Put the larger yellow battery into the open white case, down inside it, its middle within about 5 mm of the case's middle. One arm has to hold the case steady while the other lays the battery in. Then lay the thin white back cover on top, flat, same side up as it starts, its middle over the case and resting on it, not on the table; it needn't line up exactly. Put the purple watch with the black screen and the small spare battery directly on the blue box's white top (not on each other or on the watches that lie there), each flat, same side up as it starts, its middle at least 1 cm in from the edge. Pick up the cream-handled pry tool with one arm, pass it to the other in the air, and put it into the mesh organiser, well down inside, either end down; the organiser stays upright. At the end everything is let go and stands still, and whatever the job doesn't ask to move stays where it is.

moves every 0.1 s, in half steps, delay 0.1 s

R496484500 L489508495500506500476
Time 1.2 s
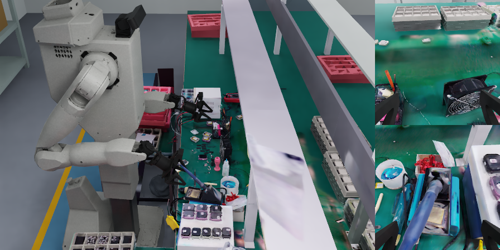C534 R499789573580560491489499401089e349773595 L533785693594532487487498401089e374779706

R494466503 L481516490500510500476
R490442505 L462534484502516502487
R489426507 L449544477502522502500
R491432509500498498500e504502483 L452542479500520502500
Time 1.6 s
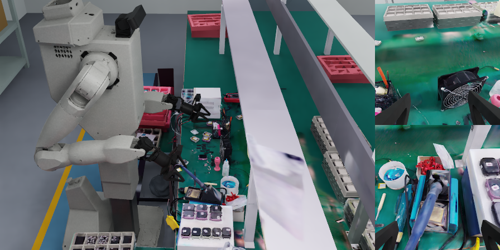C534 R496780574579561491489499401089e349772593 L527789689592532477476499403064e369776712

R494444517500492500500e498496422 L452544483502520504500
R493452527500486502500 L450544479502522502500
R492450535500480504500e507468284 L449544477500524502500
R489452547499472506500e522456268 L450544481502522502500
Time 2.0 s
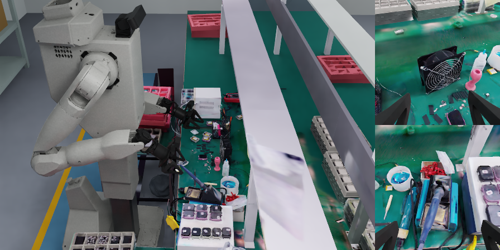C534 R495773576579561493492500400089e349771580 L517797684586534463461499408064e362771721

R488458560499466510500e540446254 L445548478502524502500
R487462570499462512500e556438253 L447546477502524502500
R486472578497456514460e571434259 L448546481502522504500
R487484584496452515460e586430268 L448544481502522502500
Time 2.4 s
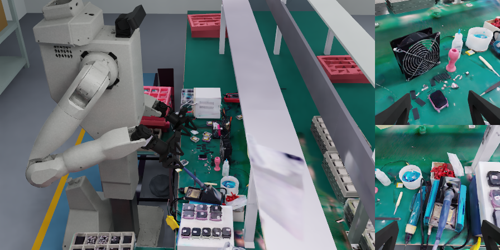C534 R495769581578562502502500400074e352767559 L506806679578536449446500416064e359766730

R485492586494450517465e596428283 L449542477502522502500
R485502590494448517485e607428296 L450546479502524502500
R485512590492448519500e618428308 L450546479502524502500
R487516586492448517500e624432326 L452544481502522502500
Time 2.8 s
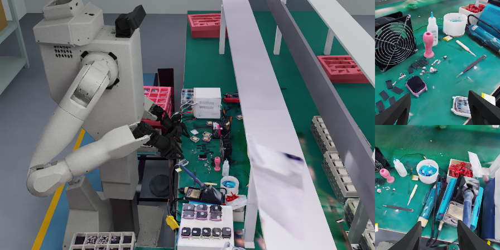C534 R494769590573567514519500402038e361762539 L495815674568538437432500427064e358763736

R487524590490446519500e640430336 L459550478502520502500
R489532590490446519500e655432351 L467556473502518500500
R491528571490456515500e638438377 L484542482502512500500
R495538565489462513500e629458410 L506534485e527516507
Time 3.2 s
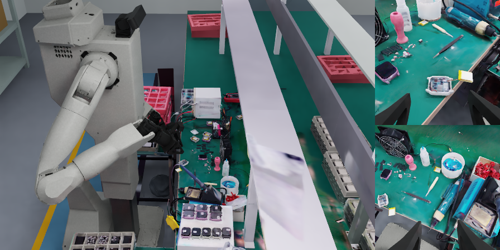C534 R493773603563572528540501408038e375756523 L485827669558541429423498436064e360762741

R497548565487470513500e624474439 L522538482e534524496
R500546556491478511500e604488461 L524532481498502496500
R500554558491484511500e591506486 L519524492
R500562560491490511500e583522505 L515514494
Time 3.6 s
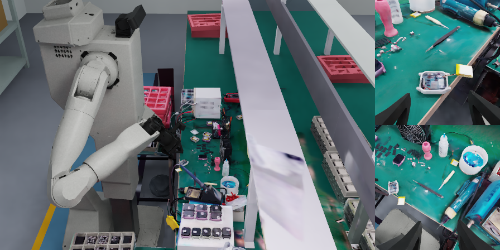C534 R491780611554578532550501414038e389754516 L489833667557540428422499437064e364765741

R502566560491494509500e573532520 L513512493
R505566562493496509500e564540531 L509506491
R507558564497498508500e555544540 L508504495
R508548557499500506500 L508498499
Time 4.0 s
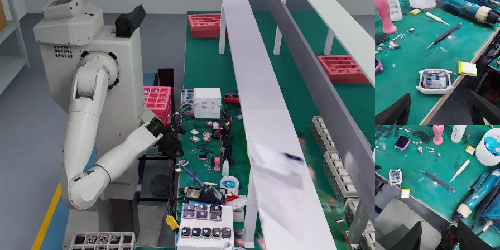C534 R489794620547583529553499415038e398758518 L489835666557540428422499438064e365767740

R510520533 L508496499
R502524538498498502500e536516518 L506496499
R497540545497498506500e545518521 L506498499
R503550550497498506500 L506498497
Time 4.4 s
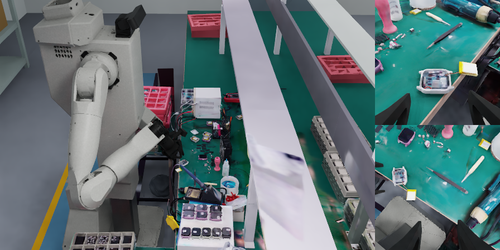C534 R487804628542587527553500415038e404764525 L489835666557540428422499437064e366767740

R514522535 L504498500
R504524540498500502500
R497540545497500506500e539520530
R494554557497498508500e548522537
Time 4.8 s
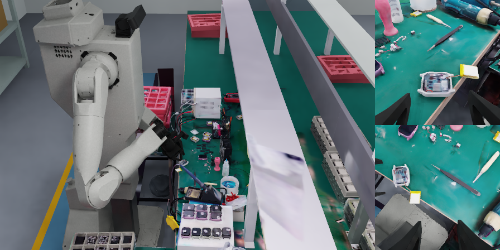C534 R488813634540589522552498415038e409769531 L490834665557539428422499437064e366767739

R504550556499500508500
R517546542498506502500
R505544544500506504500
R497524530e526508517 Le505498512
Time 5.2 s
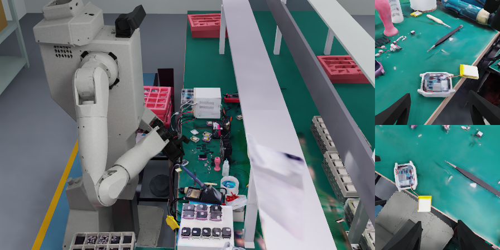C534 R489824641536591520550499414038e414773537 L490834665557539428422499437064e366767739

R498520522500506502500e525504509 Le505498512
R507520513500508502500
R517522506498508498500
R504518518502506500500
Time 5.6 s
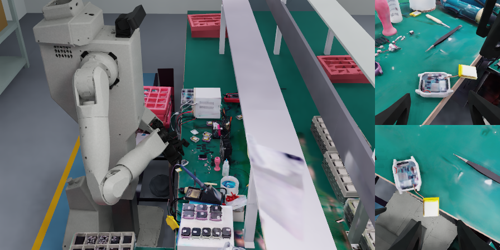C534 R489830643535592517546499411038e415774540 L489834665557539428422499437064e366767740

R502512518502504500500
R498510516502502502500e513504509
R499510514500504500500e517502506
R503508512
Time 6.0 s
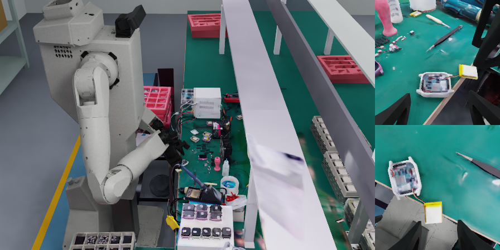C534 R487834645535592516543499410038e415776542 L489834665557539428422499437064e366767740

R507504511500504500500
R505506514
R500502516e509502507
R493500513e516496498
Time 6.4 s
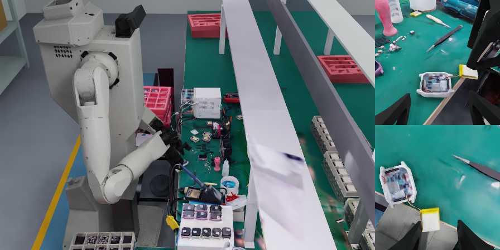C534 R488836645535593514541499409038e416776544 L489834665557539428422499437064e366767740

R503492508
R510490501
R506492501
R503494506
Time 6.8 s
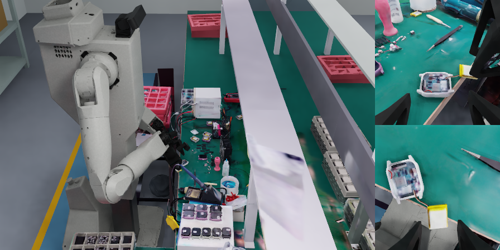C534 R488836646534593515541500409038e417776544 L489834665557539428422499437064e366767740

R502496504
R502496504
R500498504
R502498502
hold
R502502502 L505504493
R504504504 L513506489
R507508505500498500500 L520508484
R507508505 L520510484
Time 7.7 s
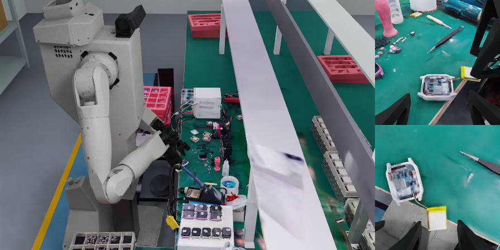C534 R489836646535592515541499409038e417776544 L492835664558539428422500437064e368768740

R506506503500498500500 L513508489
R500510504e515494492 L505510491
R498514504e515494492 L504514496
R502514500 L501520494
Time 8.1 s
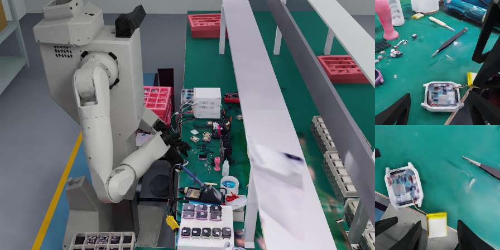C534 R489838648535592516543499410038e419776544 L494837663558539428422499437064e370770738

R502516498 L499518494
R500518498 L500514496
R500516498 L500512498
R498510500 L498508498
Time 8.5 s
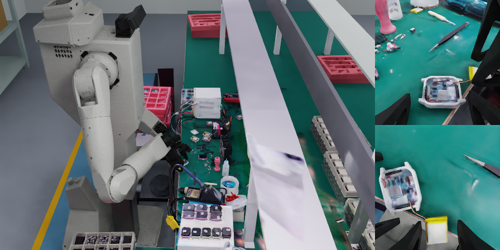C534 R490840647535592515542499409038e420776544 L494840663558539428422499437064e371771737

R498506500 L498504496
L498502496
L498502496
L498504496
L498502496
L498502496
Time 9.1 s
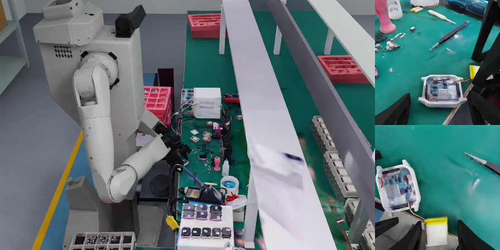C534 R490841647535592515542499409038e420776544 L494840662558539428422500437064e371771737

hold
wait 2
R496504502 L500506498
R494506503 L499510494
R494506503 L500508496
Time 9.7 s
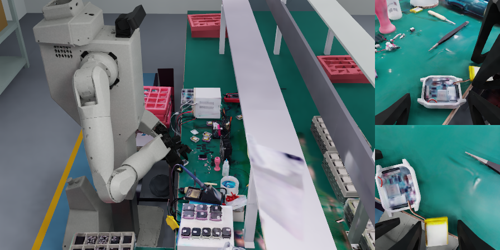C534 R490841647535592515542499409038e420776544 L494840662558538428422500437064e371771737

R496504502 L498508498
R496504502 L496508500
R496504502 L496508500
R496504502 L496508500
R496504502 L496508500
R498504502 L496508500
R498504502 L496508500
R496500502 L496504500
R494498503 L496500500
R496498502502498500480 L496500500502502502481
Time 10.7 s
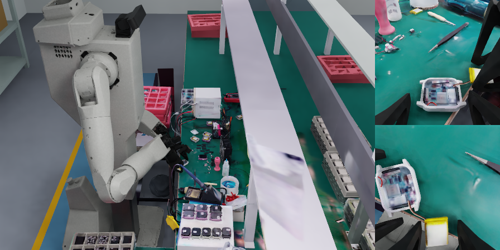C534 R490841647536592515542498409038e420776544 L495840661558538428422500437064e372771736

R496498502502498500480 L498500500502502502481
R496500500500500502490 L498500500500502502489
R500500496498500500495 L498500500500500500495
R498500498500500500495 L498500500500500500495
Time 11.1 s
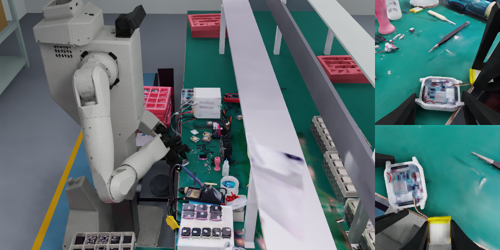C534 R489841648535592517543500410023e420776544 L495840661558539429422500437050e372771736

R500500496500500500495 L498500500500500500495
R500500498498500500505 L500500500500500500505
hold
hold
hold
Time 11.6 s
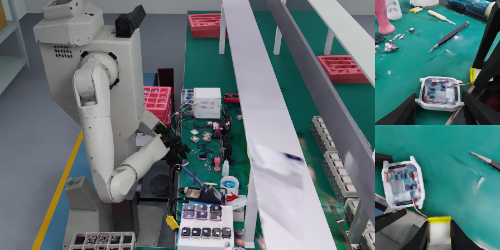C534 R489841647535592516543499410023e420776544 L495840661558539429422500437050e372771736

hold
R500494500
R500490500
R500486502500494500500
R504484502500488500500
R508484499500486500500
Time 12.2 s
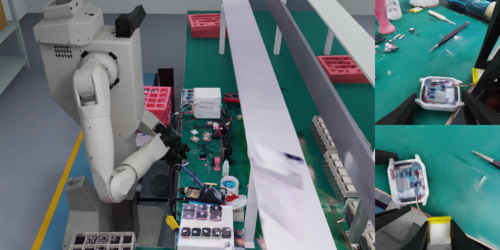C534 R488839648534593517547500411023e422775543 L495840661558539429422500437050e372771736

R514488497500478498500
R512490501498468498500
R518492498496464496500e583458465
R526490497495464494500e597448466
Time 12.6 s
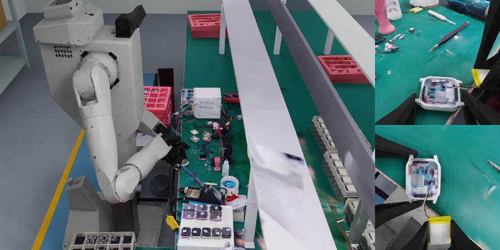C534 R488838649528593523563500422023e430771539 L495840661558539429422500437050e372771736

R530488499496458496500e605440467
R534490494496454496500e612434472
R534490494494452497500e612430476
R532490495494450497500e611426482
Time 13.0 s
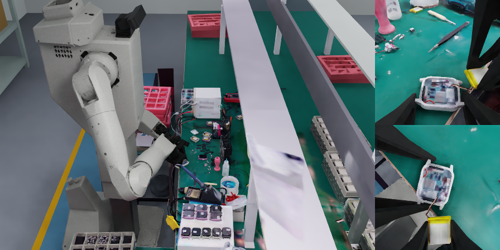C534 R490837651522593529579500438023e444763535 L495840661558539429422500437050e372771736

R532490497494448497500e609426488
R532490499496446496500e604426495
R532490499498446498500e599428500
R530490503498446500500e589432505
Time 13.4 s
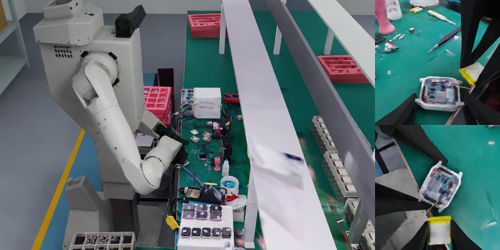C534 R491837651513594533593501462023e458753534 L495840661558539429422500437050e372771736

R531490505500448502500e579440510
R531490507502454502500e566450515
R529490509502460500500
R521492510502462502500
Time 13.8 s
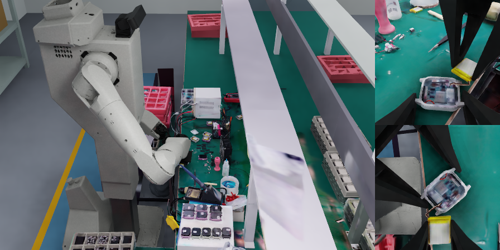C534 R494836652498593536600505494023e470744535 L495840661558539429422500437050e372771736

R515494510502462504500e532482521
R523490512504462500500e520494520
R515498510504464500500
R496504504502462504500
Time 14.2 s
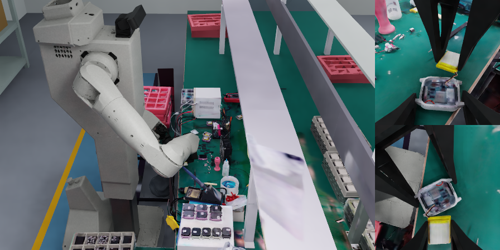C534 R496835653487592536598507518023e477740538 L495840661558539429422500437050e372771736

R507498511506462499500e512502519
R517492512508464497500e504510516
R509500507508464497500
R494506505506462501500
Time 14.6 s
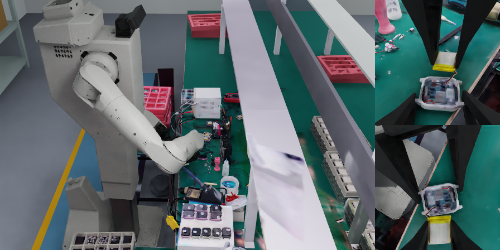C534 R496835654475591534588506547023e480739542 L495840661558539429422500437050e372771736

R501502508506462499500e500516520
R515494510508462497500e492526519
R507500511508464497500
R486510501502462502500
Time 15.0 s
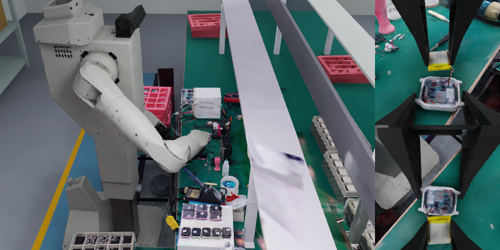C534 R498835655467589531572503569023e481741546 L495840661558539429422500437050e372771736

R495504507504460498500e495524525
R507494511505460493500e488532523
R503500512506464495500
R486510503502462498500
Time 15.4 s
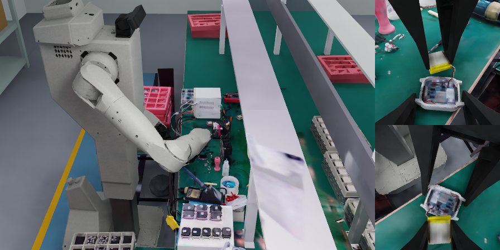C534 R498835655462589523550499586023e481744550 L495840661558539429422500437050e372771736

R495506509502462496500e491528527
R505496510503462494500e485536526
R499502512506464495500
R485510506504460498500
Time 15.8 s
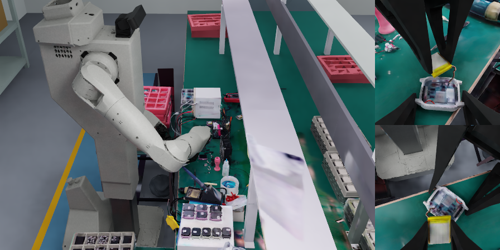C534 R498834656460590516529496596023e480747554 L495840661558539429422500437050e372771736

R493504509505462493500e484530522
R503496512507464489500e476536517
R495500513509464491500
R479508506505462493500
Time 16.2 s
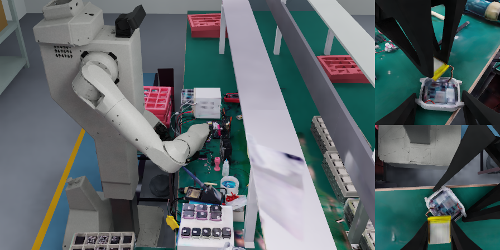C534 R498835657462592508499491600023e478752557 L495840661558539429422500437050e372771736

R487502511507462491500e479528514
R497496514509462489500e475530513
R491502511509464491500
R481508506507464491500
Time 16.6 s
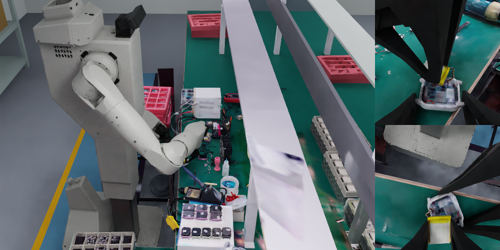C534 R497836658467595502472488595023e476754559 L495840661558539429422500437050e372771736

R489500509509466489500
R495496509509466489500
R497498506505474493500
R500500502504484496500
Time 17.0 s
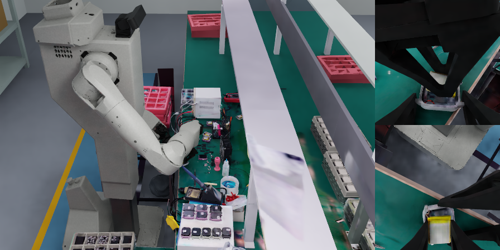C534 R494836659472596501453485587023e476755559 L495840661558539429422500437050e372771736

R502498504502492498500
hold
hold
hold
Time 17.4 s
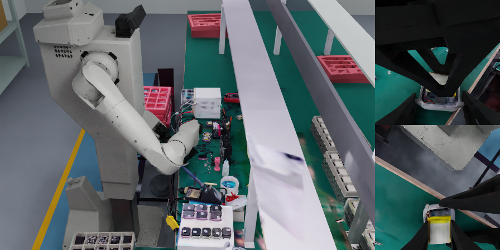C534 R495836659474597501448485584023e476754559 L495840661558539429422500437050e372771736

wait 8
R500504500
R502506498
R502512498
R500516498
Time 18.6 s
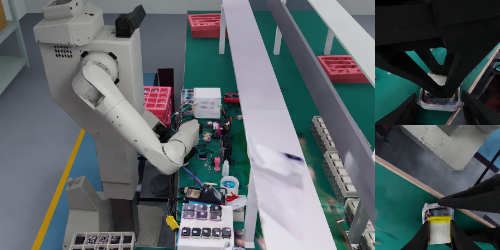C534 R495836659474596501448485584023e476754559 L495840661558539429422500437050e372771736

R500518500
R496512500
R496508502
R496508502
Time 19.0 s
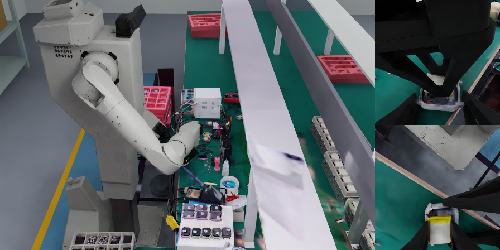C534 R496837659474597500447485583023e476755560 L495840661558539429422500437050e372771736

R496508500
R496508500
R496508500
R496508500
R496508500
R494504503
R494502503
R494502503
R494504503
R496504500
R494504503
R494504503
R494504501
R494502503
R494502503
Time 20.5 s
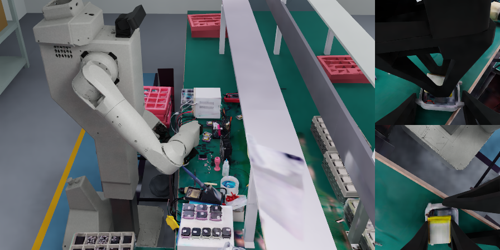C534 R496838659474597500447486584023e476755560 L495840661558539429422500437050e372771736

R494500503
R494498503
R494498503
R496498500
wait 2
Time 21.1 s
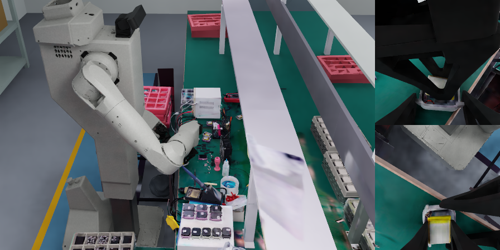C534 R495837659474597500448486584023e476755560 L495840661558539429422500437050e372771736

hold
R500500500500500500514
R500500500500500500508
hold
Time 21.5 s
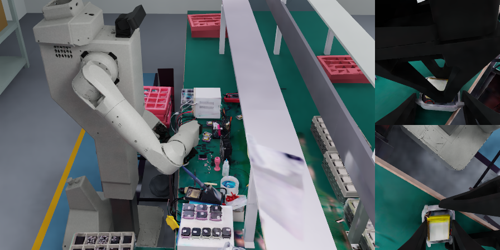C534 R494837660474596501448485584032e476755560 L495840661558539429422500437050e372771736

hold
hold
hold
R502496500
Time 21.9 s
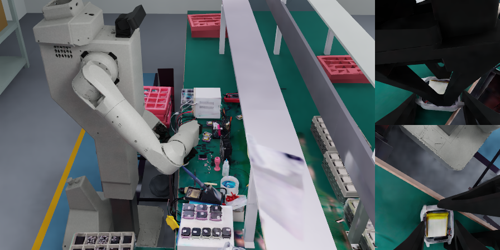C534 R494837660474596501448485584031e476755560 L495840661558539429422500437050e372771736

R500490500
R502480498
R502472500
R508470495
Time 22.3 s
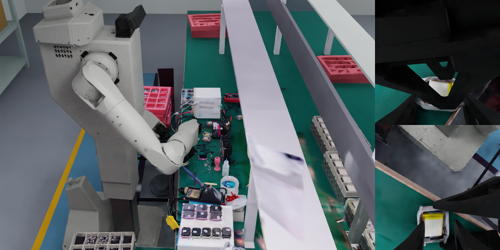C534 R493834660473596501447484583031e477754559 L495840661558539429422500437050e372771736

R511472491
R511474489 L498500500500500500514
R511476489 L500500500500500500512
R514478484500504498500 L498498502500500500508
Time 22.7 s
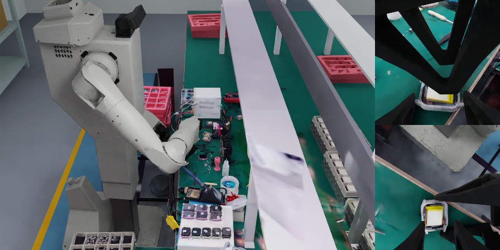C534 R494830659473596501447485583031e478752557 L494840661558539428422500437060e371771736

R518480480500506498500 L501496506
R534488462498516500494 L492490517
R547496449494526501494 L485484526
R556502438492530499500 L474472539
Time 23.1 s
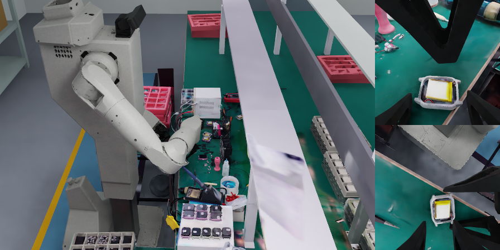C534 R499827654473596502455485588025e478749553 L493838663558539429422500437060e370770738

R557506434492532499500 L469464546
R543504449494526501500 L472468537
R541504453494524501500 L472466537
R542504455494524501500 L472454541
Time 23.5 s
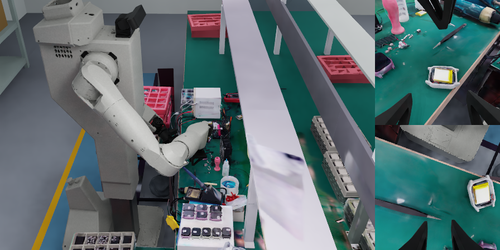C534 R507829643473596502473490596025e477747547 L488832671558540429422500437060e364763745

R545502453496524500500 L473448545500502500500
R549504447494526499500e488498477 L479450548500508500466
R550506442494528499500e488498479 L489450547500512500466
R541506449494526501500 L501450548500512500479e513462563
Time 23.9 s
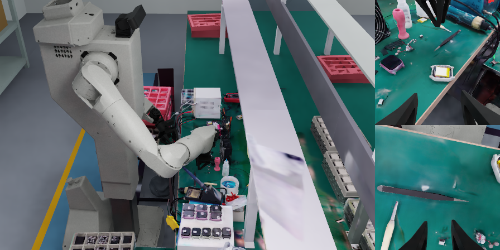C534 R518828634475597504490494599025e476746544 L484822680554539426420498440028e362756753

R533510452494526503500 L511450549502514500500e525466566
R537508454494526503500 L517448544500518498500
R541506453494524501500 L523448548500518498500
R536512458496520500500 L525448548500518498500
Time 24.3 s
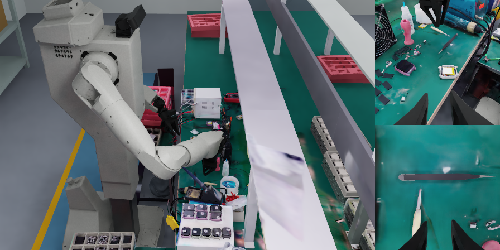C534 R524830626474596504507498600025e475745542 L487812690546539420414498449025e366750765

R525520467496516500500 L523448548502518498500
R521522474498514500500 L525448546502518498500
R513520487500508500500 L523448546500518498500e532484533
R506518495 L523448546500518498500e531490527
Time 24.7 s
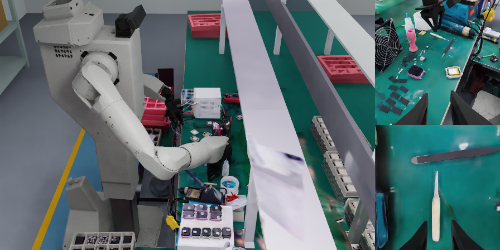C534 R528834620474596504516500599025e474745541 L491801699535539415408499462025e373745774

R502516500 L527450545500516498500
R502510502 L517470526500510500500
R500502504 L515474525502510500500e517504504
R500500504 L515470527500510498500e514510499
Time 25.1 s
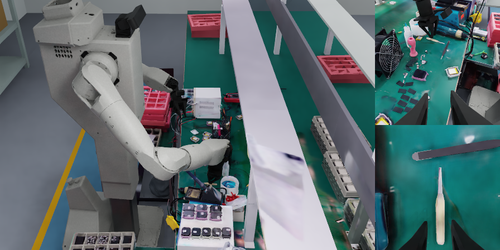C534 R528836619474596504517500599025e474746542 L495794705527539412405499470025e378743778

L517470526498508498500
L516474522500506498500
L512478519500508498500e512510497
L510482515e507518487
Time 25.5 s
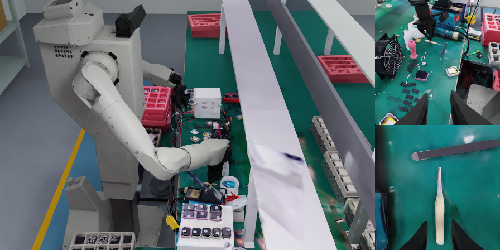C534 R528836620474596504517500599025e474746542 L497789710521538410403499477025e381744779

L513486511500502498500
L507488509
L505490510500504500500e503512492
L505488512e505516489
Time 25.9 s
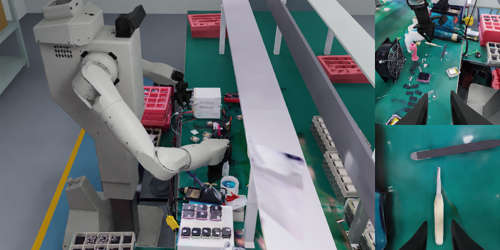C534 R528836620474596505517500599025e474746542 L498787712520538410402499478025e382746778

L509488511500502498500
L507490507
L502496504
L504496504e501510492
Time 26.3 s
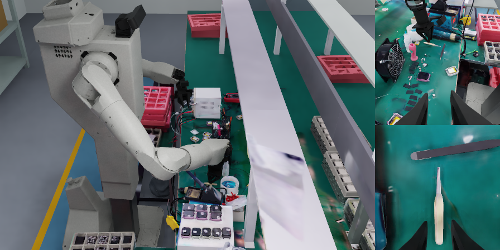C534 R528836620474596505517500599025e474746542 L499786713519538409402499480025e382747777

L502496502e501510492
L504496502
hold
hold
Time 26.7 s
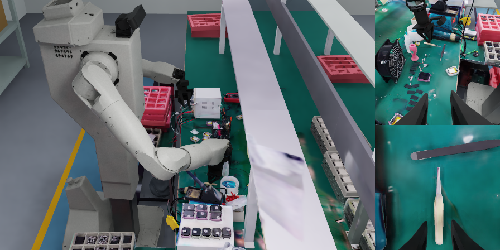C534 R528836620474596505517500599025e474746542 L499785713518538409402500480025e383748776

hold
R498506500
R496510500
R494516501
R494518499
R496518498
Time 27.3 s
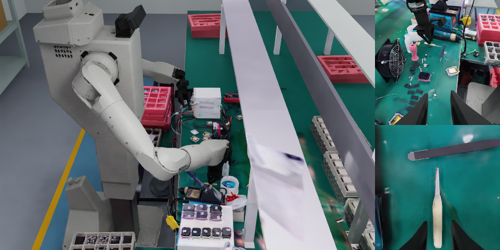C534 R528838620474597505517499599025e474747542 L499785714518538409402500480025e383748776

R496516498
R498516500
R498516500
R498512498
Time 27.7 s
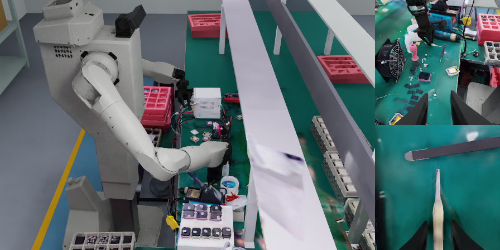C534 R528841620474597505516500599025e473748543 L499785714518538409402500480025e383748776

R498508500
R498508498
R498508498
R498508500
R498508500
R498508500
R498508498
R498508498
R498508500500502500481
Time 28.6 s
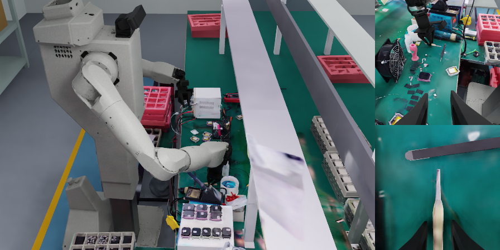C534 R528841620474596505516500599025e473748544 L499785714518538409402500480025e383748776

R498508500500502500481
R497506506504504500492
R495506507
R497506506
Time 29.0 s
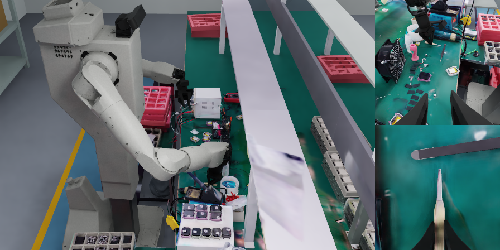C534 R528841619474596503516501599010e473748544 L499785714518538409402500480025e383748776

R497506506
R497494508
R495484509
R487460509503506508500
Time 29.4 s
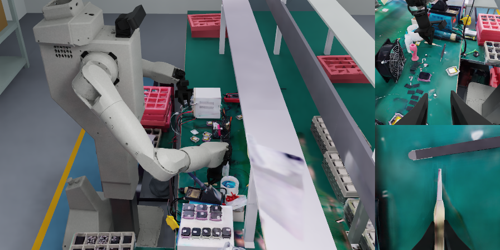C534 R527840621474597505516499599010e473748543 L499785714518538409402500480025e382749776

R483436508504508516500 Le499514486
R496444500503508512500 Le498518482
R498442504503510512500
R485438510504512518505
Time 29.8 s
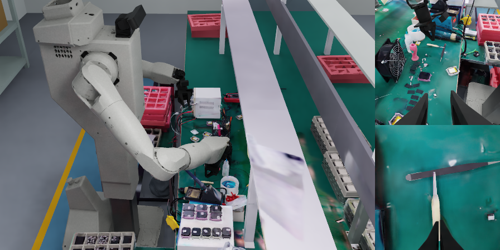C534 R524829623465593509521499598001e474746541 L499785713519537409402500479025e382750774

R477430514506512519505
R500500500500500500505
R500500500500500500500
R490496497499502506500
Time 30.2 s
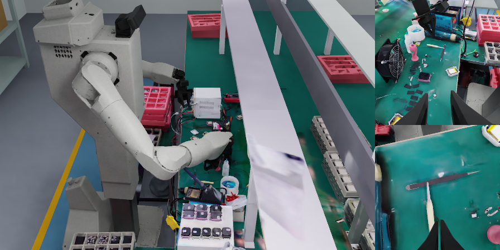C534 R523824625460591512525498597003e475744540 L499785713519538409402500480025e382750774

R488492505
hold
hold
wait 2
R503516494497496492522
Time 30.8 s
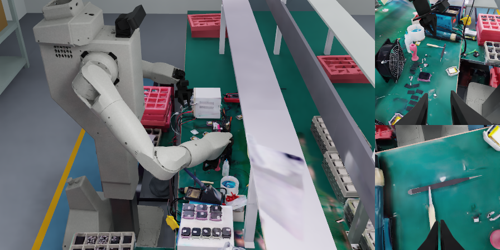C534 R521823626458590513525498597003e474745540 L499785714519538409402500480025e382750774

R507534487494492483522
R506548483494490479512
R499552486494488481500
R499544486494490485500
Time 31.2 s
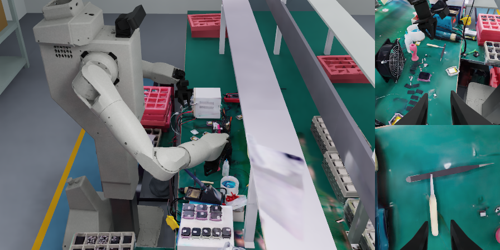C534 R523831624471595506519499598024e473746540 L499785714519538409402500480025e382750774

R497534492497496492500
R498528496
R500526498
R498524498
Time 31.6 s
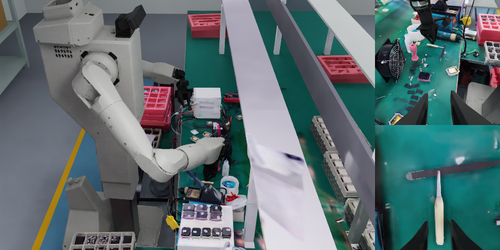C534 R524836622474597505517500598024e472748541 L499785714519538409402500480025e382750774

R494520503
R496512504
R498510502
R498514502
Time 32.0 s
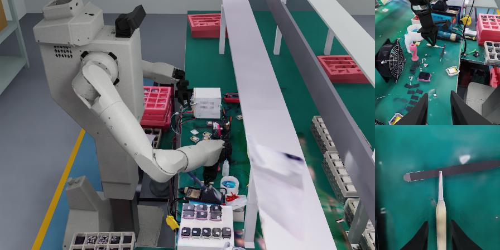C534 R523839622474596505517500598024e471749542 L499785714519538409402500480025e382750774

R498516500
R496514500
R496508502
R496506502
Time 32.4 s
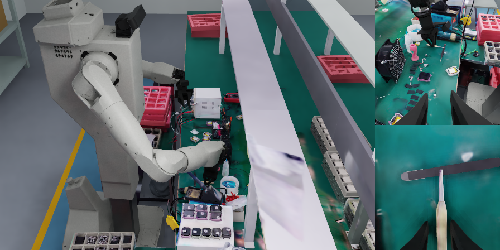C534 R523841622474596505517500599024e471749542 L499785714519538409402500480025e382750774

R496504502
R496504500
R496504500
R496504502
R496504502
R496504502
R496504500500498500482
R496504500500498500482
R499504508502500500492
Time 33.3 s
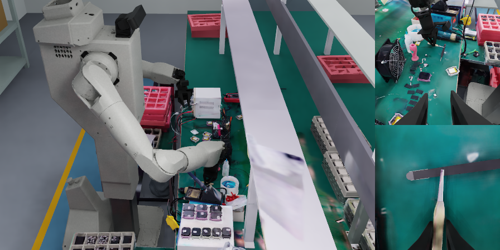C534 R523841621474596502515502599010e471749542 L499785714519538409402500480025e382750774

R499504510
R497504510
R497504510
R497494510
R497484510
R492458515507506507500
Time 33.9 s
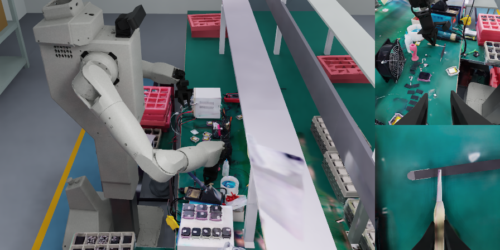C534 R523841622474597503516501599010e472749542 L499785714519538409402500480025e382751774

R489430513505508514500 Le497514486
R500446502503506508500 Le496516482
R508444499503508510500 L504498498
R492434505504512520500
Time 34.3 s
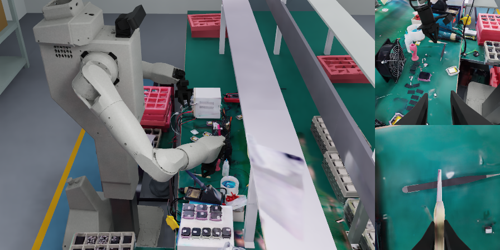C534 R520831625466594508520498598010e473747541 L499785714519538409402500480025e382752772

R489434509506512519500
R493430511506512517500
R491424509506512519500 Le496514484
R491430509506510517500e520462482 Le496516482
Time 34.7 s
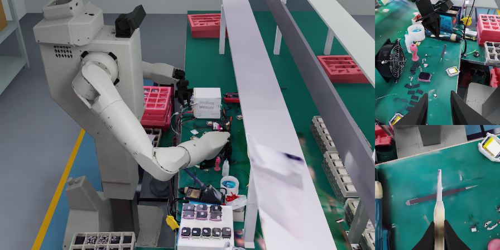C534 R516818629452586516529498596010e474744539 L499785714518538409402499480025e381753771

R491430509506510517500e524454481
R495422507504512520500
R497426508506512517500
R493430511506512517500
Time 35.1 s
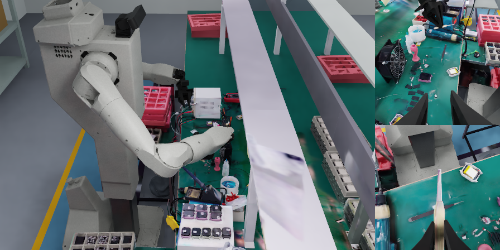C534 R513805632443578525537498593010e477738537 L499785713519537409402500480025e381754770

R485430512506512521500e516458482
R487440509506510517500e520452482 Le497512486
R500448518503518512500 Le497512486
R502454534505526510500
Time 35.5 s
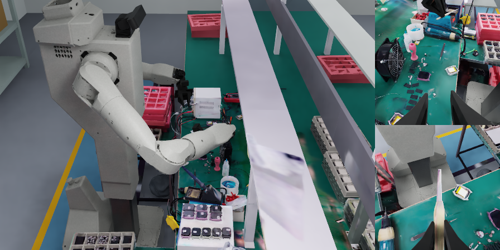C534 R510794636436569533546500589010e479734535 L499785714518538409402500480025e381755769

R495482549505530508500
R490508555503534506500e490512497 L500502498
R488518558503534506500e486520499 L503506490
R488514558502532504500 L506508483
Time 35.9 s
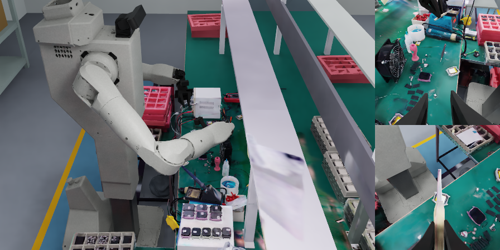C534 R510794647444566550566500575010e477735535 L499785713518538409402500480025e382756768

R490512561504534504500 L509514471
R490512561504534504500 L515516466e510522481
R491512563502534504500 L516516462500498500500e512524477
R489512564502534504500 L516514464
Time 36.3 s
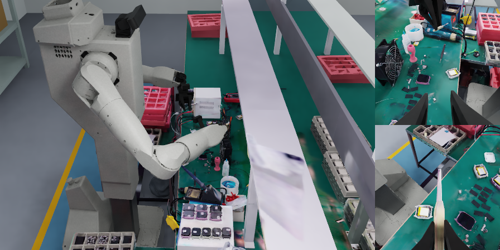C534 R510798658457565563582499557010e474740536 L501788708518538409402499480025e383758767

R489510564504532504500e472546517 L514514464
R488508556504528504500e470546517 L513514468
R486508542505520506500 L512510479
R487506532502514504500 L510508483500498500500
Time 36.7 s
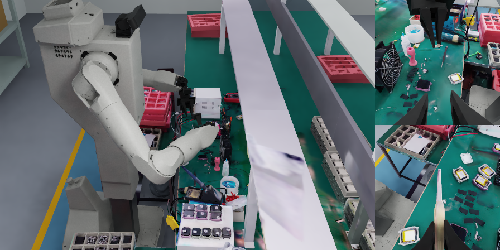C534 R509802670472563573593500536010e469749539 L503791700518538409402499480025e386762764

R495502527502514502500 L508508485
R499496526502512502500 L506508485
R496494523502510502500 L505506487
R496496519502508502500 L505506491
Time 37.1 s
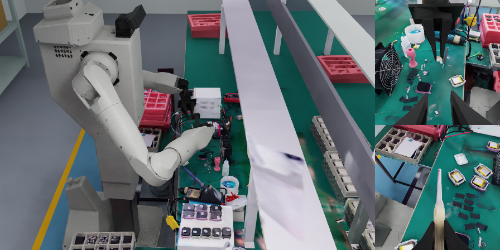C534 R509803674479563575596500528010e467752541 L504792698519538409402499479025e387763763

R493496513502506502500 L505504493
R497496512502506502500 L505504491
R499494514502508502500 L505504491
R500494516502508502500 L503506492500498500500
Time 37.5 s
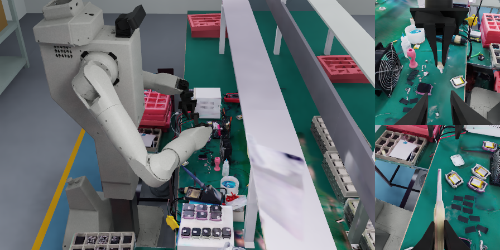C534 R509804677484563576598500521010e465754542 L505793696519538409402499479025e387764762

R495494513 L503504494
R497492506 L502502496
R500492502
R502490500
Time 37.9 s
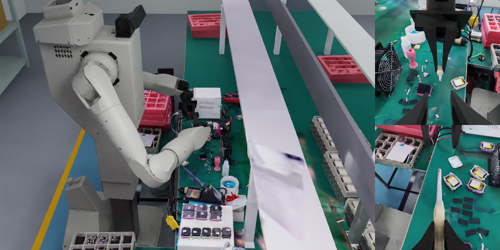C534 R508805679485562577598500520010e465755543 L505794696520538410402499479025e387764761

R502490500
R500494500
hold
hold
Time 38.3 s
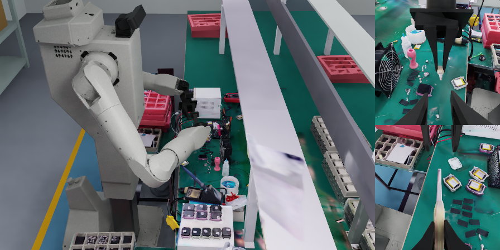C534 R508804679484562577598500520010e465755543 L505794696520538410402499478025e388765761

hold
L501506488
L502508478
L503510470
L505508473
L506508477
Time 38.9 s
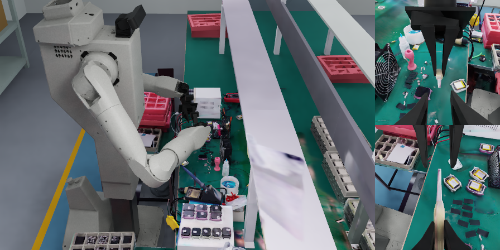C534 R508804679484562577598500520010e465755543 L505796690520538410402499478025e388766759

L506506483
L504504485
L505504487
L505504487
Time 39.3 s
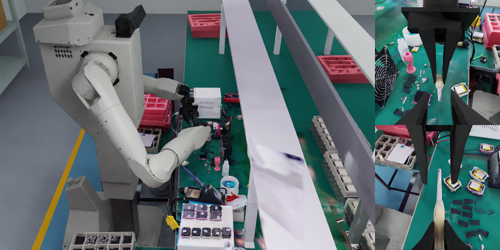C534 R508804679484562577598500520010e465755543 L506797687520538410402499478025e389768758

L503506488
L503506490
L502504496500500500475
L502500500500500500475
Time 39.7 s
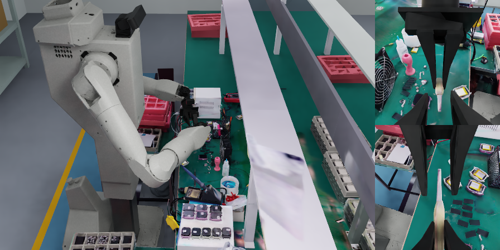C534 R508804679484562577598500520010e465755543 L507798685520538410402499478013e390768757

L502500502500500500487
L500500502500500500494
L500500502500500500494
L500500502500500500494
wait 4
R500500500500500500517
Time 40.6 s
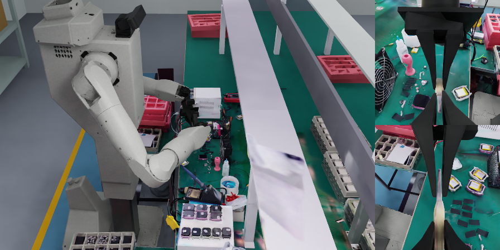C534 R508804679484562577598500520010e465755543 L507798685520538410402499478006e390768757

R500500500500500500517
R500500500500500500512
hold
hold
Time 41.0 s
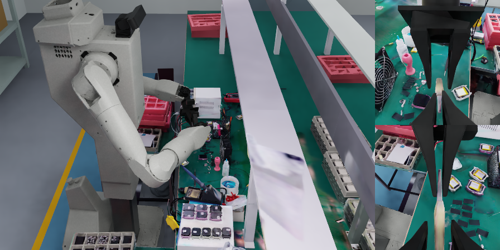C534 R508804679484562577598500520025e465755542 L507798685520538410402499478006e390768757

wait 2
R501496492
R504494483
R509492471498496498500 L500500502
R516494462496494496500 L498498502
R519504470493486489528 L496486517
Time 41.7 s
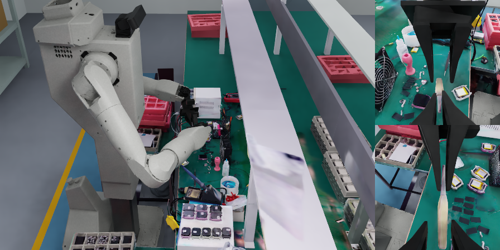C534 R509802675483562576598500522025e466753541 L507798685520538410402499478006e390768757

R516514482488476485528 L495476531
R514522495486472483515 L502476540508502501494
R517518504488470481500 L508482541518504502494
R515516506488468479500 L526490537528508503494
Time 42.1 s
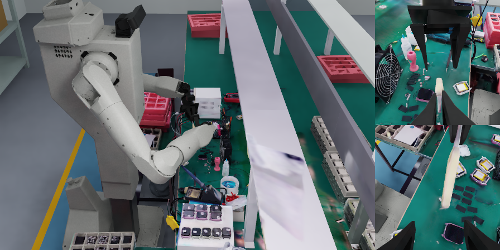C534 R510806672477570568593494537052e471749541 L507795691520541411403499478006e391766760

R515518504486468479500 L542494536534510502494
R515520504486470481500 L552494533538512500494
R515520504486470481500e528492537 L554494535538510500494
R515520504486470481500e524498538 L552494533538510502494
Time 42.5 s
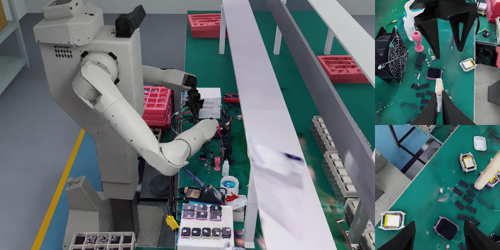C534 R513811672473581553578487561052e480744548 L515794698512564424401502485006e405760771

R509524507488470483500 L552494533538510502494
R509524505488468483500 L554494537538510502494
R515520504486468481500 L554490537536510502494
R515508504493482489500e505512528 L539488526524506499494
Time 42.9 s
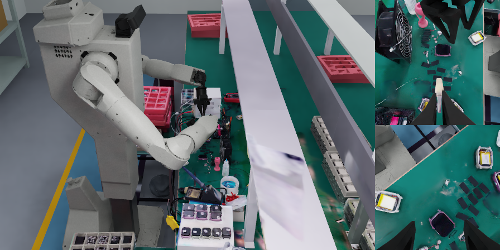C534 R514816672472588539561485577052e484744554 L523795704505582443400501493006e421754779

R513508507493482489500e497520526 L539490522522506500494
R500516502495488494500 L526498517518504500494
R496528496489480491500 L526500517520506502494
R498514504493486493500 L530490519516502500494
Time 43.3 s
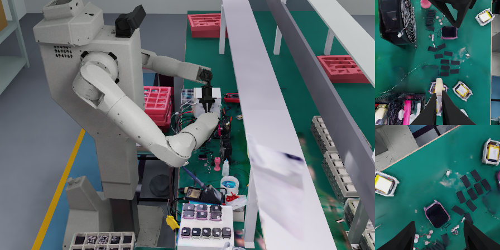C534 R516818672474591533553485583052e485744558 L528796707502588453400501497006e430750781

R507512505491482489500e499514526 L539490524522504502494
R513514505490474485500e497518530 L550494535530506501494
R509526505488470483500 L557502540528508501494
R498532504486468485500 L563500546522504498494e560476500
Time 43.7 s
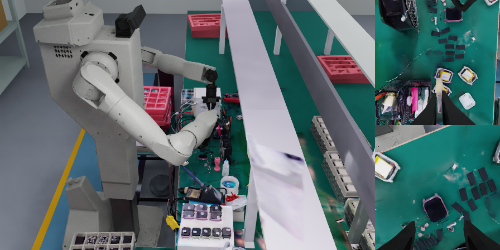C534 R518822672479596521535487593052e486746564 L534797712498595469400498502006e440747782

R505526506486468483500 L552502539512502497494e541480504
R517516504486470481500e496518535 L535500530
R521516504486470481500e487528534 L518500516
R505530508488472485500 L502502504
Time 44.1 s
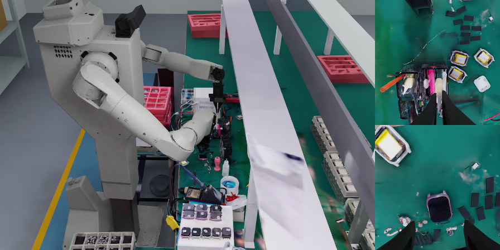C534 R520825672488599508515493599052e487746569 L542797718499597475400500502006e446744782

R490540503491478491500
R496528504495488494500e478532518
R506518503498494496500e471538513 Le505486508
R496524500498496498500 Le505484510
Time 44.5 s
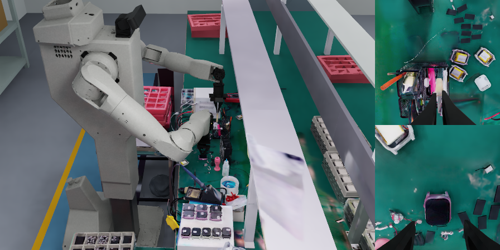C534 R522830672495600502502498600052e485751573 L542798718499597474400499502006e446744782

R488524499 L500500504
R496516502 L509492505
R502514502e479524510 L504498500
R502516502e475528511 L498504498
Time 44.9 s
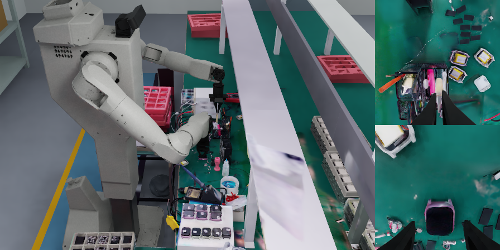C534 R521834672495600501500499600052e482754574 L542797718499597474400500502006e447743783

R490518501 L496504498
R486516499
R496504502
hold
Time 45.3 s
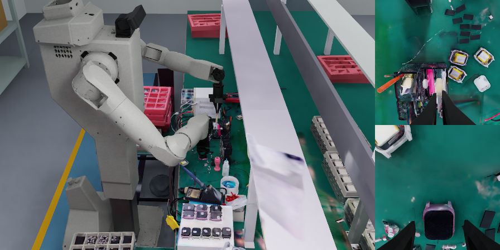C534 R519836672494600501500499600052e479757575 L542798719499597475400499503006e447742783

hold
hold
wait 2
R502502498 L500508502
R504502498 L503514506
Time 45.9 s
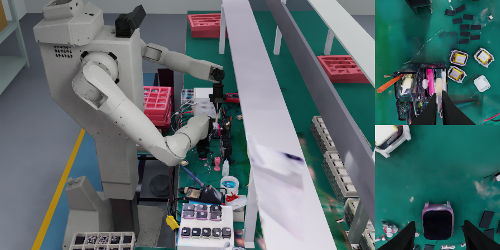C534 R520836672494600501500499600052e480757575 L542798718499597475400500503006e447743783

R506502497 L500530504
R506502499 L500542504
R508502499e491510507 L498552500
R508502499e491512507 L496556496
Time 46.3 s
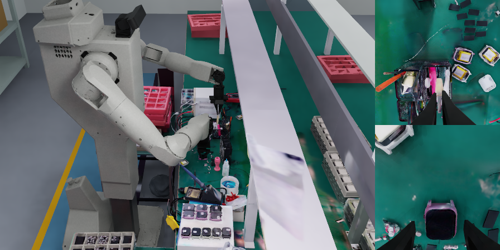C534 R521837672495600500499500600052e479757576 L543803720500597475400500502006e446744782

L493538495
R492512501 L496530496
R494516501 L500530500
R496518500 L500530498
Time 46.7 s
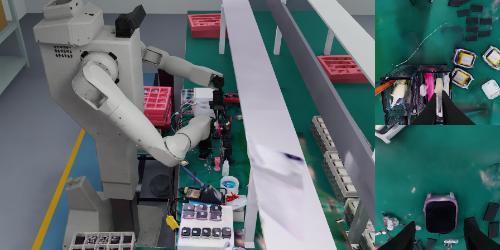C534 R523837671495600500500500600052e479758576 L543810720499597475400500502006e446747780

R496514502 L498526496
R496512502 L497522494
R494514503 L500520498
R494516503 L500518500
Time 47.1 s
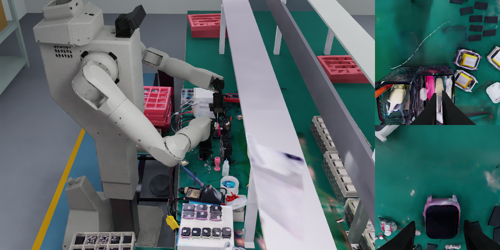C534 R523839671495600501500499600052e478759577 L543814720499597475400500502006e446748779

R494516501 L498518498
R494514501e487514507 L498518498
R494510503e486512505 L496516496
R492512501 L496510496
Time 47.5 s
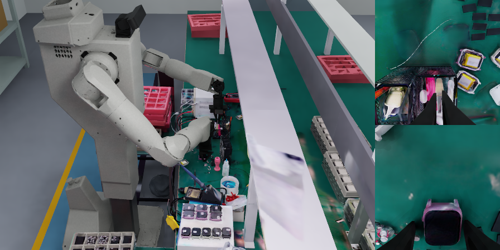C534 R523841671495600500500500600052e477759578 L543817720499597475400500502006e446749778

R494508501 L498506498
R494508503 L498504498
R494508503
R494508501
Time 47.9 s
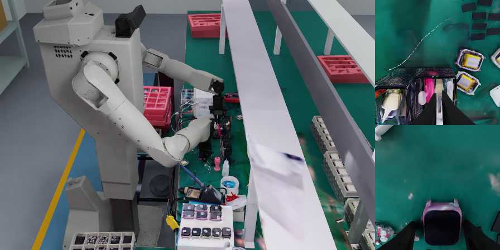C534 R523841671495600500500500600052e477760578 L543818720499597475400500502006e445749778

R494508501
R494508501
R494508503
R494508501
R494508501500500500478 L502500500500500500516
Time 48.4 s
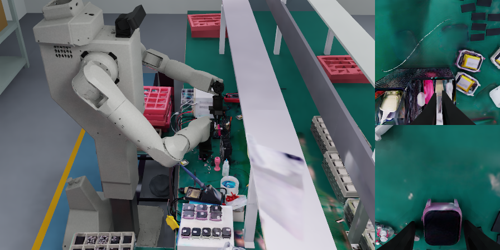C534 R523841671495600500500500600052e477760578 L542818720499597475400500502006e445749778

R494508501500500500478 L500500500500500500516
R492508505502500502488 L502498500500500500513
R493508507504500502493
R493508507504500502493
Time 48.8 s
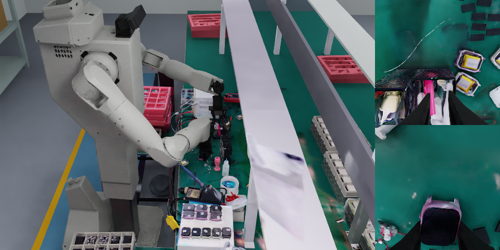C534 R523841670495600498500502600037e477760578 L542818720499597475400500502020e445750778

R493508507504500502493
R493508507
R493494507 L498494496
R493480507 L497486490
R496454502 L492478485500496500500
R497434492500504502490 L486474481502494500500
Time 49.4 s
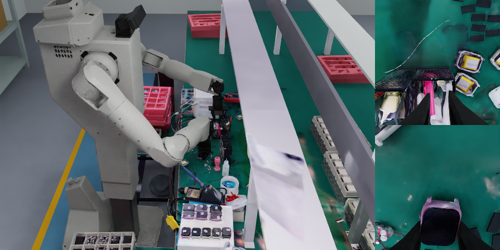C534 R520838672494600500498500600037e477759577 L542816718499597475400500501020e445749778

R509440487 L487478487
R513446472502510498504 L474494503506490501527
R508448459500514500500 L463502512508482503527
R503452451500516502490 L459508514510482503516
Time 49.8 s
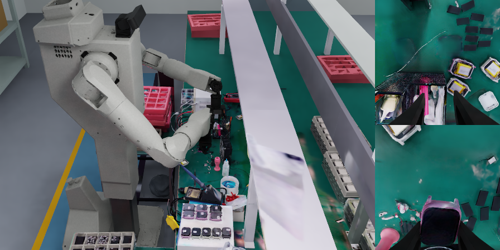C534 R522827670495600501503499600037e479757573 L539813716501597477400500495038e443749779

R508456447500518500490 L454516517510480503500
R512454440500520500504e508468439 L456518521510478501500
R508454439500522500500e509462435 L450520525510478503500
R517450434500522498490 L447528528511478505500
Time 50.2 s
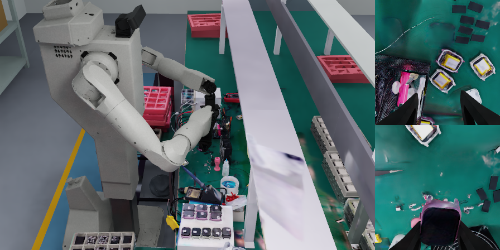C534 R523816659494600502517499598037e478753561 L530816720503599485403500478047e436747782

R513450434500522500490 L447534530511476505500
R509454437500522500504 L447534530511476505500e452512499
R507458437500522500500e502460439 L445538530509478507500e449516493
R507458435500522500490e503452437 L445544530509476507500
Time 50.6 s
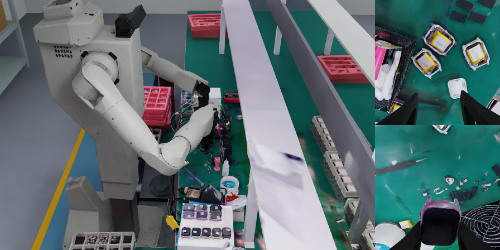C534 R525807648494600502532500595037e478747550 L522821728503600494408501461047e427749782

R517454432498522498490 L444546522507478507500
R516464428498524498504 L454544521507482505500
R510474427500524500500 L461548510504484504500e431570435
R506482427500524502490e484462439 L456554499501486506500e443558440
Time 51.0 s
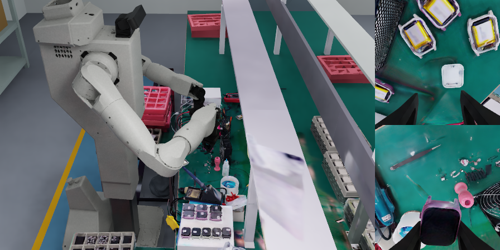C534 R528799635497600503546499589037e477740539 L515828733502600501413502450047e417756777

R508486423498526502490e483458437 L471540495498492504500
R516482420498526498504 L483528496
R516480424500526496500 L496516502
R510484425500526498490 L506504503e488528465
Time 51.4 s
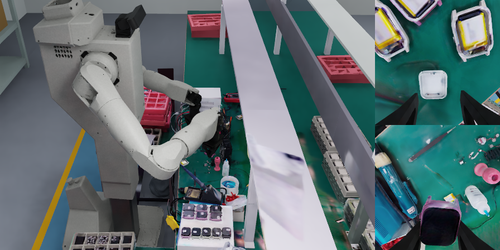C534 R530796621497600502561500579037e473735529 L510836732499600500415499447047e410763769

R506488423500526500490e470468447 L506500501e484532459
R508488425500526500504e470466449 L499504490
R512484420500528500500 L490506485
R512482422500528500490 L494502497e489518473
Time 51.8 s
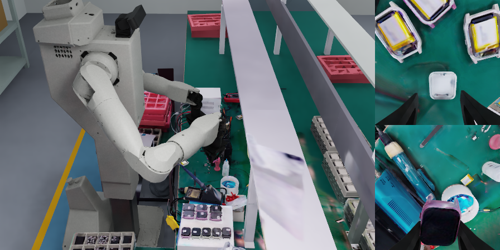C534 R531794607497600502574500567037e467730520 L511836732500600500415500447047e409767764

R510484423500526500490 Le488524465
R506486423500526500504 L502502496
R508484425502526500500 L493506487
R506486425502526502490
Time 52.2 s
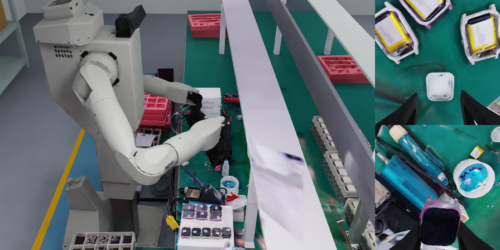C534 R534790592499600503585500553037e461726513 L511836731500600499415499447047e407769760

R506488423500528502490 L505494510e490524463
R508490421500528500504e466472465 L503498506e489528457
R508492423500526500500e466472467 L499504488
R509494419500528500490 L491506487
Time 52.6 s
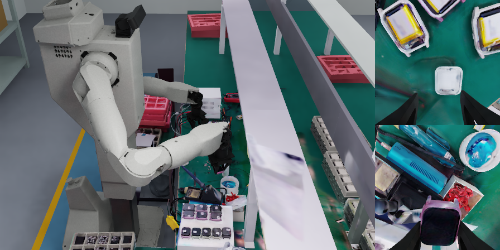C534 R535788579498600504593500538037e454722507 L511836731500600499415500447047e406772757

R512500420502528498490 L499498508
R510502423502526498504 L506494515e493518469
R504512421500526500500 L502498504e492522463
R504516423500528498490 L499504490
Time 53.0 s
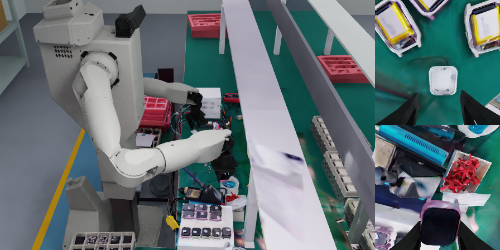C534 R538788566501600505597498523037e449719503 L512835735501600502415501447047e406773755

R506516423502528498490 L493504489
R504518423502526498504 L501498506
R506518423500524498500 L503496512e497512476
R503516431500522498490 L500498504e495516470
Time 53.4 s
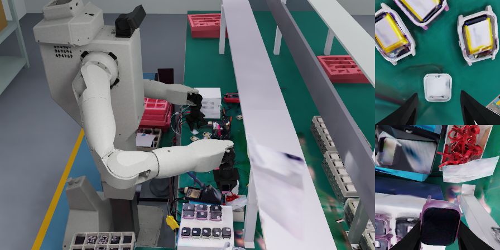C534 R540791550504600505600496503037e443718499 L511835734500600501415501447047e405775752

R501510456500514500490 L499502494
R500512466500508500504 L495504490
R501516472502506500500
R499518474502506500490 L503498506
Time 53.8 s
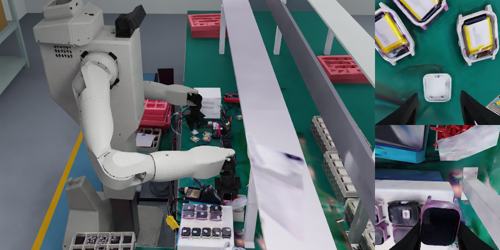C534 R541793542505600504600495496037e440717498 L511836732500600500415500447047e404776749

R499516474500506500490 L502498504e500510478
R500510478500506500504 Le497512476
R500508482e492510501 L500502496
R501508486502502500490e492510501 L498502496
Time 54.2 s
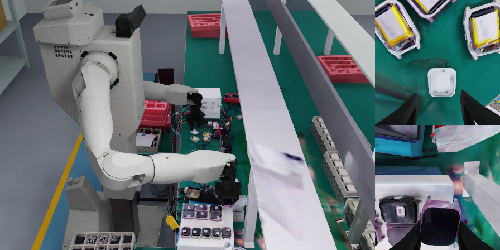C534 R542795538506600504600494493037e439718498 L511835733500600500415500447047e404777747

R497516486
R495518488500500502504
R495514490
R499506494500502500490 Le499506486
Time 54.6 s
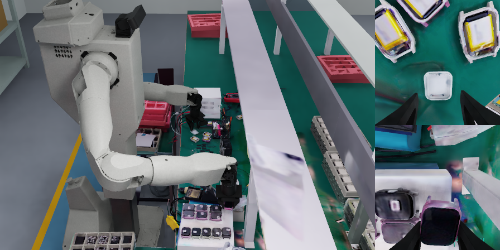C534 R542797535506600505600495493037e439719498 L511835733500600500415500447047e404777746

Le499506486
R498502500500500500504 L500502496
hold
R498502500500500500490
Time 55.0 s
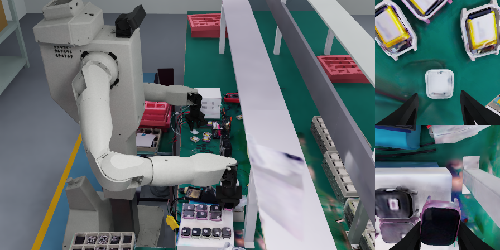C534 R542797535506600505600495493037e439719498 L511835733500600501415500447047e403778745

hold
R496508504500500500504
R495516509
R495524507500500500490
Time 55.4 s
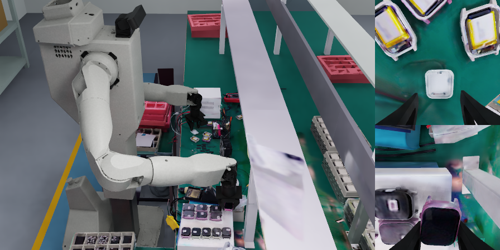C534 R542798535506600504600494492037e439719498 L511836733500600501415500447047e403778745

R495524509
R497522508500500502504
R498514504
R500512502500500500490
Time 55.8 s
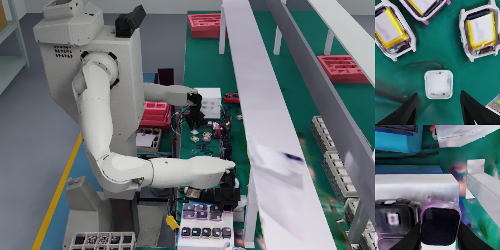C534 R541802537505600505600495493037e439721499 L511836733500600500415500447047e403778745

R502512500
R500516500500500500504
R500518502
R500512502
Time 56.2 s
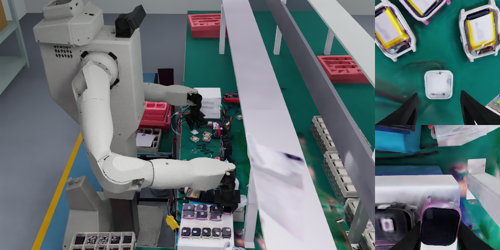C534 R541804536506600505600494492037e439722499 L511836733500600500415500447047e403778745

R500508504500500500490
R500508504
R500508502500500500504
R500508504
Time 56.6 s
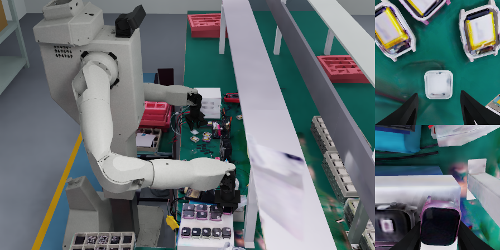C534 R541804536506600505600495492037e439722500 L511836733500600500415500447047e403778745

R500508502
R500508502500498500490
R500508504
R498508502500500500504
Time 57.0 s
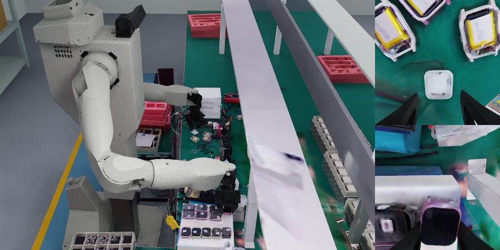C534 R541804536506600505600495492037e439722500 L511836733500600500415500447047e403778745

R500508504500500500514
R500508502500500500507
R498508502
R494508503
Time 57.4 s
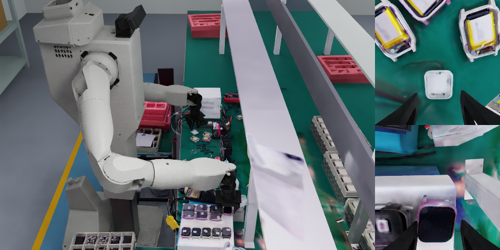C534 R542804536507600505599494492045e439722500 L511836733500600500415500447047e403778745

R494508503
R494508503
R494500503
R494490503
R497472508
R499454510502504500500
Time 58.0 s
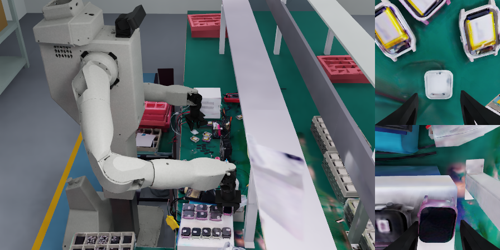C534 R541803538505600505600495492044e439721500 L511836733500600500415500447047e403778745

R507444529508514497500
R508444541512524499500
R506456558516526498500
R503466568518526498500
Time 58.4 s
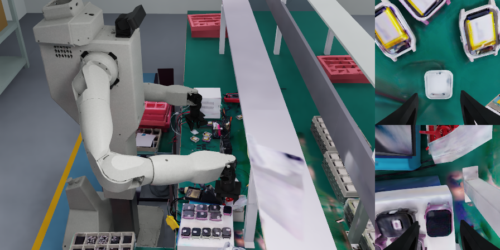C534 R542794545507599511597495478044e439721499 L511836733500600500415500447047e403778745

R501480552512518499500
R498484557512518501500
R501478564516526500500
R501480552514520499500
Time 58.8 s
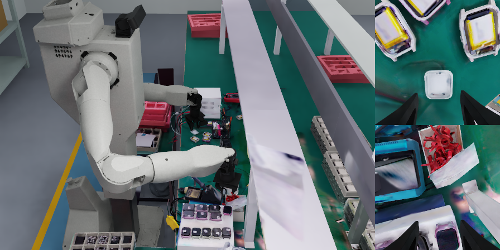C534 R543789557511597519592497461044e439723500 L511836733500600500415500447047e403778745

R494488557512518499500
R489492566514524497500
R484498558512518499500e485538514
R474512561512516499500
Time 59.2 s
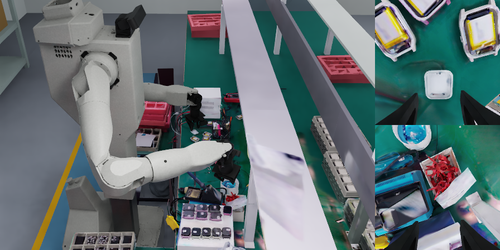C534 R543786568518595525585498448044e438726501 L511836733500600500415500447047e403778745

R473518565512522495500
R476504557511524493500e509440475
R490488553509530487500e502464484
R488490560511532487500e494500497
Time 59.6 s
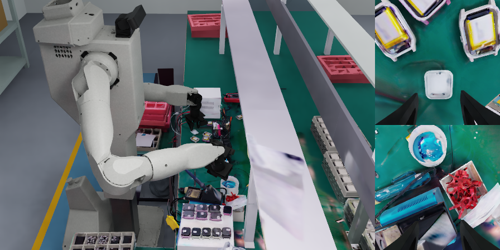C534 R539791578525592529577499437044e438726501 L511836733500600500415500447047e403778745

R479504565511526491500
R468524576512524495500
R471534584512524495500
R477530583510520495500e508538523
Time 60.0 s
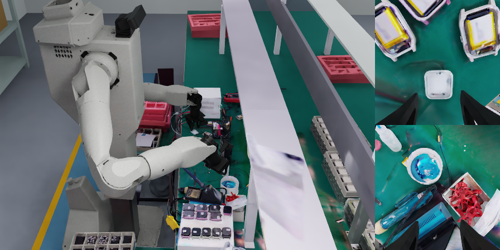C534 R537793589537589527564497423044e437730503 L511836733500600500415500447047e403778745

R481528584509520493500e519530524
R498512577509522491500
R513500569509522487500
R496516577509520491500
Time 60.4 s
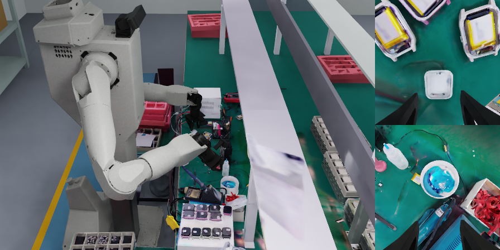C534 R537796602549584524549496413044e439739509 L511836733500600500415500447047e403778745

R485528582509520493500e515550543
R486524578509518493500e517544542
R496520573509520491500
R509520565509526487500
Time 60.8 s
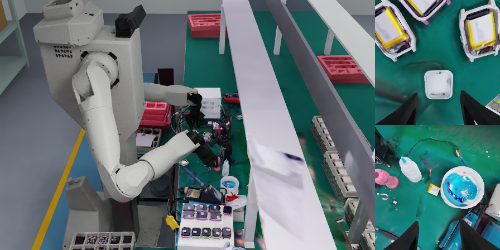C534 R534803616557580519535498406044e440750518 L511836733500600500415500447047e403778745

R498526559507520491500
R494548543505520493500
R505562524503524492500e470564559
R507560509501522494500e466558556
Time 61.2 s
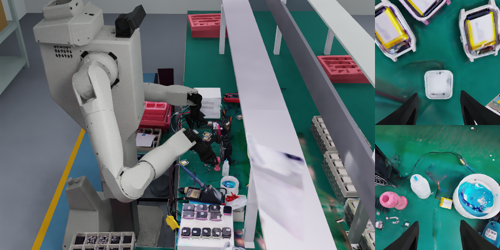C534 R536810623565575511519498402044e439760529 L511836733500600500415500447047e403778745

R499568510504520496500
R503568506504520496500
R510564497502520496500e467544550
R508540497502514496500e466536542
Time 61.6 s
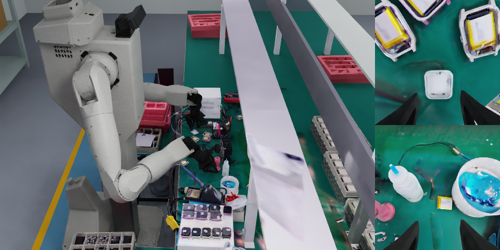C534 R538823623569572502504499400044e434769537 L511836733500600500415500447047e403778745

R501536506502508498500
R499536506502504500500
R512528499e481520530
R512520499500504498500e475522531
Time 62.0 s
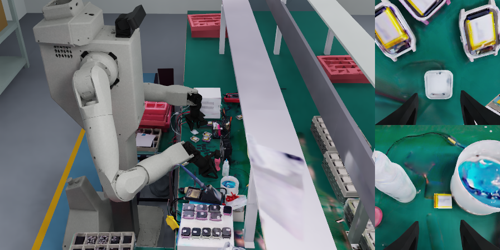C534 R538830623570571499500499400044e430773543 L511836733500600500415500447047e403778745

R500522502
R495522509502502502500
R502510502e480514520
R508506499e478516522
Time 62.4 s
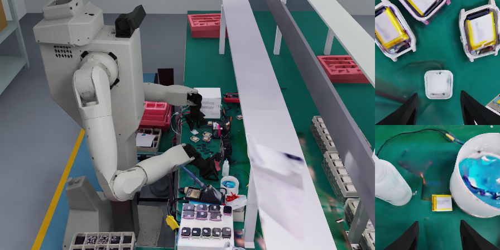C534 R539834623570571497497499400044e427776547 L511836733500600500415500447047e403778745

R502512504
R499518506
R504510502
R506502499e486510516
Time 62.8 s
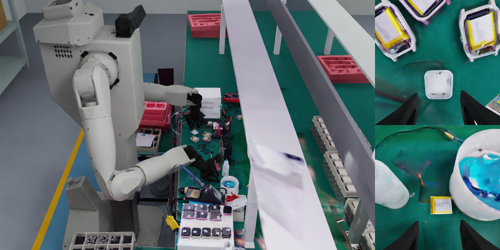C534 R539836622570571497496499400044e424778550 L511836733500600500415500447047e403778745

R504496502e485510514
R498500504
R496500504
hold
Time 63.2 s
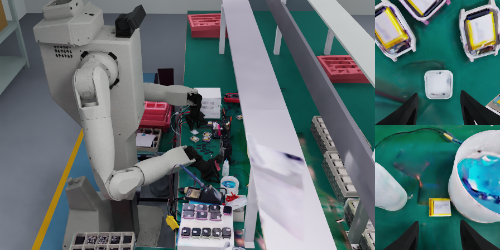C534 R540836623571571497496499400044e423779552 L511836733500600500415500447047e403778745

hold
hold
R512502501502500498500 L500506500
R523508504 L500514502
R524512501502500496500 L500520502
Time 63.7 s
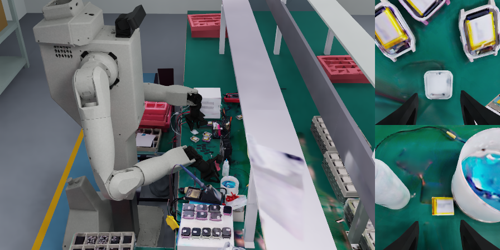C534 R541838623570571498497500400044e423779553 L510836733499600500415500447047e403778744

R524506503e495512527 L502520500
R518506502e489514529 L504514500
R507510507 L504510498
R499516506 L504510498e500508482
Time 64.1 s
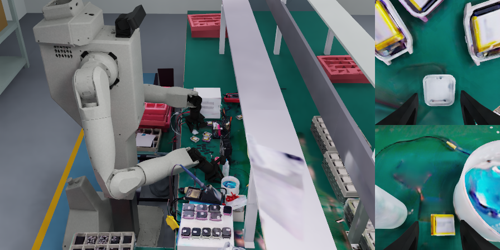C534 R545838623572569499497501400044e423781556 L511840734499600501415500447047e403779743

R500516500 L502514498e500510478
R500516498e484508518 L502516496
R500512500e482510520 L502512498
R494512505 L502508502
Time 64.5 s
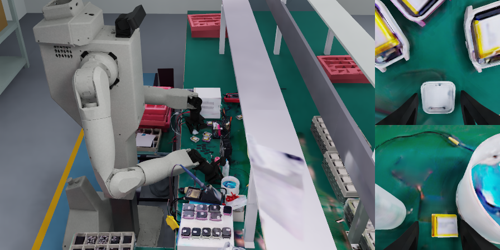C534 R546840623573569499497501400044e423782558 L510841733499600500415499447047e403780740

R494508503 L502506502
R494508501 L502506502
R496508500 L502506504
R496508500 L502506502
R496508500 L502506502
R496508500 L502506502
R496506500 L502506504
R496506500500500502473 L502506502502498500482
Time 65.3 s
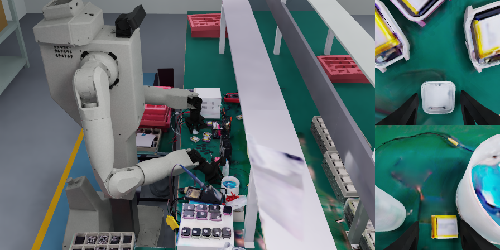C534 R546840623573569498497501400044e422782560 L510841733499600500415499447047e403780740

R496506500500500502473 L502506502502498500482
R495506494498500500486 L500506502500500500490
R497506494500500500491 L502504500500500500495
R497506494500500500491 L502504500500500500495
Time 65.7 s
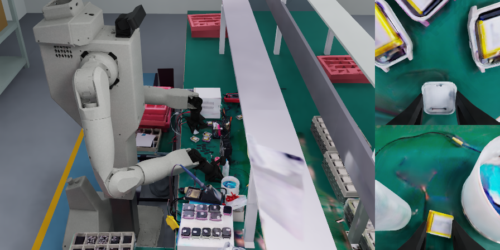C534 R546840625573568500497503400027e422782560 L511841733499600500415499447034e404780740

R497504494498500500491 L500506500500500500495
R497504494 L500506500502500500505
R497504494 L500506502
R498504496 L500506500
R498504496 L500506500
R498504496 L500506500
R498504496 L500506500
R498504496 L500506500
R498504496 L500506500
R496492496 L500496500
R494480497 L500488500
R488454499 L498476496
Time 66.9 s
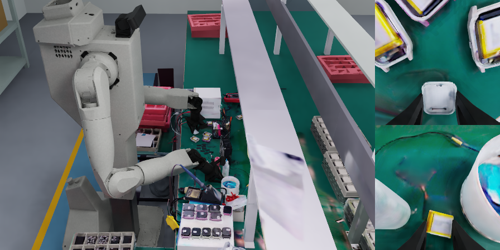C534 R544840624572569499498501400027e420782560 L511841733499600500416499446034e404780741

R491428507504498500490e470506505 L497466492500504500500
R497426512506498497490e469510515 L501466494
R501422510504494496490 L497478486500510500500
R494420517504484498490 L493486473500518500500
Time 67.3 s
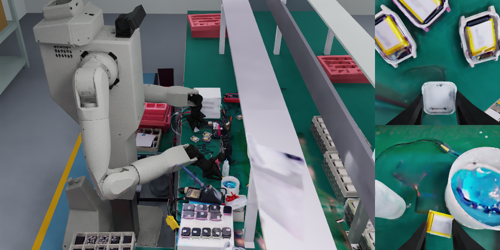C534 R541830622570571499500499400027e416782558 L512835731500600500414500449034e404779742

R500406504504484496490e492494481 L488488465500520500500
R506408485502482498490e497490470 L488490465500522500500
R509408487502478498490 L492492465500524500500
R504412496502474498490 L492494463500524500500
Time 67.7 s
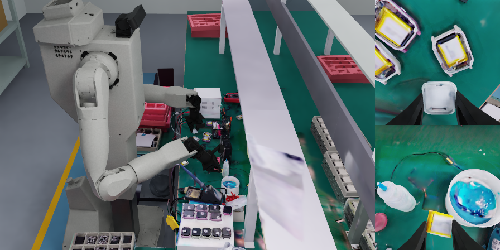C534 R539816621568573510514500401027e416780553 L509835724500600500407500464034e403778745

R513434491502486496490 L495496476500514500500e507486531
R513432491502484496490 L493494477502516500500e512482539
R509422489502476498490e542452423 L495492474504524500500
R508414481502476498490e550438406 L497492468502524498500
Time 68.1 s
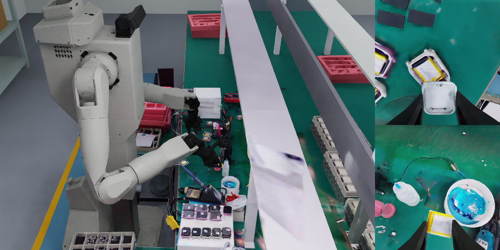C534 R538807620564575519528501404027e420774541 L506835718498600501403498477034e404776749

R521416452499474494490e551418390 L498492458500524498500
R525424435499472492490 L493492452500528500500e524484536
R520442440499474494490e532408400 L494492458500524500500e528480541
R515454434498476496490e526400403 L499488476502522498500
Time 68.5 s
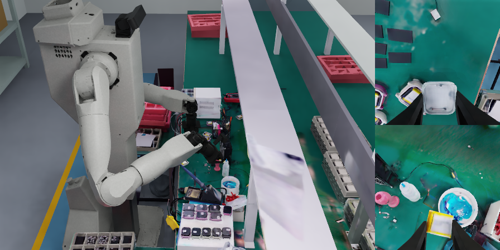C534 R540797610560575529544500410027e426760523 L503835706497600498400496496034e407775752

R515456430500474496490e519398410 L508488477504524496500
R524450423501474494490e511400418 L496494460502526498500
R523454415499474492490e505404429 L491494455500524500500e531486525
R519458417497476492490 L496492458500524500500e537484528
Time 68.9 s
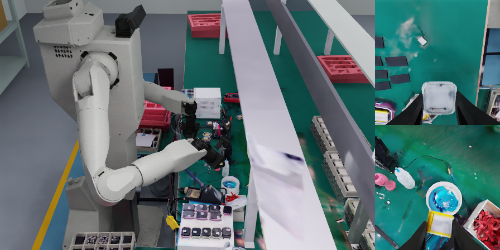C534 R540793599553575540558502419027e428745509 L503834701498600500401498510034e411773755

R514462426497478494490 L503488468502526498500
R507464433500476496490 L509486473502524496500
R507464435500476496490 L498490462500524498500
R509464431498476496490 L491494457500524500500e534492513
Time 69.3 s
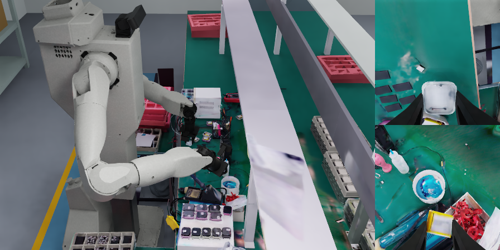C534 R540789584545575548571502430027e426730500 L503833694499600501404499527034e417772758

R512470459499486494490 L497494474500514500500e532486519
R510470463499486494490 L502492480500516498500
R502472460502476498490 L512488481501520494500
R502470443500474498490 L498492462500524498500
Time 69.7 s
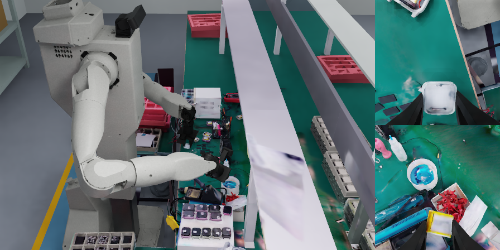C534 R539787572536576554581503442027e424722496 L501833687500600501409499542034e422771759

R515470454497486494490 L495494470500514500500e529494505
R514478458499484494490 L497494470500514500500e533492507
R504488459502474498490 L499492468500522498500
R504494445500474498490 L502490466500524498500
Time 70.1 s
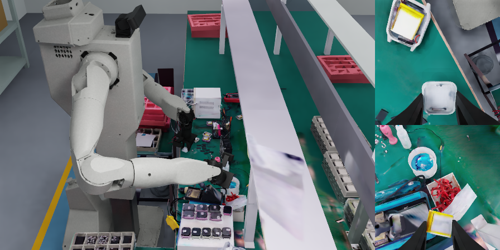C534 R539785559529577557588502453027e424718494 L498833679498600500416498554034e427771759

R511496436500474496490 L498490462500524498500
R512500438500472496490 L493492456500524500500e538498494
R510508441498474498490 L493494454500524500500e544498493
R509502475500484498490 L506490477500514498500
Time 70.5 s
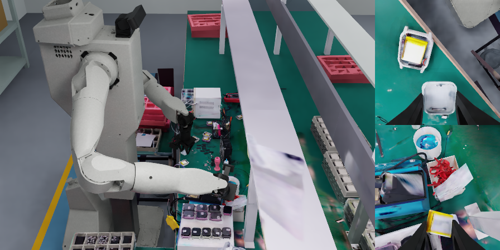C534 R539788543519578559595502468027e426717494 L495833670498600500427499569035e432771757

R512502481502482498490e519520512 L508490479500514498500
R507506471502474498490e524524516 L497496470502520500500
R512516459500476498490 L490498463502522500500e535498490
R506510479502484500490 L497494470498514500500e534494496
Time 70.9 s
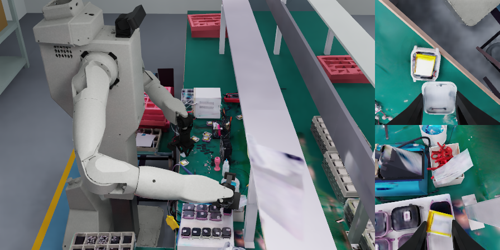C534 R539791533511579561598503480027e429719496 L495832665499600501436499577035e437771756

R509506491502488498490 L508496483500508498500
R512504495502488496490 L511504491502506498500
R513508493502490496490 L501508490500508500500
R508508497502490498490 L495508486498508500500e518494502
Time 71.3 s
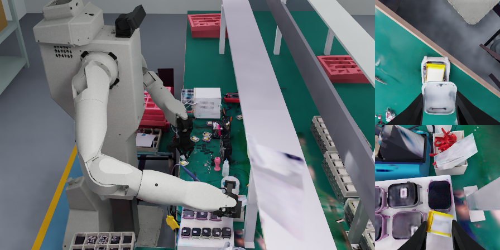C534 R540794528508579561599503484027e431721497 L497832662500600501441499581035e441771754

R508504503502490498490 L497506488e523490504
R511500505502492498490 L501502494500504500500
R511494511502494496490 L512496503
R507496511502494496490 L506502503
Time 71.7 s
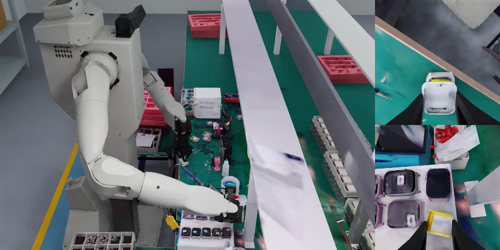C534 R540796525506579561599503485027e432722498 L495833659499600500444500583035e443770754

R507500509502494498490 L500508502
R509504507500494498490 L500512502e515492506
R507504511500494498490 L500510502e517490508
R508496517502494496490 L502504504
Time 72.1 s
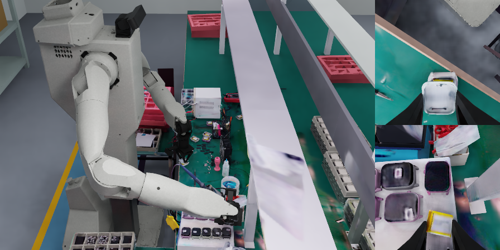C534 R540798523506579561599503486027e433723498 L493836658498600500445499583035e444770754

R508492517502494496490 L511496507
R508492517502494498490 L506498503
R508492515502494498490
R508492517502494498490
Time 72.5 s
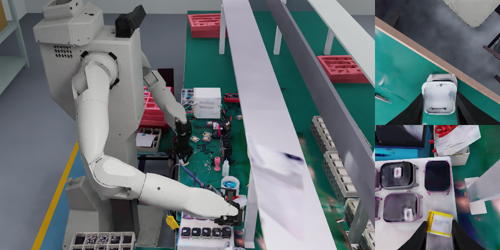C534 R540798523506579561599503486027e433723498 L495836659499600500444499583035e445769754

R508490519502494496490
R508492515
R505496508
R502498502
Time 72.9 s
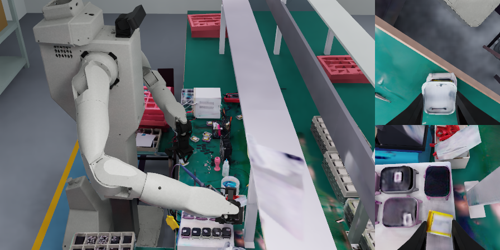C534 R540797525506579561599502488027e433723498 L495836659499600500444499583035e445769754

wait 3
R500502500 L500502502
R502506500 L503504506
R502514500 L503508508
R502518500 L501510508
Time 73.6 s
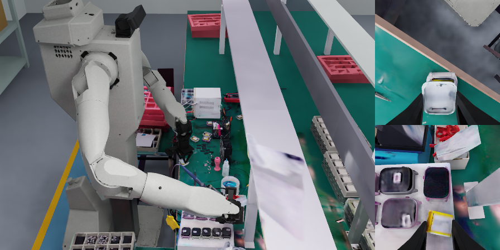C534 R541798525506579561599502489027e434724499 L495836660499600500444500583035e445769755

R500518502 L501508506
R498518502 L498508502e513492505
R498518502 L498510500e515492504
R498520502 L502510504
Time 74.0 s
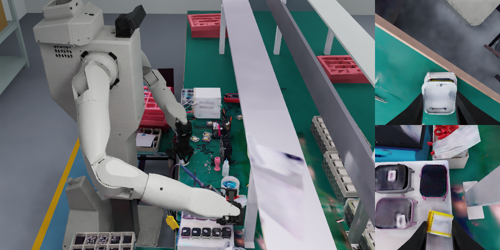C534 R541800525506579561599501489027e435725499 L495838660499600500444500583035e446769755

R498520502 L506508503
R496514502 L502506502
R496508502
R498504500
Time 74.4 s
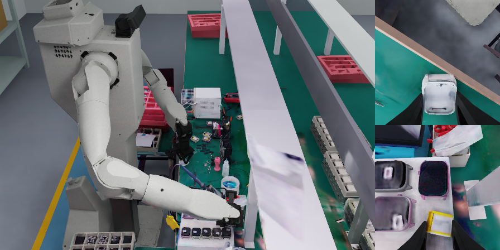C534 R541802525506579561599501489026e435726500 L495839661499600500444500583035e447768756

R498504500
R498504502
R498504502
hold
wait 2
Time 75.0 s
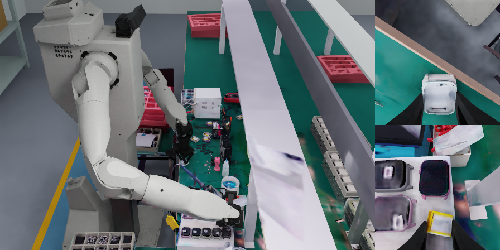C534 R541802525506579561599502489026e435726500 L496839661499600500444500583035e447768756

hold
R500500500500500500514 L500502500500502500514
R500500500500500500509 L500502500500502500511
R500500500500500500505 L500502502502500500507
L499502506
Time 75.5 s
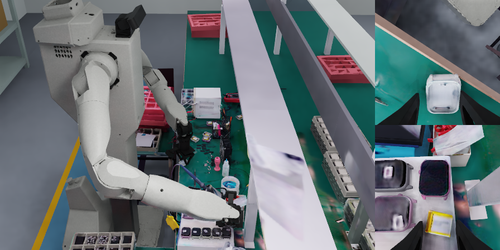C534 R541802525506579561599502489035e435726500 L496839660500600499444501583044e447768756

L498502504
L500500504
R500492500 L500494504
R502484500 L498488502
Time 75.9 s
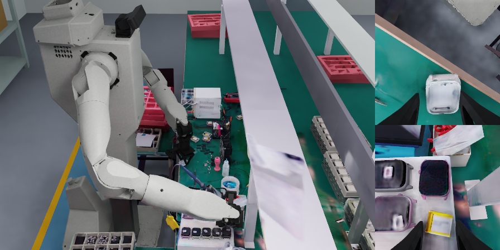C534 R541802526506579561599502489035e435725500 L496839660500600500444500583044e447768756

R500462498 L498472500
R498444496 L498456496
R489430493 L496438502
R485424490 L497430510
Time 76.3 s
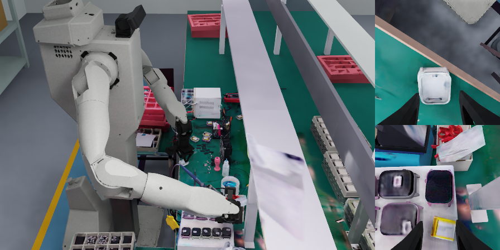C534 R540796527505579562599502489035e433723498 L495833662499600502444498583044e448766758

R485446490 L497440514e520466534
R489470491 L495456511e521468530
R496484496 L501464506
R496486502 L502470504
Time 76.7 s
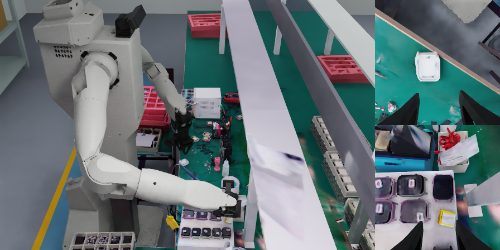C534 R538788526506579561599501489035e430718495 L496824666500600501444499583044e450761763

R496488500 L496476500
R498488496 L492480499
R499492494 L494480499e518480514
R499494494 L496480498e522476516
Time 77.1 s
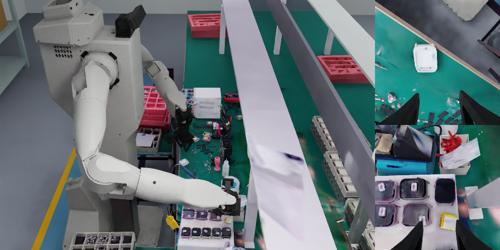C534 R537788526506579561599501489035e429718495 L494822667499600502444498583044e451759765

R500494496 L502476502
R500494498 L510476497
R500496496 L499486494
R500496498 L497492492
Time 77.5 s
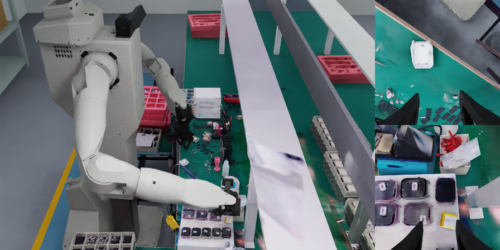C534 R537787526505579561599502489035e429718495 L495819669500600502444498583044e453757767

L495494492
L495494490
L495494490
L497496492
L498498496
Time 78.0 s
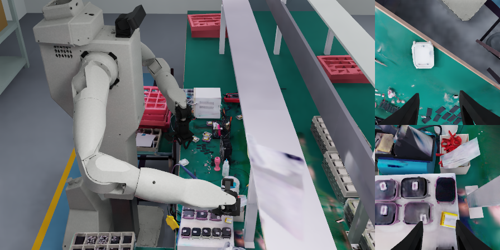C534 R537787526505579561599502489035e429718495 L495818668500600502444498583044e454757767

hold
hold
hold
hold
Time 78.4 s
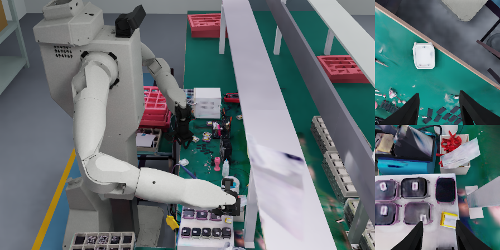C534 R537787526505579561599502489035e429718495 L495818668500600501444499583044e454757767

hold
hold
hold
hold
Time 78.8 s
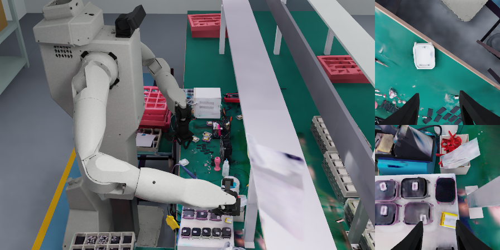C534 R537787526505579561599502489035e429718495 L495818668500600501444499583044e454757767

hold
hold
hold
hold
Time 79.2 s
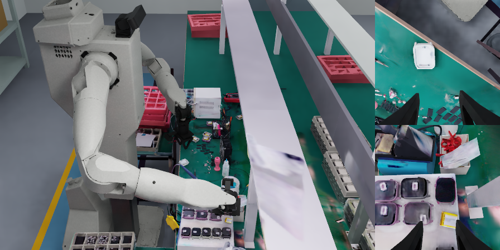C534 R537787526505579561599502489035e429718495 L495818668500600501444499583044e454757767

hold
hold
hold
hold
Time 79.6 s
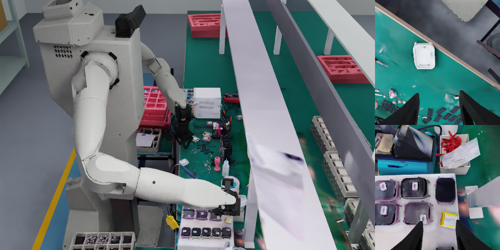C534 R537787526505579561599502489035e429718495 L495818668500600501444499583044e454757767

done
